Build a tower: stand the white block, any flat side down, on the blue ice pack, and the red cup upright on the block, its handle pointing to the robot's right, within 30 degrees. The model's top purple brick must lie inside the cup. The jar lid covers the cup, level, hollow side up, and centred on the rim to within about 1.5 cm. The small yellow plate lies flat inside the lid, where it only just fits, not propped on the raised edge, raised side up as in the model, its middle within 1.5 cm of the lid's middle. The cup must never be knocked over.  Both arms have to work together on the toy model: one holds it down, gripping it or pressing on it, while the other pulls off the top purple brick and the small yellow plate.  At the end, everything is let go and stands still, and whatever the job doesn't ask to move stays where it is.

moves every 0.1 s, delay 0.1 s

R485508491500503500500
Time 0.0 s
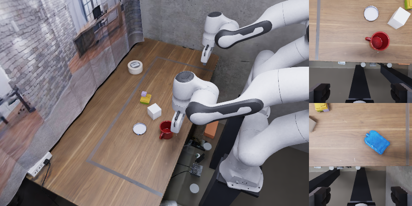C549 R580712521503600497540501592078e683624477 L531712403503600501537498593078e637625361

R469515482500506500500
R448527469500510500500
R432537460499513499500
R421544455499514498500
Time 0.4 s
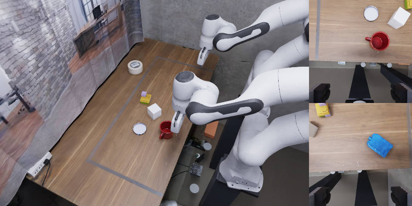C549 R572714516500600499545501590078e678622478 L531712403503600501537498593078e637625361

R416547454498515497500
R414549454498516497500
R413549455497517498500
R412549455497517498500
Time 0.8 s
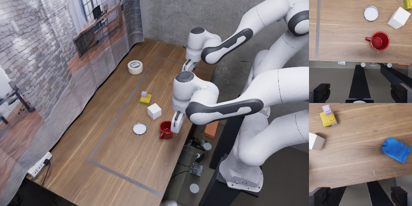C549 R551725502499600501556500583078e655618484 L531712403503600501537498593078e637625361

R412549457498516498500
R412550457499516498500
R412551457500516498500
R412552457500516498500
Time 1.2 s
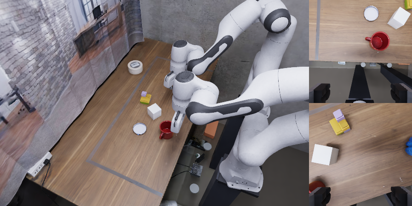C549 R526737487499600499569501572078e626623490 L531712403503600501537498593078e637625361

R411552457500516498500
R423557465500514498500
R436562473501511498500
R457561486502508498500
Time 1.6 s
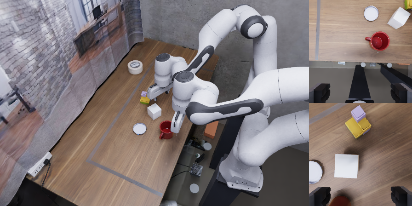C549 R508748475499600498577502563078e607632492 L531712403503600501537498593078e637625361

R472557494502505499500
R482540499502503500500
R488524502
R491511502
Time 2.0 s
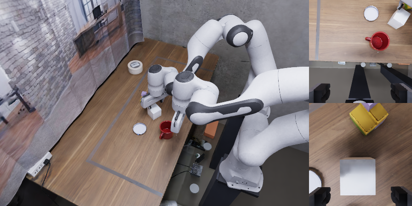C549 R501762472500600498580501560078e595642491 L531712403503600501537498593078e637625361

R493505501
R495504501
R496505501
R497506500
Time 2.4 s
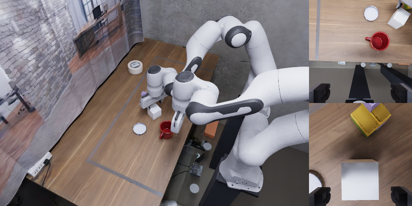C549 R499763472500600499581501559078e593643491 L531712403503600501537498593078e637625361

R498505500
R498504500
R499502501
hold
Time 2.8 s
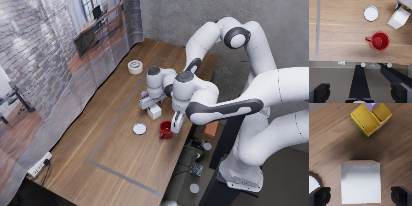C549 R499765472500600500581500559078e593644491 L531712403503600501537498593078e637625361

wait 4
R501503499
R502507499
R502512498
R502517498
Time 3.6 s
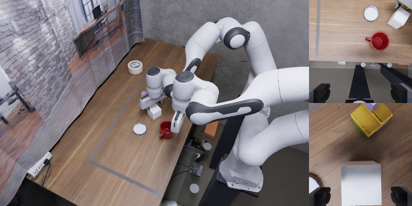C549 R499765472500600500581500559078e592645491 L531712403503600501537498593078e637625361

R501520499
R501521499
R500520500
R499519500
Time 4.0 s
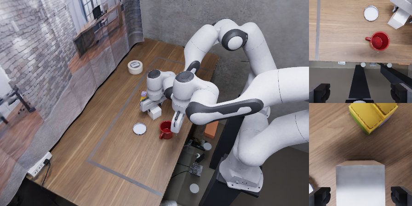C549 R499770472500600500581500559078e590647491 L531712403503600501537498593078e637625361

R498517500
R498515500
R498510500
R498506499
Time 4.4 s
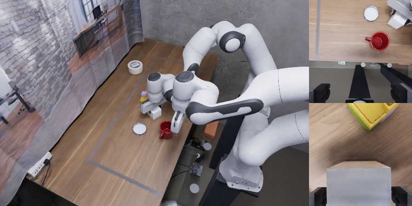C549 R500775472500600500581500559078e588650491 L531712403503600501537498593078e637625361

R498502499
R498501500
R498500500
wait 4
R500501500499499500460
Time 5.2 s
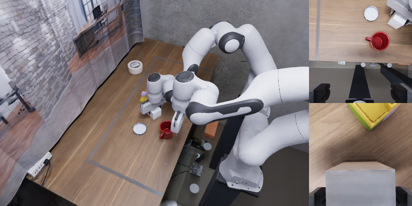C549 R499776472500600500581500559078e588650491 L531712403503600501537498593078e637625361

R500501500499499500460
R500500500499499500460
R500500500500499500460
R500500500500499500460
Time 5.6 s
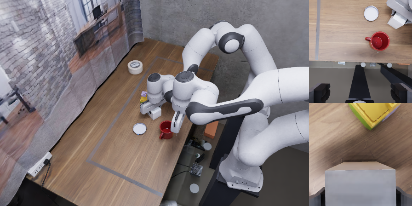C549 R499776472500600500581500559065e588650491 L531712403503600501537498593078e637625361

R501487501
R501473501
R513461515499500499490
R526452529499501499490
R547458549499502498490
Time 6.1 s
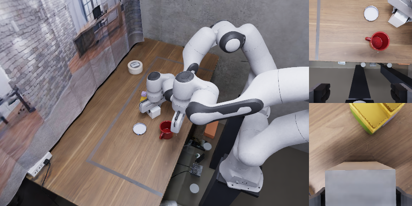C549 R498772473498600500581501559065e590648491 L531712403503600501537498593078e637625361

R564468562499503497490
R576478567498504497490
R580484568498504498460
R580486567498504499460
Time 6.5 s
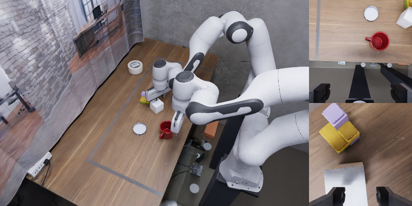C549 R509765492500600501583500556029e599639497 L531712403503600501537498593078e637625361

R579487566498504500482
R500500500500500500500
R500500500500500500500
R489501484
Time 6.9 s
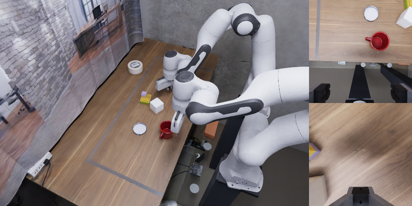C549 R523764509500600501585499553000e607633502 L531712403503600501537498593078e637625361

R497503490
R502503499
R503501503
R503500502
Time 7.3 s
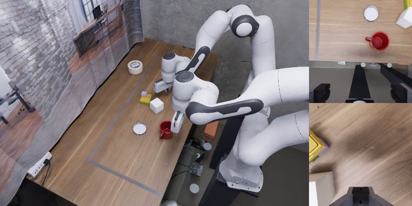C549 R520764506499600501584500555000e605634501 L531712403503600501537498593078e637625361

R502500500
R502500498
R502500497
R502500498
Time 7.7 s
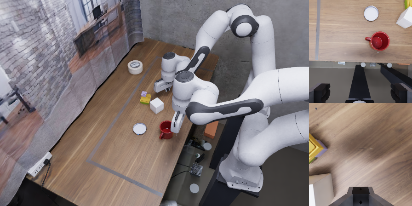C549 R520765507500600502584499554000e605634501 L531712403503600501537498593078e637625361

hold
hold
hold
hold
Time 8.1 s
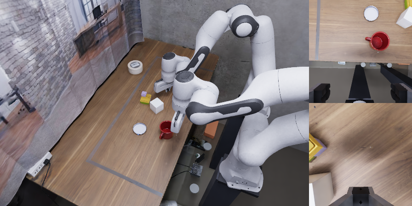C549 R521765506501600501585499553000e605634500 L531712403503600501537498593078e637625361

hold
hold
R491494490500498500519
R481489480499497500519
R466480463499495500540
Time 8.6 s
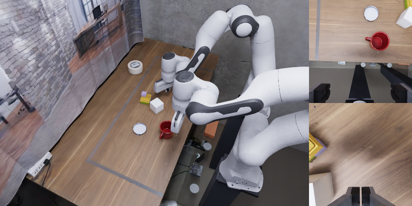C549 R520764505501600501584499554011e605634500 L531712403503600501537498593078e637625361

R454475450499494499532
R452486447498494499540
R453502450498494499526
R466522468498497499518
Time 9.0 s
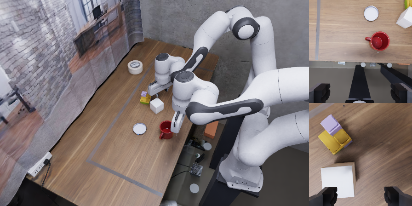C549 R510757492501600501581499559067e603635496 L531712403503600501537498593078e637625361

R478537485499499499505
R487533497
R491522503
R491510504
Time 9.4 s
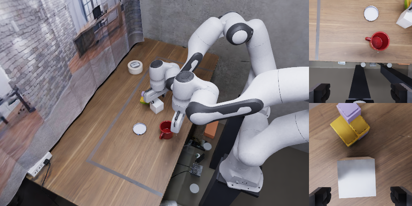C549 R505764485504600499579498561077e596641494 L531712403503600501537498593078e637625361

R492502503501500503500
R493500502501500503500
R494500502501500503500
R496501502
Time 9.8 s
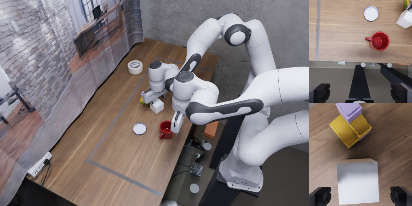C549 R503765485503600499580498561077e595642495 L531712403503600501537498593078e637625361

R498502502
R499502502
R500502501
hold
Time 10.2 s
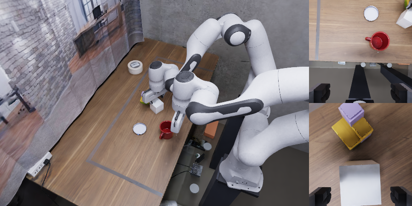C549 R503765485502600499579499561077e595642495 L531712403503600501537498593078e637625361

hold
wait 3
R501501498500498501500
R502503496500496501500
R502503497500496501500
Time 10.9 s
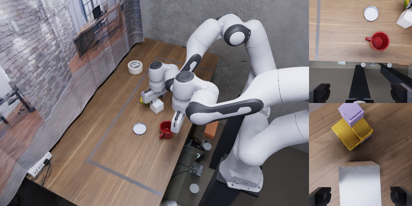C549 R502766485501600500579499561077e594643495 L531712403503600501537498593078e637625361

R503503498499497500500
R503507499
R503512500
R503516500
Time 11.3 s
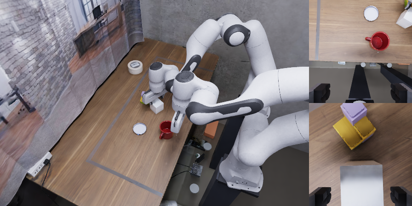C549 R502767485501600500578500562077e594643495 L531712403503600501537498593078e637625361

R503519500
R502520500
R502519501
R501517502
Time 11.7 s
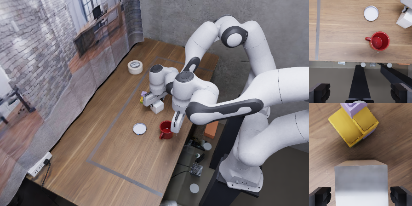C549 R503772484501600499578500562077e592645495 L531712403503600501537498593078e637625361

R500515503
R499509503
R498505503
R498502503
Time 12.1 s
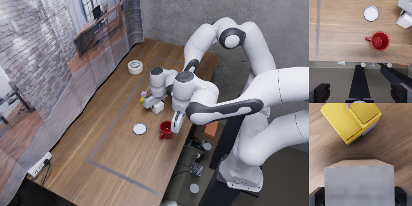C549 R504776484501600498578500562077e590648496 L531712403503600501537498593078e637625361

R497500503
R498500503
R498500503
R498501502
hold
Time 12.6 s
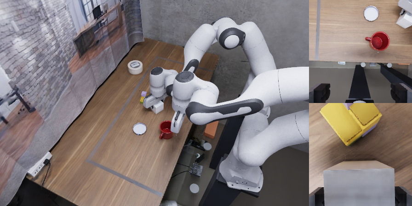C549 R503776485501600499578500562077e590648496 L531712403503600501537498593078e637625361

hold
hold
hold
hold
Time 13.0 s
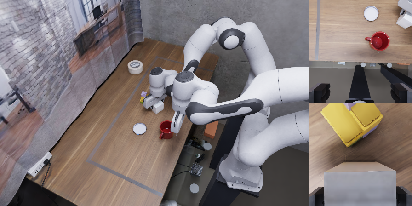C549 R503776485501600499577500563077e590648495 L531712403503600501537498593078e637625361

R501499500500500500460
R501499500500500500460
R501499500500500500460
R501499500500500500460
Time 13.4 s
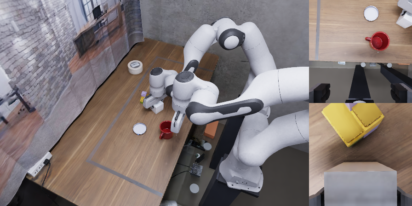C549 R503776485500600499577500564065e590648495 L531712403503600501537498593078e637625361

R501499500500500500460
R502485501
R502471501
R515460515500502500490
R529452528500503500490
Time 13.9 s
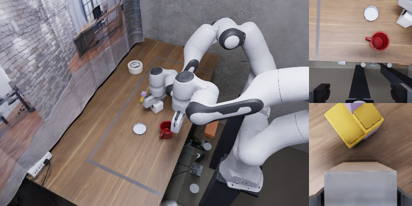C549 R502774485500600500577500564065e591647495 L531712403503600501537498593078e637625361

R550460547499505499490
R567470560499506498490
R578480567499507498490
R581486567499507499490
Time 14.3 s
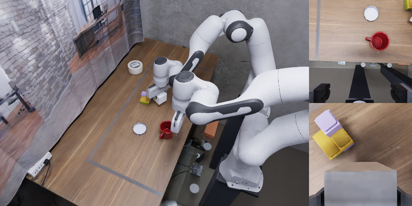C549 R513765502501600501580499560065e601638499 L531712403503600501537498593078e637625361

R580488564498507501490
R579488562498507501490
R577488561499507501490
R576487561499507501490
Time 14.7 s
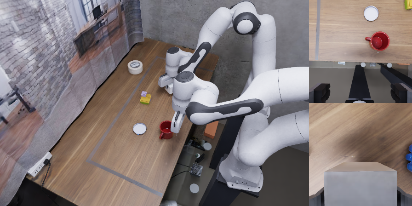C549 R530764521501600500583499556065e610631504 L531712403503600501537498593078e637625361

R574487560499507502490
R573488559499507502490
R568493555499507502490
R564498550499507502490
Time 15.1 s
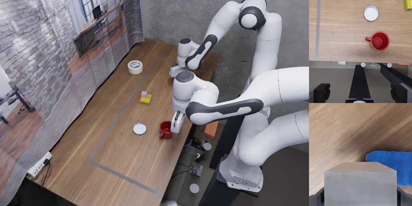C549 R550762542502600500586499550065e619627508 L531712403503600501537498593078e637625361

R545508531499505502490
R529517514499503502490
R514518500
R506518494
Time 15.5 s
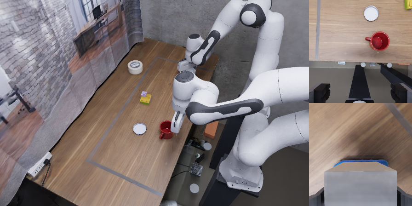C549 R562764555501600500588499547065e623626511 L531712403503600501537498593078e637625361

R503517494
R502515495
R502510495
R501507496
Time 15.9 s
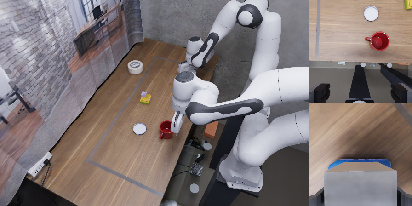C549 R563769554501600500588499547065e621628513 L531712403503600501537498593078e637625361

R501503496
R500502497
R500501497
R500501497
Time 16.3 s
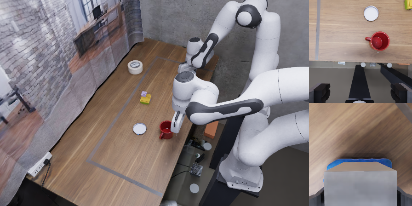C549 R563770554501600500588500547065e620628513 L531712403503600501537498593078e637625361

R501501496
R501501497
R502501497
R502501498
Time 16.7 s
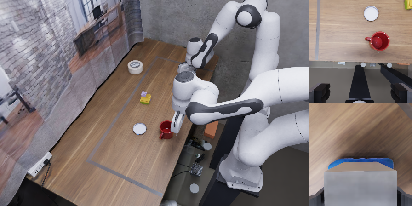C549 R563770553500600499589501546065e620628513 L531712403503600501537498593078e637625361

R502500499
hold
hold
hold
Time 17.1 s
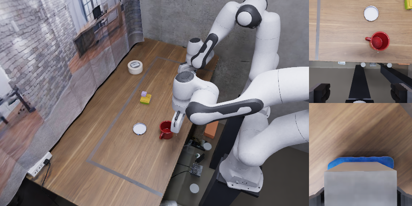C549 R563770553500600499589501546065e620628513 L531712403503600501537498593078e637625361

hold
R501499501500500500514
R501499501500500500514
R500499501500500500514
hold
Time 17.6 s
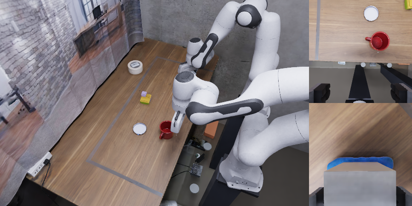C549 R564770553500600499589501546077e620628514 L531712403503600501537498593078e637625361

hold
hold
hold
hold
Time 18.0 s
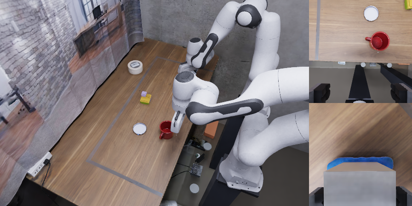C549 R564770553500600499589501546078e620628513 L531712403503600501537498593078e636624361

hold
R500488500 L491503506
R500477500 L482506511
R499463496500498499500 L463512523
R500453490500496499500 L448518534
R494453468500487499495 L433525545
R490458448500478499495 L424530553499500497500
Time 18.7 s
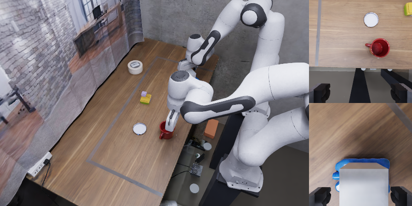C549 R562762553499600500588501548076e625625509 L522713407500600501537499593078e627621365

R485473424500468498494 L418534558499499496500
R482485411500462498500 L415536560499499496500
R481494405500459498494 L415536560500502498500
R480498406500457498500 L415535559501505501500
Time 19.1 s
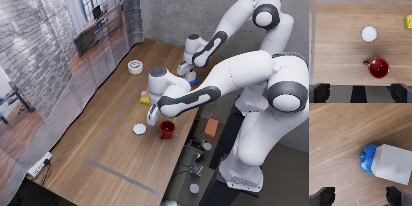C549 R555753532498600500569502573066e631621500 L502720420501600501539499592078e601618376

R480499409500457498494 L421532555505515506500
R478499411501457498500 L426530551507525512500
R477499412501457498495 L437525543510532514500
R475499412501456498500 L447521536512535515500
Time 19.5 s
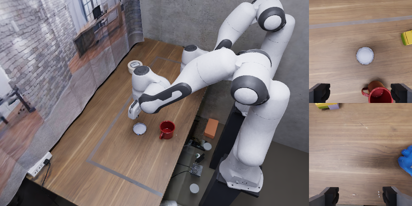C549 R548753503498600499531501595057e631620493 L480728434493600505552499585078e579622385

R472500413501456498494 L455517530514536514500
R469502414501456498500 L459515525516536514500
R467505414502456497495 L461514523517536513500
R465507414502456497500 L462514523518535512500
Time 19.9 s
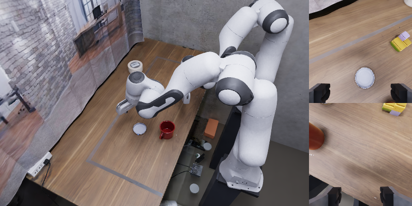C549 R542751475497600499487501599050e628621488 L468732442484596524579498562078e569627388

R464508413502456497494 L462514524519535511500
R463509412501456497500 L461514526520534510500
R463512414501457497494 L465513523518529507500
R463515417502458497500 L470512521516524504500
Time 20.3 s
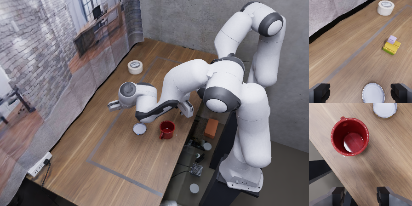C549 R534750448498600499445500584041e619625485 L459734447486588545595500531078e560632385

R470528441502469497500 L479509516511516502500
R477540463502480497500 L486505513508510501500
R484537485502490497500 L492503510505505500500
R487529497503495498500 L496501509504503500500
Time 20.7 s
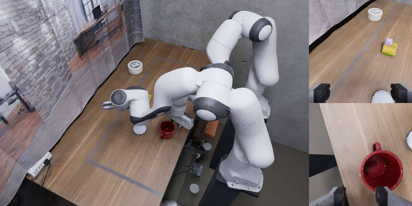C549 R529754429499600498423501564038e608632482 L454737450490584554599501517078e552637382

R489517501503497499500 L497501507503503500500
R490509501503498501500 L498501505503502499500
R492505500503498501500 L498502503
R494505500503498501500 L498502501
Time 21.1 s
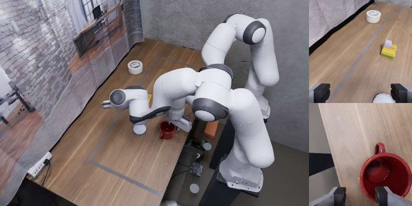C549 R527759429501600498421502562038e603635482 L453736452491583556599500515078e551638382

R495506500 L498502501
R497506500
R499504501
hold
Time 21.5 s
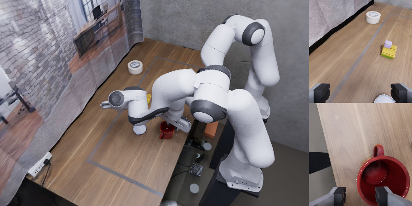C549 R526760429500600500420500560038e602636482 L453737452492582557599499514078e550639382

hold
R501498500
R501498500
R501498500
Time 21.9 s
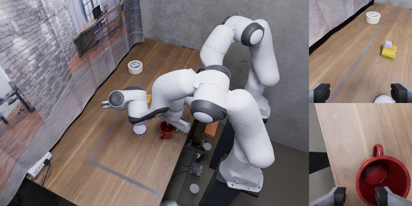C549 R526761429500600500420500561038e601637482 L453737452492582557599499514078e550639382

R501498500
R501498500
R501498500
R501498500
R501498500
R502503500
R502507500
R502513500
R503518500
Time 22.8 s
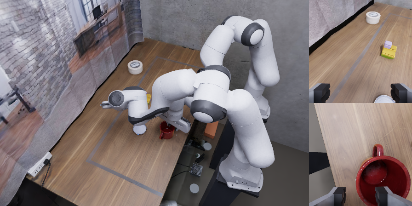C549 R526761429500600500421500561038e601637482 L453737452492582557599499514078e550639382

R502525500
R501530500
R499531499
R498531498
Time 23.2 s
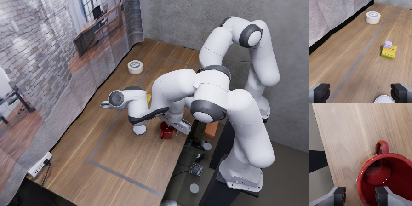C549 R527765429501600502420500561038e599638481 L453737452492582557599499514078e550639382

R497527498
R495523497
R495516497
R494511497
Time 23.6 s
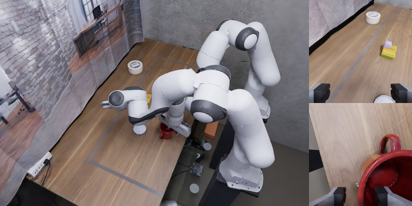C549 R528772429502600502420500561038e596641480 L453737452492582557599499514078e550639382

R495508498
R495506498
R495506498
R496506498
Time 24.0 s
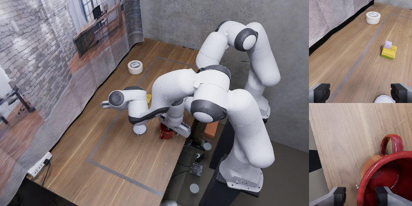C549 R527772429501600502420500561038e595642480 L453737452492582557599500514078e550639382

R497506498
R498505499
R498503499
hold
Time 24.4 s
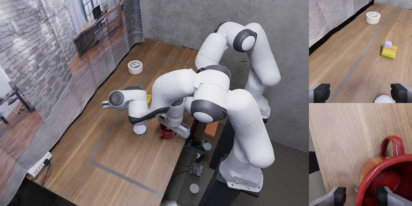C549 R527774429500600500421500561038e594643480 L453737452492582557599500514078e550639382

hold
hold
hold
hold
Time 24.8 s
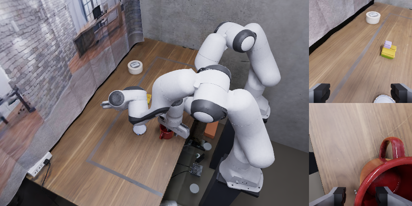C549 R526774429500600500421500561038e594644480 L453737452492582557599499514078e550639382

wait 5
R501499501500501500462
R501499501500501500462
R501499501500500500477
R501499501
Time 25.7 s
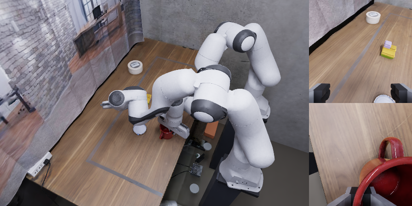C549 R526774429500600500421500561004e594643480 L453737452492582557599499514078e550639382

R502498501
R502498501
R502498501
R502498501
R502484501
R502469501
R503451508500504499497
R506435516500509499497
R513435539500523499497
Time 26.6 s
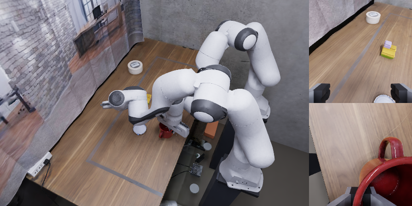C549 R525767429500600500423500564004e598639481 L453737452492582557599499514078e550639382

R521442560500535499497
R529458580500547499497
R534471590500554499497
R536479594500558499497
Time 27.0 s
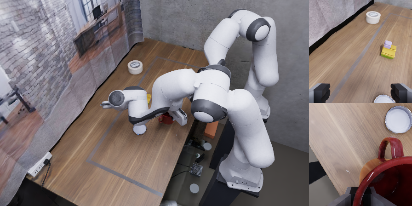C549 R526754445500600500448500585004e609631485 L453737452492582557599499514078e550639382

R535482593499560500497
R533483591499561501497
R531483589499561502497
R530483588499561502497
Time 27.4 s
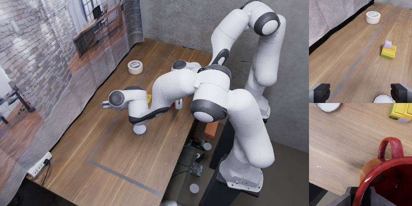C549 R534751474502600501505499600004e620624489 L453737452492582557599499514078e550639382

R530483586499561502497
R529483585499561502497
R528483585499561502497
R527484585499561502497
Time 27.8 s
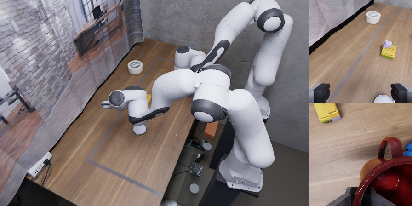C549 R541748505501600501567498574004e629621493 L453737452492582557599499514078e550639382

R527484584499562502497
R527485583499562501497
R526485583498561501497
R524485582498560501497
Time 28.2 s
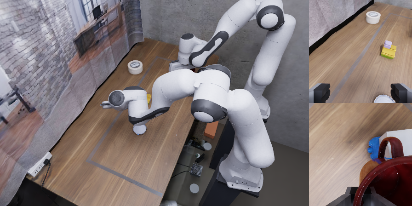C549 R547745529500600502596499529004e633620497 L453737452492582557599499514078e550639382

R521485582498560501497
R514499563497548500497
R507515545497535500497
R500523522497521500497
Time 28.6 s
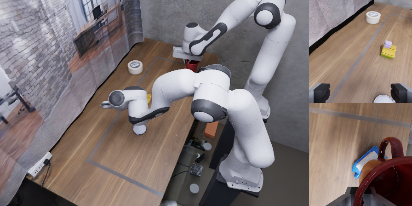C549 R555742553500600503597501475004e634620501 L453737452492582557599499514078e550639382

R494525508497511500497
R492520502497506501497
R492515501498504501497
R492511501498503502497
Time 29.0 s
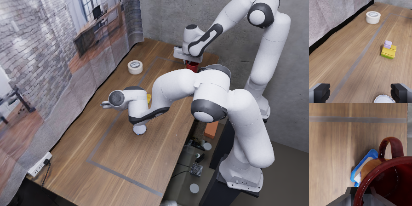C549 R556749557502600501593499464004e629622505 L453737452492582557599499514078e550639382

R492509501498502502497
R492506501498502502497
R493504501498502502497
R493501500499502502497
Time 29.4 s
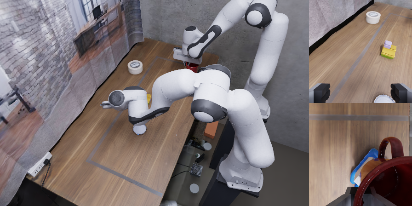C549 R556752557502600501593499463004e627623506 L453737452492582557599499514078e550639382

R493501500499502502497
R493501500
R494501500
R494501500
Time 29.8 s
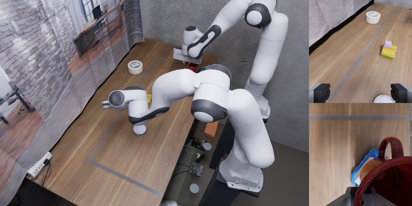C549 R556752557501600501593499462004e627623506 L453737452492582557599499514078e550639382

R495501499
R497501499
hold
hold
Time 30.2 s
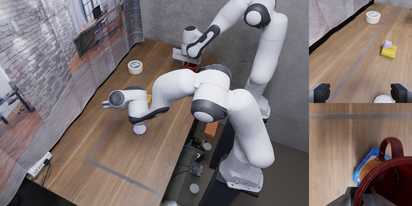C549 R554752557500600500592500461004e626624507 L453737452492582557599499514078e550639382

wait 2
R501501500499499500526
R501501500499499500526
R501501500500499500523
hold
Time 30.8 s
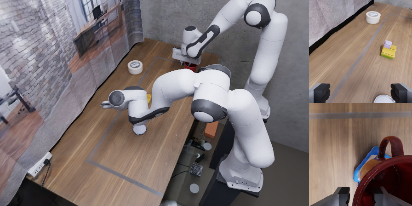C549 R554752557500600500592500460030e626624507 L453737452492582557599499514078e550639382

hold
hold
hold
hold
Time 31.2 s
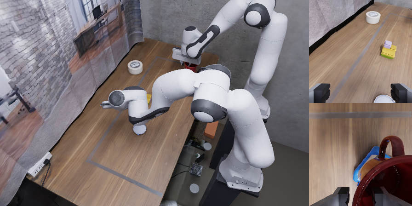C549 R554752557500600500592500461029e626624507 L453737452492582557599499514078e550639382

hold
R501489501
R501479501
R501468501
R503458500
R500451495
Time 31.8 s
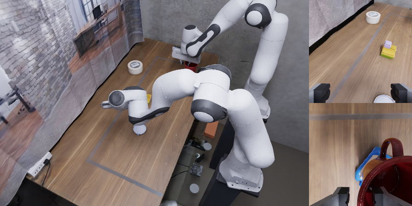C549 R553749557499600500592501461029e628623506 L453737452492582557599499514078e550639382

R497447492
R480457480500498498500
R464469469500497498500
R447492458500497498507
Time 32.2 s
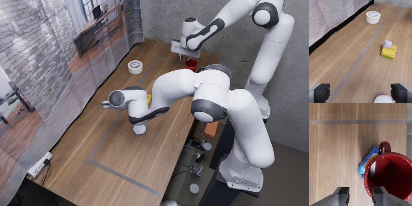C549 R549736556498600500593502463029e633621502 L453737452492582557599499514078e550639382

R437510452500498497507
R432524452499499497508
R428532455500499496500
R426534459500499497507
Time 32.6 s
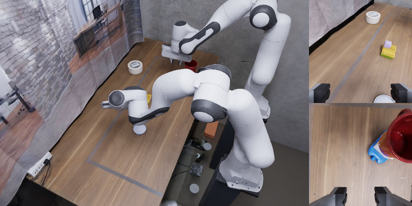C549 R530738538498600499595502469038e624624501 L453737452492582557599499514078e550639382

R424534461501499497500
R422533461502499498506
R422532461502499498500
R421531460502499498506
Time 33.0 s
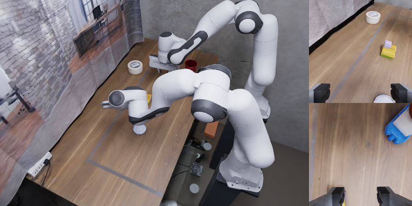C549 R512746526498600498596501472043e610632503 L453737452492582557599499514078e550639382

R421531460502499498505
R426533463502499498506
R430535466502499497500
R449537479503500497500
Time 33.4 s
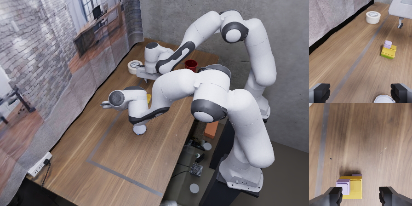C549 R492756512498600497597502476048e595644501 L453737452492582557599499514078e550639382

R465538489503501497500
R480527499503502498500
R488513504503502498500
R491501505503503499500
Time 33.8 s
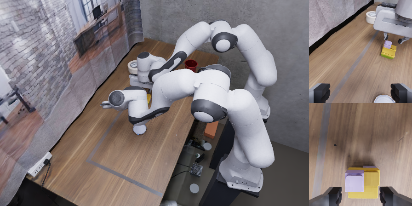C549 R483767507499600497597500478049e585655500 L453737452492582557599499514078e550639382

R493494504503502499500
R495493503503502499500
R497494503503502499500
R498496502503502499500
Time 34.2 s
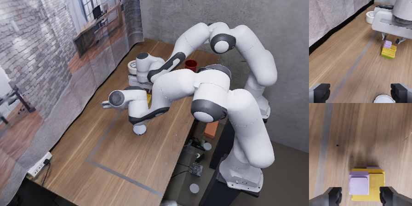C549 R481767508499600498597500477049e584657500 L453737452492582557599499514078e550639382

R500498501
hold
hold
hold
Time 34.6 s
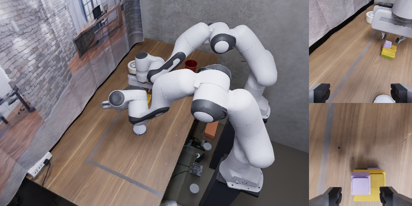C549 R481766508500600500597500476049e584657500 L453737452492582557599499514078e550639382

hold
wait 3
L503508505500502500500e496504500
L512530519501507499500e484515500
L526557539503515498500e468533500
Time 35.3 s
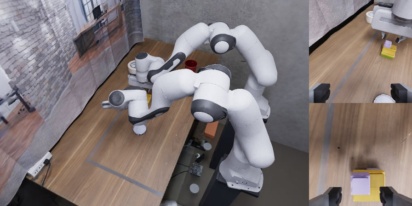C549 R481767508500600500597500476049e584657500 L453737452493582557599499514078e549640382

L542582561507521497500e453553498
L553593576513525498500e443571495
L556588582519525498500e442583490
L551569580523522500500e448586487
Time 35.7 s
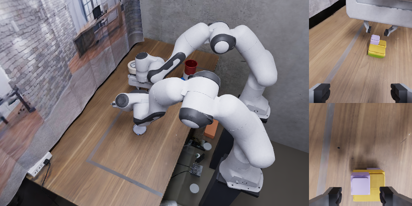C549 R481767508500600500597500476049e584657500 L467758469507580559600495494078e540650383

L537546568524517501500e458580485
L519524549520510501500e471562485
L504509528515505502500e483541487
L494499513510502502500
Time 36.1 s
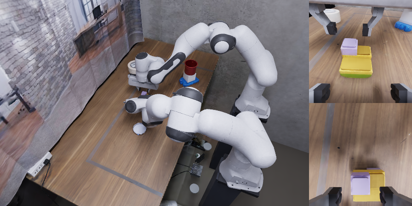C549 R481767508500600500597500476049e584657500 L482774488519569569597496477078e529669381

L492495505507502502500
L494493503505502502500
L497494503504502502500
L499495504504502501500
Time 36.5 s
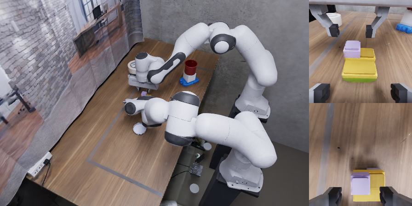C549 R481767508500600500597500476049e584657500 L480775490518567572597498477078e528673380

L500497503503502501500
hold
hold
hold
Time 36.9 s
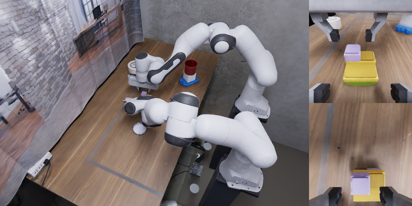C549 R481767508500600500597500476049e584657500 L480774491518565574597501475078e527674379

hold
hold
hold
hold
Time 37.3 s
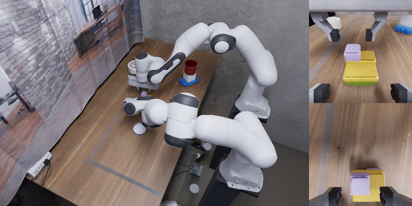C549 R481767508500600500597500476049e584657500 L480774491519565574597501475078e527674379

hold
hold
R499504499 L501502503
R498508498 L501505507
R498512498 L502507511
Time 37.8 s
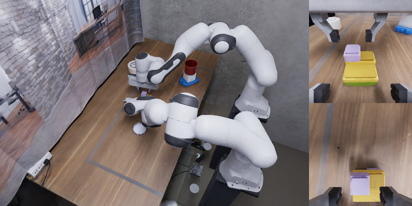C549 R481767508500600500597500476049e584657500 L480774491519564574597500475078e527675379

R498515499 L502510514e496516505
R498516500 L503512516e495519506
R497515500 L502513516
R497513501 L501514516500497499500
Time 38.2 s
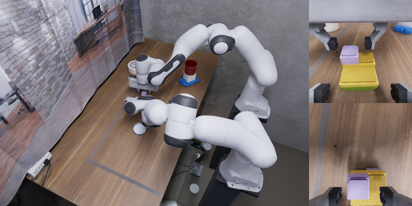C549 R481770507500600500597500476049e583659500 L482775494521564574596501473078e526677380

R496511501 L500514516499497499500
R496507501 L499512516499496500500
R495504501 L499511516499496501500
R495502502e496505494 L499510514498497501500
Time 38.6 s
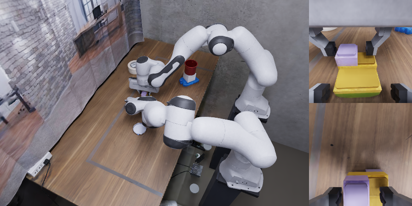C549 R482773507500600499597499476049e582660500 L483778497522563575596499472078e526681381

R495501502e497504493 L499509512498497501500
R495501501 L499509510498497501500e498513505
R495501499 L499509509498497501500e498513505
R495501499 L499508508498497501500
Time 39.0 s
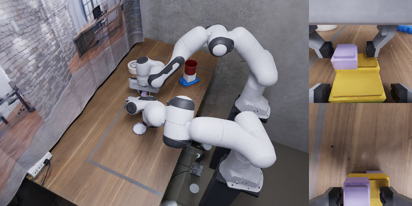C549 R482773508500600501597500476049e582660499 L483780499522563574596500472078e525683383

R496501501 L498505507499496500500
R496501501 L498503506499496500500
R498501501 L497502505499496501500
L498501505498497501500
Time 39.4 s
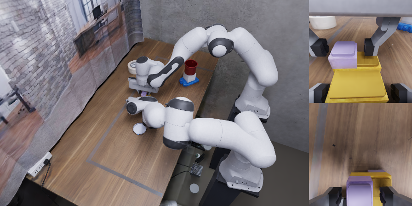C549 R481774508499600500597501476049e582661498 L483781500522563574596499473078e525685383

L498501505498497501500
L499502504
L500502503
L500502502
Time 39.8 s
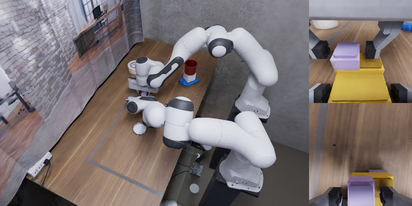C549 R480774508499600500597500476049e582661498 L483781501520564574597500475078e525685383

hold
L499501499
L498501498
L499501498
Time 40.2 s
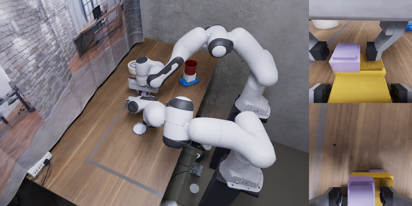C549 R480774508499600500597501476049e582661498 L483781501519564574597500475078e525685384

L500501498
L500501498
hold
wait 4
L501500500500500500460
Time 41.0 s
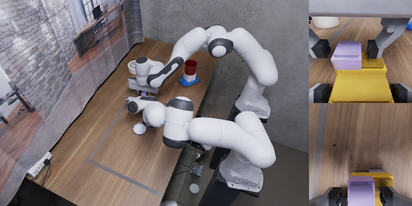C549 R480774508499600500597501476049e582661498 L482782501519564574597500476078e525686384

L501499500500500500460
L501500500500500500460
L501500500500500500460
L501499500500500500460
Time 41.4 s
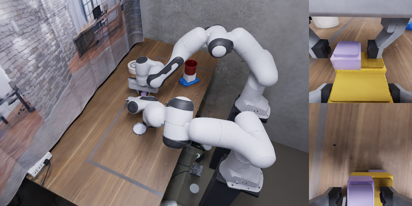C549 R480774508499600500597501476049e582661498 L483782501519564574597500476063e525686384

R501500500500501499460
R501500500500501499460
R500499500500501499466
R500499500500501499470
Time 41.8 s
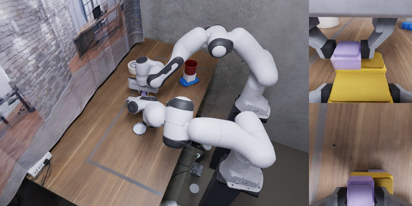C549 R481774508500600500597500476031e582661498 L483782501519564574597500475063e525686384

R500499499500501500470
R499499499500501500470
R499497499 L500500499
R499495499 L500501499
R499493499 L500502499
R499491499 L500502499
R499489499 L500502499
R499487499 L500502499
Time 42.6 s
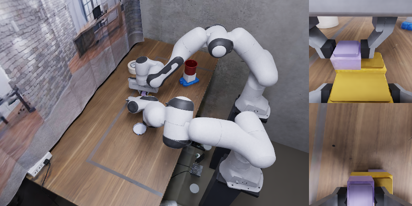C549 R481774508501600500597499476031e582661498 L483782501519564574597500475063e525686384

R499481499 L500503499
R499474499 L500503499
R505459502500498501490 L500503499
R511448505500496501490 L500502499
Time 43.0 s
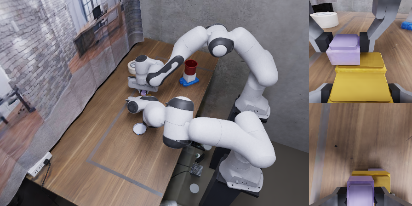C549 R480769508500600500597500476031e584658498 L483782501519564574597500475063e525686384

R534449516500487500490
R556453526499479500490 L500501499e499504496
R577462536499472499490 L500500499e499504496
R589467540499468500490 L500499499
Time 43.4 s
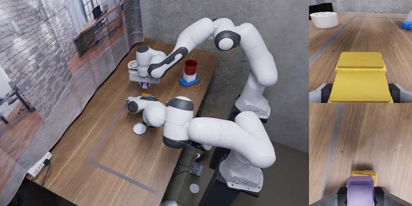C549 R485756513500600500599500486031e590649499 L483782501519565574597500475063e525686384

R593470539500466501490
R594471536500465502490
R593471534501464502490
R592471533501464503490
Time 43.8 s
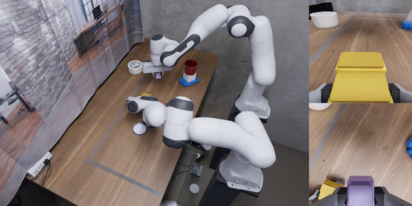C549 R508747527503600498599498516031e606635504 L483782501519565574597500475063e525686384

R591470533501464503490
R590471532501464503490
R589471532500464504490
R588471532500464504490
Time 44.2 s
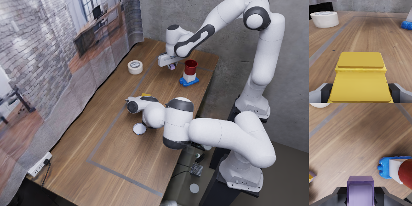C549 R532738540503600499588498548031e623624503 L482782500519565574597500475063e525686383

R586473532501466503490
R584476531501467503490 L501499502
R565494520501474502490 L501499502
R547511510501481502490 L501499502
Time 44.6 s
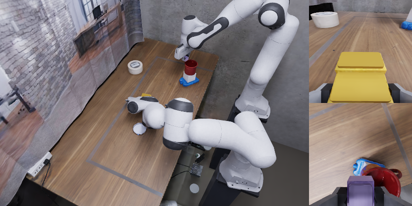C549 R554731552502600499568500573031e639619498 L482782500519565574597500476063e525686383

R526517500501488501490
R512516497501492501490
R505510497501495501490
R502506499502496502490
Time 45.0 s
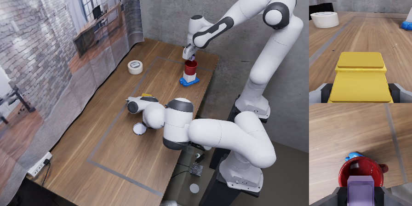C549 R563733554502600498561500580031e643618496 L483782501519564574597500476063e525686383

R502505500502497502490
R502505500502497502490
R502505499501497501490
R502503500
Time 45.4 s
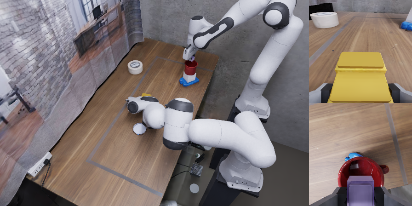C549 R563733554501600499559500581031e643618496 L483782501519564574597500476063e525686383

hold
hold
hold
hold
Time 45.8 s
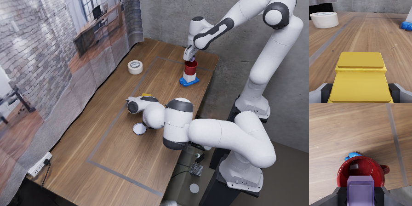C549 R563734554501600499558500582031e643618496 L483782501519564574597500475063e525686383

R501504500
R501509500
R501514499
R501519500
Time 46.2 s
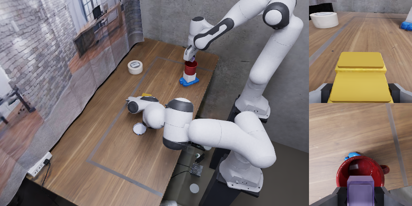C549 R563735554500600500558500582031e643618496 L483782501519564574597500475063e525686383

R500523500
R499525501
R498525501
R498524502
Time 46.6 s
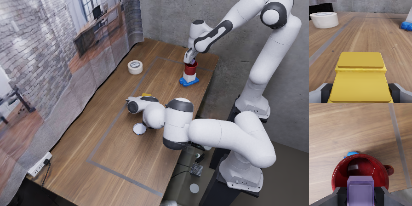C549 R564740553500600500558500582031e641619498 L483782501519564574597500475063e525686383

R498521502
R498519502
R498516502
R498515502
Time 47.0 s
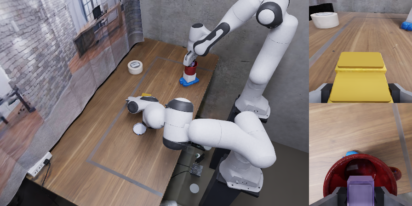C549 R564745553500600500558500582031e637620500 L483782501519564574597500476063e525686383

R498511501
R498508501
R498506501
R498504501
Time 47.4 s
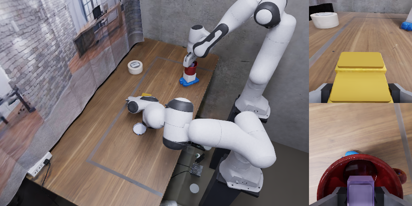C549 R564748553500600500558500582031e636620502 L483782501519564574597500476063e525686383

R498504501500500500514
R498503501500500500506
R498502501500500500506
R499501501
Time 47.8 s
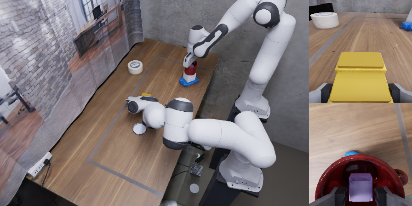C549 R564748553500600500558500582037e635620502 L483782501519564574597500476063e525686383

hold
hold
hold
hold
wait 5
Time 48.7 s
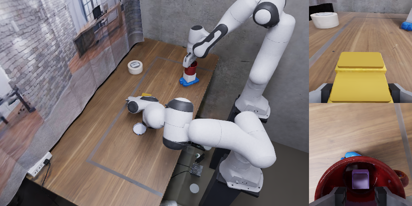C549 R563748554500600500558500582036e635620502 L483782501519564574597500476063e525686383

R500491500
R500482500
R498471498500501500500
R498461496500502500500
R483462485500509500505
R469466475499517499505
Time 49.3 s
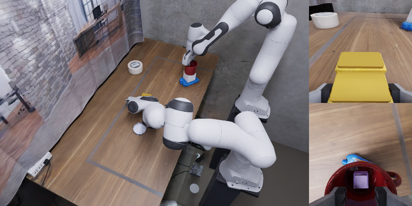C549 R561743554500600500558500581037e636620501 L483782501519564574597500476063e525686383

R450484463499525499510
R437501455499531499507
R429515452499534499510
R425525454498536498507
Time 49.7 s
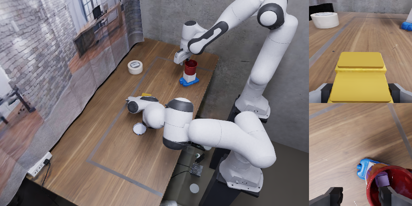C549 R548737545498600501574501567047e635620499 L483782501519564574597500476063e525686383

R422529457499537498511
R421530461499537498507
R419529462500537498510
R419528463501536498506
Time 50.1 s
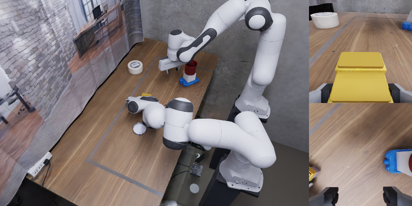C549 R526744529499600498592502538059e620626501 L483782501519564574597500476063e525686383

R418527463501536498510
R418526463501536498507
R421528465502535497510
R424530468502534497506
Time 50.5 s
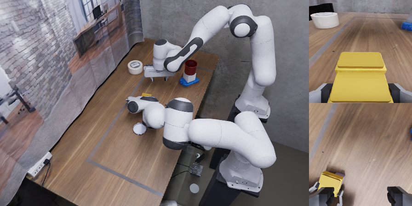C549 R502753514498600497600502501071e601638500 L483782501519564574597500476063e525686383

R439537477502527497506
R452544485502521498500
R470543495502514498505
R481540501502509498500
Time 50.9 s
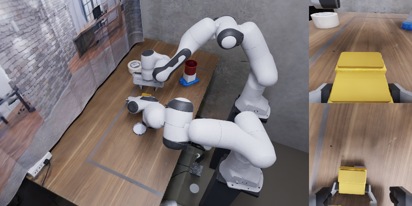C549 R488763506499600498598500481075e589649498 L483782501519564574597500476063e525686383

R488524504502506499500
R490509504502505501500
R491499503502504501500
R492493502502503502500
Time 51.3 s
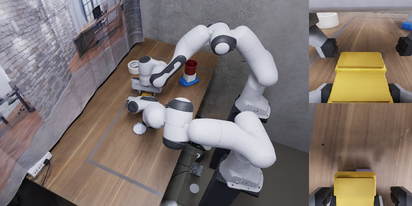C549 R486773506501600498597498477077e584657498 L483782501519564574597500476063e525686383

R494493501502503501500
R495494501502503501500
R497496501
R499497501
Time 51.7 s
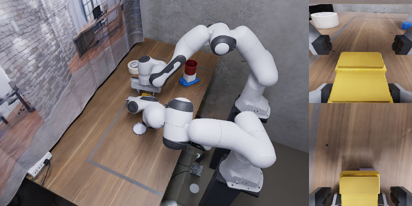C549 R485772506500600499597500475077e584657498 L483782501519564574597500476063e525686383

hold
hold
hold
R501503500
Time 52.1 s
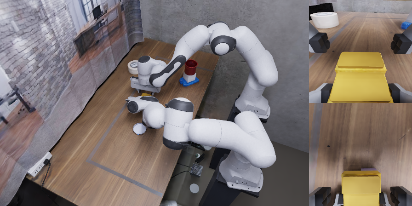C549 R484771507500600500597500474077e584657498 L483782501519564574597500476063e525686383

R502508501
R502511501
R502515501
R501516501
R499516501
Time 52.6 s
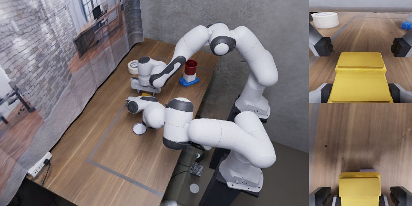C549 R485773507501600500597499474077e583658498 L483782501519564574597500476063e525686383

R498514501
R498512501
R497509501
R497506501
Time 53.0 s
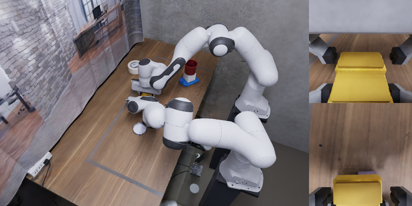C549 R485777507501600500597499474077e583659498 L483782501519564574597500476063e525686383

R497504501
R497503501
R497503501
R497503501
R497503501
R498503501
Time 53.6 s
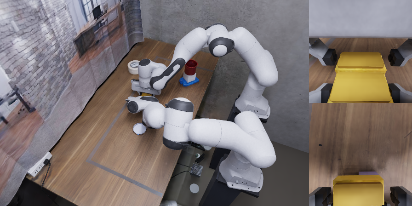C549 R485777507500600500597500474077e582660498 L483782501519564574597500476063e525686383

R499502501
hold
hold
hold
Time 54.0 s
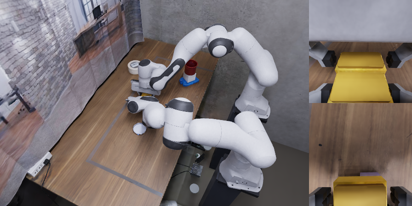C549 R485778507500600500597500474077e582660498 L483782501519564574597500476063e525686383

hold
R500499500499500500460
R501499500499500500460
R501497500499500500460 L500502500
R501495500499500500460 L500503499
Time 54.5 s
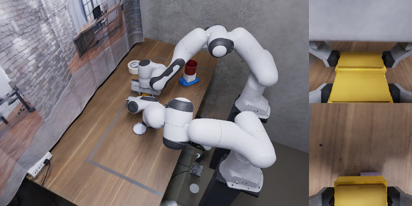C549 R485778507500600500597500474063e582660498 L483782501519564574597500476063e525686383

R501493500499500500460 L500504499
R501491500 L500506499
R501489500 L500506499
R501487500 L500506500
R501485500 L500506500
R501483500e505490495 L500506500
R501481500e506489495 L500506500
R501479500 L500506499
R501475499 L500506499
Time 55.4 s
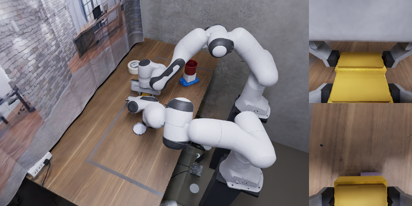C549 R484778507500600501597500474063e582660498 L483781501519564574597500476063e525686383

R501471499 L501506499
R501458499 L501506499
R501446499 L501507498
R502438498 L501507497
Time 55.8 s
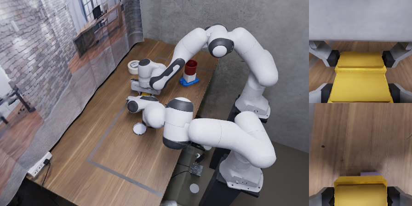C549 R484777508500600501597500474063e583659498 L482781502519564574597500476063e525686383

R502433496 L501508496
R506449495 L501502499
R510472494498500498490 L501499500
R512491494498500497490
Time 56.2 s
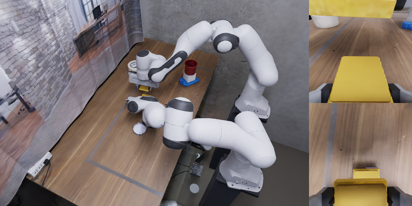C549 R481760508498600502597503474063e586653497 L482782501519565574597500476063e525686383

R513500494497500497490
R512501494497500497490
R511499494497500498490
R509497495
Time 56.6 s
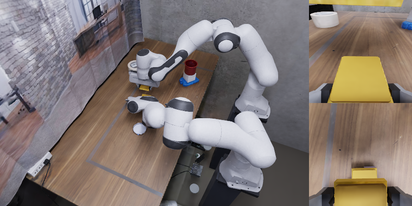C549 R483760508499600501596501474063e587652497 L482782501519565574597500476063e525686383

R507495497
R505494498
R503495500
R501498500
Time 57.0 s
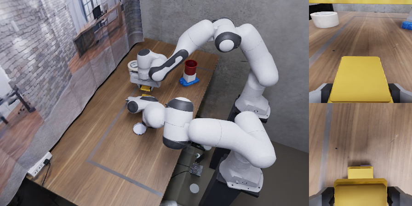C549 R484759507500600499597500474063e588651496 L482782501519565574597500476063e525686383

hold
R499502500
R499502500
R498502500
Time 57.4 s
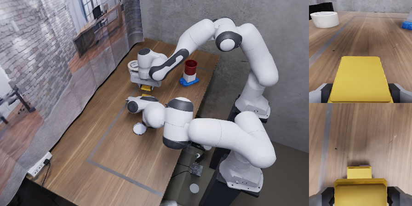C549 R485759507500600499597500474063e588650496 L483782501519565574597500476063e525686383

R498501500
R498501500
R498501500
R498501500
R498501500
R498501500
R498501500
R498501500
R498501500 L499499501501500500516
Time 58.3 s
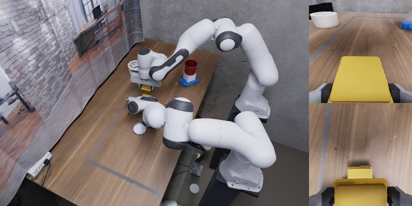C549 R485759507500600499597500474063e588650496 L483782501519565574597499475063e525686383

R498501500 L499498501501500500516
R498501500 L499498501500500500516
R498501500
R498501500 L497491493
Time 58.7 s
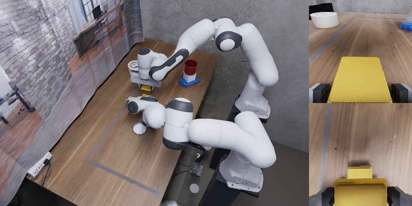C549 R485759507500600499597500474063e588650496 L483782501519564574597499476079e525686382

R498501500 L495484486
R498501500 L494477478
R498501500 L494472472
L493467460496499501500
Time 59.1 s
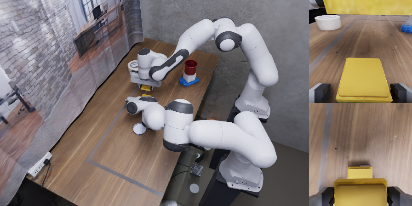C549 R485759507500600499597500474063e588650496 L481779498518563576597499477077e525685379

L493463450493496502500
R499488496500497500490 L492460434488490502500
R498475493500493500490 L491458421484485502500
R497478476500478500490 L490457412481479501500
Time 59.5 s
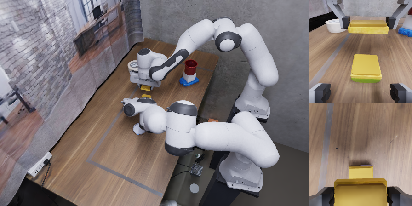C549 R484759506499600499597500475063e588650496 L476770486514565575598501481077e527675370

R498483461501464499490 L491456407479477500500
R499494449501452498490 L491456405478475499500
R499502444502446498490 L491457404477474499500
R498507444503443498490 L490458404476474499500
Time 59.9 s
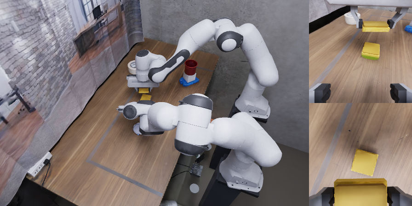C549 R481755494498600497600502509063e588650494 L471758462501574567600499500077e537656362

R495510446503442498490 L490457404476473498500
R493513447503442499490 L493456404477473496500
R491513448503442499490 L495455404478473495500
R490513448503442499490 L499455403480472494500
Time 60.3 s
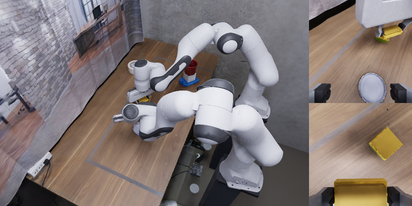C549 R480758476499600498578502562063e586653491 L466748436489586550597499523077e551638363

R490513447503441499490 L502456402481471494500
R489513446502441499490 L508459403483470493500
R488513446502441499490 L512461403484470493500
R488519449502445499490 L518465404485470492500
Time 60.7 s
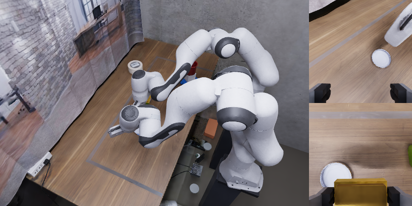C549 R479762458500600497530503595063e582659488 L465739408485593533588498547077e566628367

R487524453503448500490e483538481 L522467404486470492500
R489531468503462500490e485537484 L526470406487470492500
R492536481503475500490 L530472407488470492500
R493527494503487500490 L533474409489470492500
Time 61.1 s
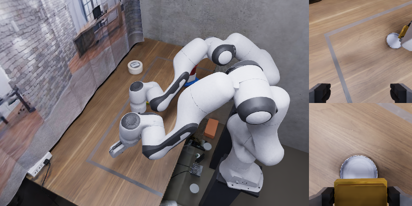C549 R477769444500600497484503599063e578667483 L469733380487597518573497569077e577622369

R494515502503493500490 L535475410490470492500
R493504505502496501490 L535476411491469492500
R494497504502497501490 L535476412492469492500
R496495503503497501490 L533477419493471493500
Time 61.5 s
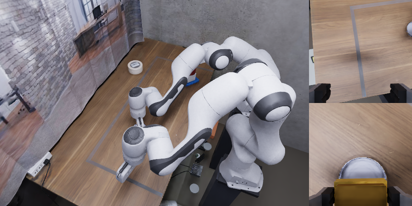C549 R476775442501600497477503597063e576673482 L478729352493599508551497586077e583620369

R497496503503498501490 L530478426494473493500
R499498503502498500490 L523480443495478495500
R501499501 L515481458496483496500
L507483476497488498500
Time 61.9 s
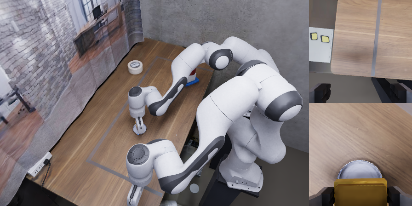C549 R475774443500600499475501597063e576673482 L488727331499600503531498595077e587619368

L502484489497492499500
L499485496498494499500
L499486498498495500500
L499486498498496500500
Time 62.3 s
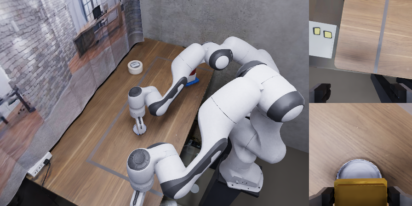C549 R475774443501600500475500597063e576673482 L489726327501600502526498597077e587619367

L499487498498496500500
L499488498498497500500
L500491499
L500495500
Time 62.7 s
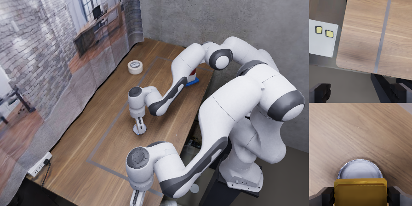C549 R475774443501600500475501597063e576673482 L489723326501600500523499597077e588619368

hold
hold
L501502500
L501502500
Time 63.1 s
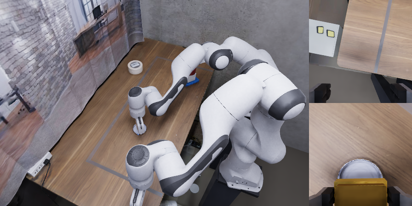C549 R475774443501600500475501597063e576673482 L489722326500600500522500597077e588619368

L500502500
L500502500
L500502500
L500502500
L500502500
L500502500
R501503500 L500502500
R503506499 L500502500
R503510499
R503512499
R502513499
R500513499
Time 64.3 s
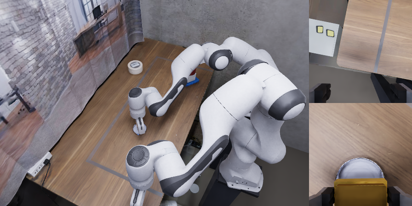C549 R476776443502600499475501597063e576674482 L489722327501600500522500598077e588619368

R499512499
R497511499
R496510499
R496509499
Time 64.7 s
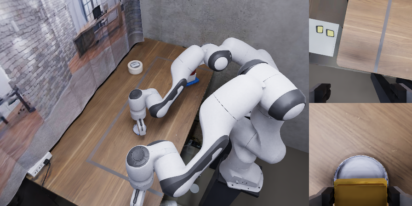C549 R477779443503600500475501597063e576675482 L489723327501600500522499598077e588619368

R496509499
R496510499
R495508499
R495506499
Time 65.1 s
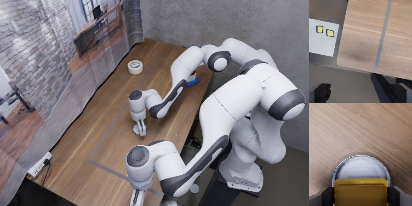C549 R477781443503600499475501597063e575676482 L489723327501600500522499598077e588619368

R495504499
R495503499
R496502499
R496503499
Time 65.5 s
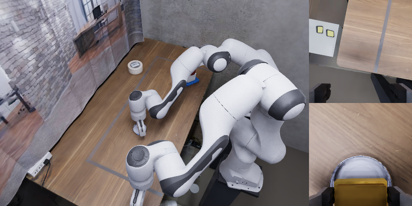C549 R477782443503600499475502597063e575677482 L489723326501600500522500597077e588619368

R497503499
R498502500
hold
hold
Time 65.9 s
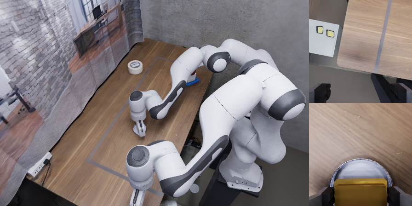C549 R476782443501600499474502597063e575677482 L489722326501600500523500597077e588619368

hold
hold
hold
hold
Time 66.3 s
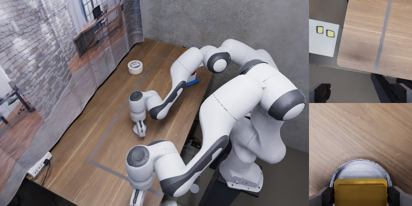C549 R476782443500600499474501597063e575677482 L489723326501600500523500597077e588619368

hold
R501500500501501500514
R501500500501500500510
R501499500500500500510
hold
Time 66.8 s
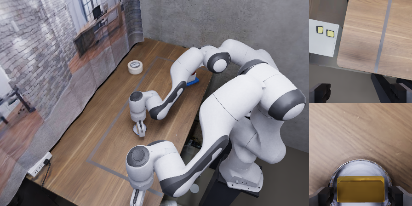C549 R476783443500600500475500597072e575677481 L489723326501600500523500597077e588619368

hold
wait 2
R501492501500504500500
R502484501500508500500
R505482501500519500491
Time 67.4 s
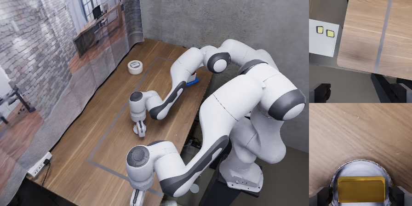C549 R475782443500600500478500597072e575677481 L489723326501600500523500597077e588619368

R509483502500528499491
R515488503500538498490
R519492502499545498495
R521495502499552498484
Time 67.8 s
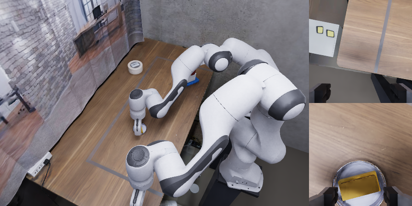C549 R475778443499600501505499600052e576674481 L489723326501600500523500597077e588619368

R522496502499556499500
R523496503499559499482
R524496503498560499500
R524497504498559499484
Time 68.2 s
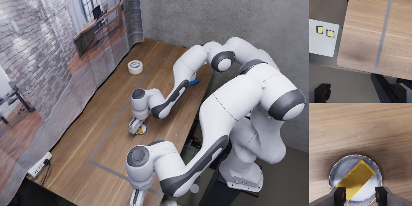C549 R479778444499600501557500582030e578670478 L489723326501600500523500597077e588619368

R523498504498558499500
R521503504498548499490
R519508503498539499500
R515507502498525499500
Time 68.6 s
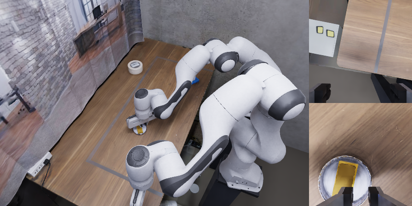C549 R483778445499600501591501541017e580666474 L489723326501600500523500597077e588619368

R512505501498514498500
R509501501498507499500
R507499500498504499500
R507499500498503499500
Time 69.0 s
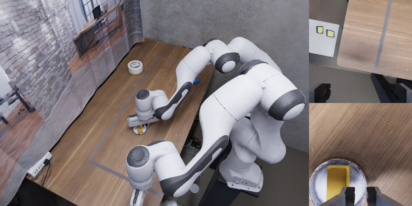C549 R484780445499600501596500527015e580666473 L489723326501600500522500597077e588619368

R508499499498502499500
R507499500
R505498500
R503498500
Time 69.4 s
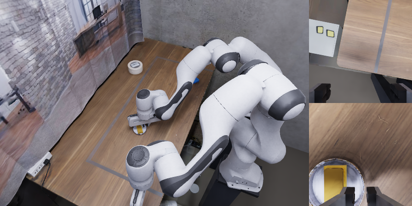C549 R486780445500600500597500525015e581665473 L489723326501600500522500597077e588619368

hold
hold
hold
hold
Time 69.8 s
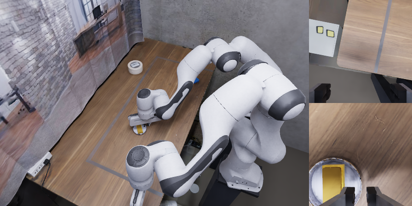C549 R486780445500600500597500525015e581664473 L489723326501600500522500597077e588619368

hold
hold
hold
hold
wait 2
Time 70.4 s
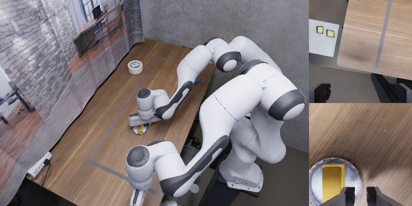C549 R486780445500600500597500526015e581664473 L489723326501600500522500597077e588619368

R498503499
R497505499
R498507499
R498509499
R498511499
R498512499
R498512499
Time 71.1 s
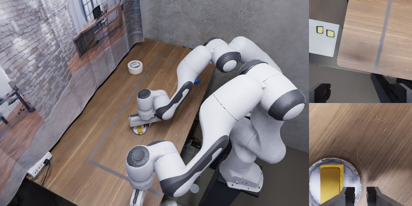C549 R486781445500600500597500526015e581664473 L489723326501600500523500597077e588619368

R497511499
R497511499
R497511499
R496509499
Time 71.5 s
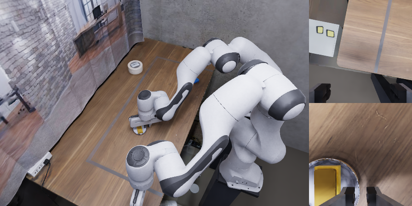C549 R487783445500600500597500526015e581665473 L489723326501600500523500597077e588619368

R496507499
R496505498
R495504498
R495504498
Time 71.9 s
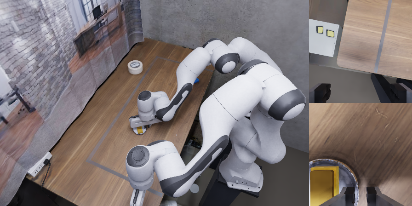C549 R487784445500600500597500526015e580666473 L489723326501600500523500597077e588619368

R495504498
R495504499
R496503499
R497502499
hold
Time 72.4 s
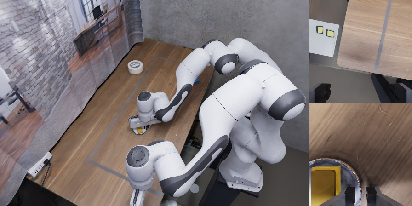C549 R486785445500600499597500526015e580667473 L489723326501600500523500597077e588619368

hold
hold
hold
R502499501
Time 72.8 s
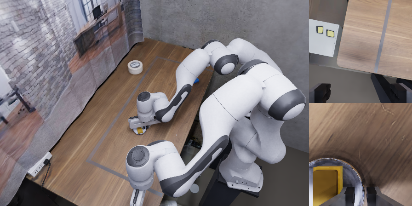C549 R486785445499600499597501526015e580668472 L489723326501600500523500597077e588619368

R502499501
R502499501
R502499501
R502499501
R502499501
R502499501500501499485
R502499500500501499485
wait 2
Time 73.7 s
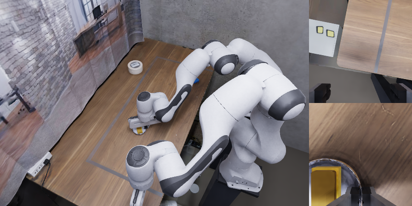C549 R486785445500600499597501526004e580668473 L489723326501600500523500597077e588619368

hold
R502486500
R501474500
R505458507500499500497
R511446513
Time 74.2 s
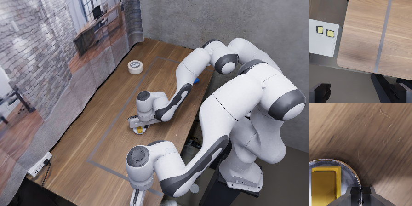C549 R485781445501600500597499525004e581664473 L489723326501600500523500597077e588619368

R527446534500495501497
R543451552500491501497
R557459569499488500497
R565465576499486501497
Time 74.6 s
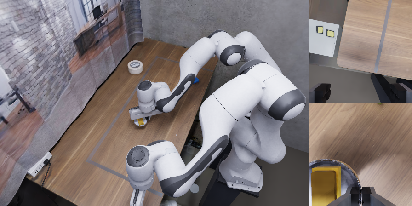C549 R489769454501600501596499529004e586654477 L489723326501600500523500597077e588619368

R569468577498485502497
R571469573498484503497
R571468570498484503497
R570468568498484504497
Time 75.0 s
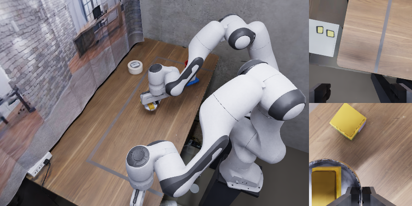C549 R505761478502600501591498541004e598639487 L489723326501600500523500597077e588619368

R569467568498484504497
R567468568498484504497
R566468568498484504497
R565468568499484504497
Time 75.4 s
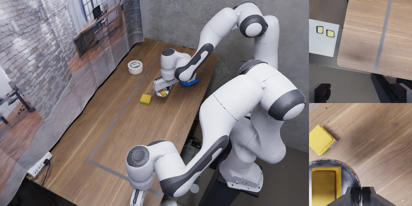C549 R523753501502600499585499553004e613628494 L489723326501600500523500597077e588619368

R564469568500484505497
R564469568500484504497
R563470568500484504497
R563470568500484503497
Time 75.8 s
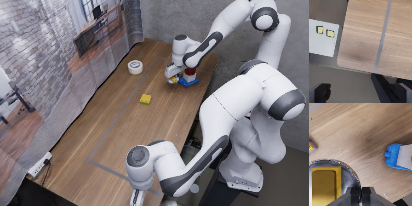C549 R539744524501600498577501564004e628622497 L489723326501600500523500597077e588619368

R562470568500484503497
R561470567499485502497
R559473565499485502497
R557477564500485502497
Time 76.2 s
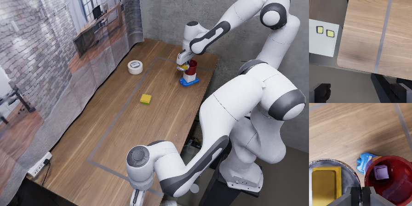C549 R556736547500600497568502573003e640619498 L489723326501600500522500597077e588619368

R542497546500488502497
R528516529501491501497
R513520511501493500497
R503517502501495500497
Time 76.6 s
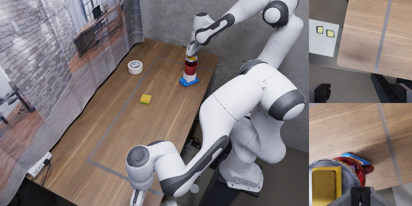C549 R569734562499600496561504579003e645618498 L489723326501600500522500597077e588619368

R498511501502496501497
R497506502502497502497
R497504502502497502497
R497504502502497502497
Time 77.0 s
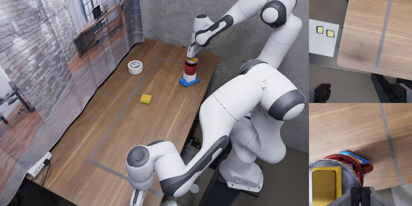C549 R570736562500600495560504580003e644618499 L489723326501600500522500597077e588619368

R498504501
R499504500
R499503500
hold
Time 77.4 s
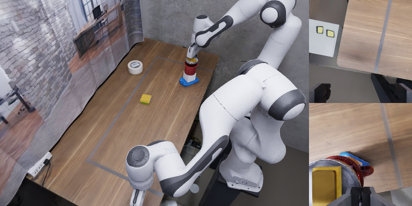C549 R569737562499600497558504582003e643618500 L489723326501600500522500597077e588619368

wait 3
R501501501
R500504501
R500506501
R500508500
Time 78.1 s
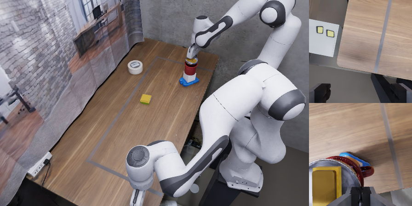C549 R569738562498600497558504582003e642619500 L489723326501600500522500597077e588619368

R500509500
R500509500
R500509500
R500508500
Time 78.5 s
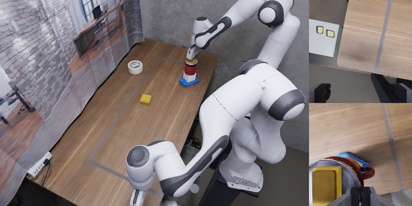C549 R569740562498600497558504582003e641619501 L489723326501600500522500597077e588619368

R501507500
R501506500
R500504500
R500503500
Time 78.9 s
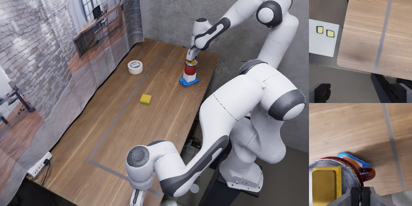C549 R569742562498600497558504582003e640619502 L489723326501600500522500597077e588619368

hold
hold
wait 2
R500500500500500500514
R500500500500500500509
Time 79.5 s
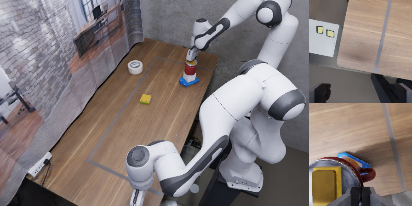C549 R569743562498600497558504582004e639619502 L489723326501600500522500597077e588619368

R500500500500500500508
hold
hold
hold
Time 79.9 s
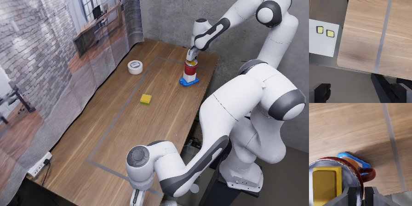C549 R569743562498600497558504582010e640619502 L489723326501600500522500597077e588619368

hold
R500495500
R500490500
R500484500
R500478500
R502465498500500500507
R505454497500500499507
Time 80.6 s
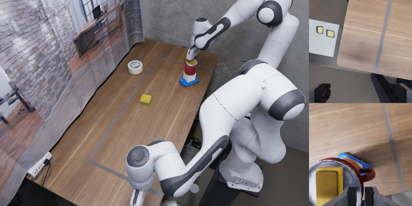C549 R569741563497600497558504582011e641619501 L489723326501600500522500597077e588619368

R514444491501500498535
R524439485502501497532
R529443482503501496540
R531450481504502496520
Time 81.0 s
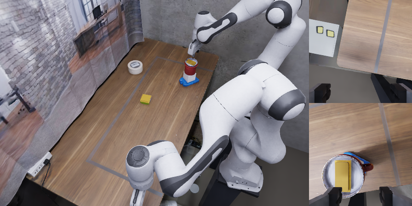C549 R570728561497600496556505582053e650618496 L489723326501600500522500597077e588619368

R526467484504502496511
R520481489503502496500
R515492493503502496500
R512497497502503496500
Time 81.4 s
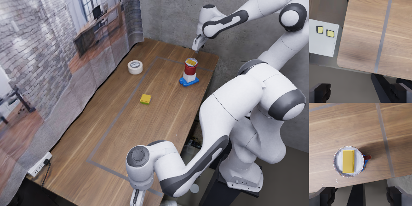C549 R575718557497600498556504583067e660617489 L489723326501600500522500597077e588619368

R510498498502503496500
R509497499502503496500
R507496499502502497500
R505496499
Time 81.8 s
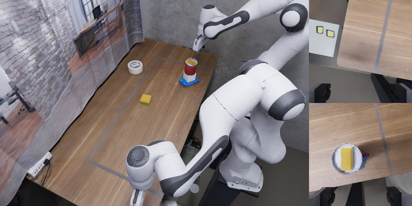C549 R576718557499600499557501582067e661617488 L489723326501600500522500597077e588619368

R503497499
R501498499
hold
hold
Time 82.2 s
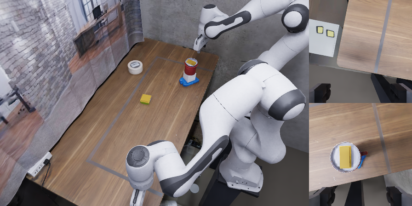C549 R578717557500600500558500581067e662618487 L489723326501600500522500597077e588619368

hold
hold
hold
hold
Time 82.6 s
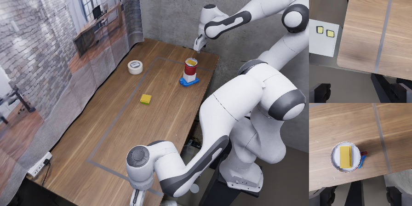C549 R578717556500600500558500581067e662618487 L489723326501600500522500597077e588619368

hold
hold
hold
hold
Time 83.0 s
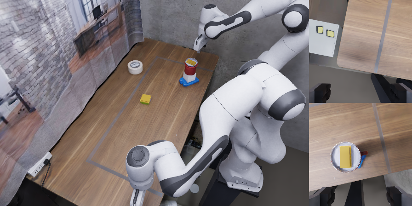C549 R578717556500600500558500581067e662618487 L489723326501600500522500597077e588619368

hold
hold
hold
hold
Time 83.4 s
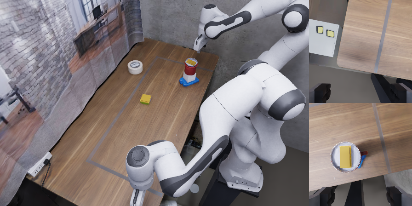C549 R578717556500600500558500581067e662618487 L489723326501600500522500597077e588619368

done
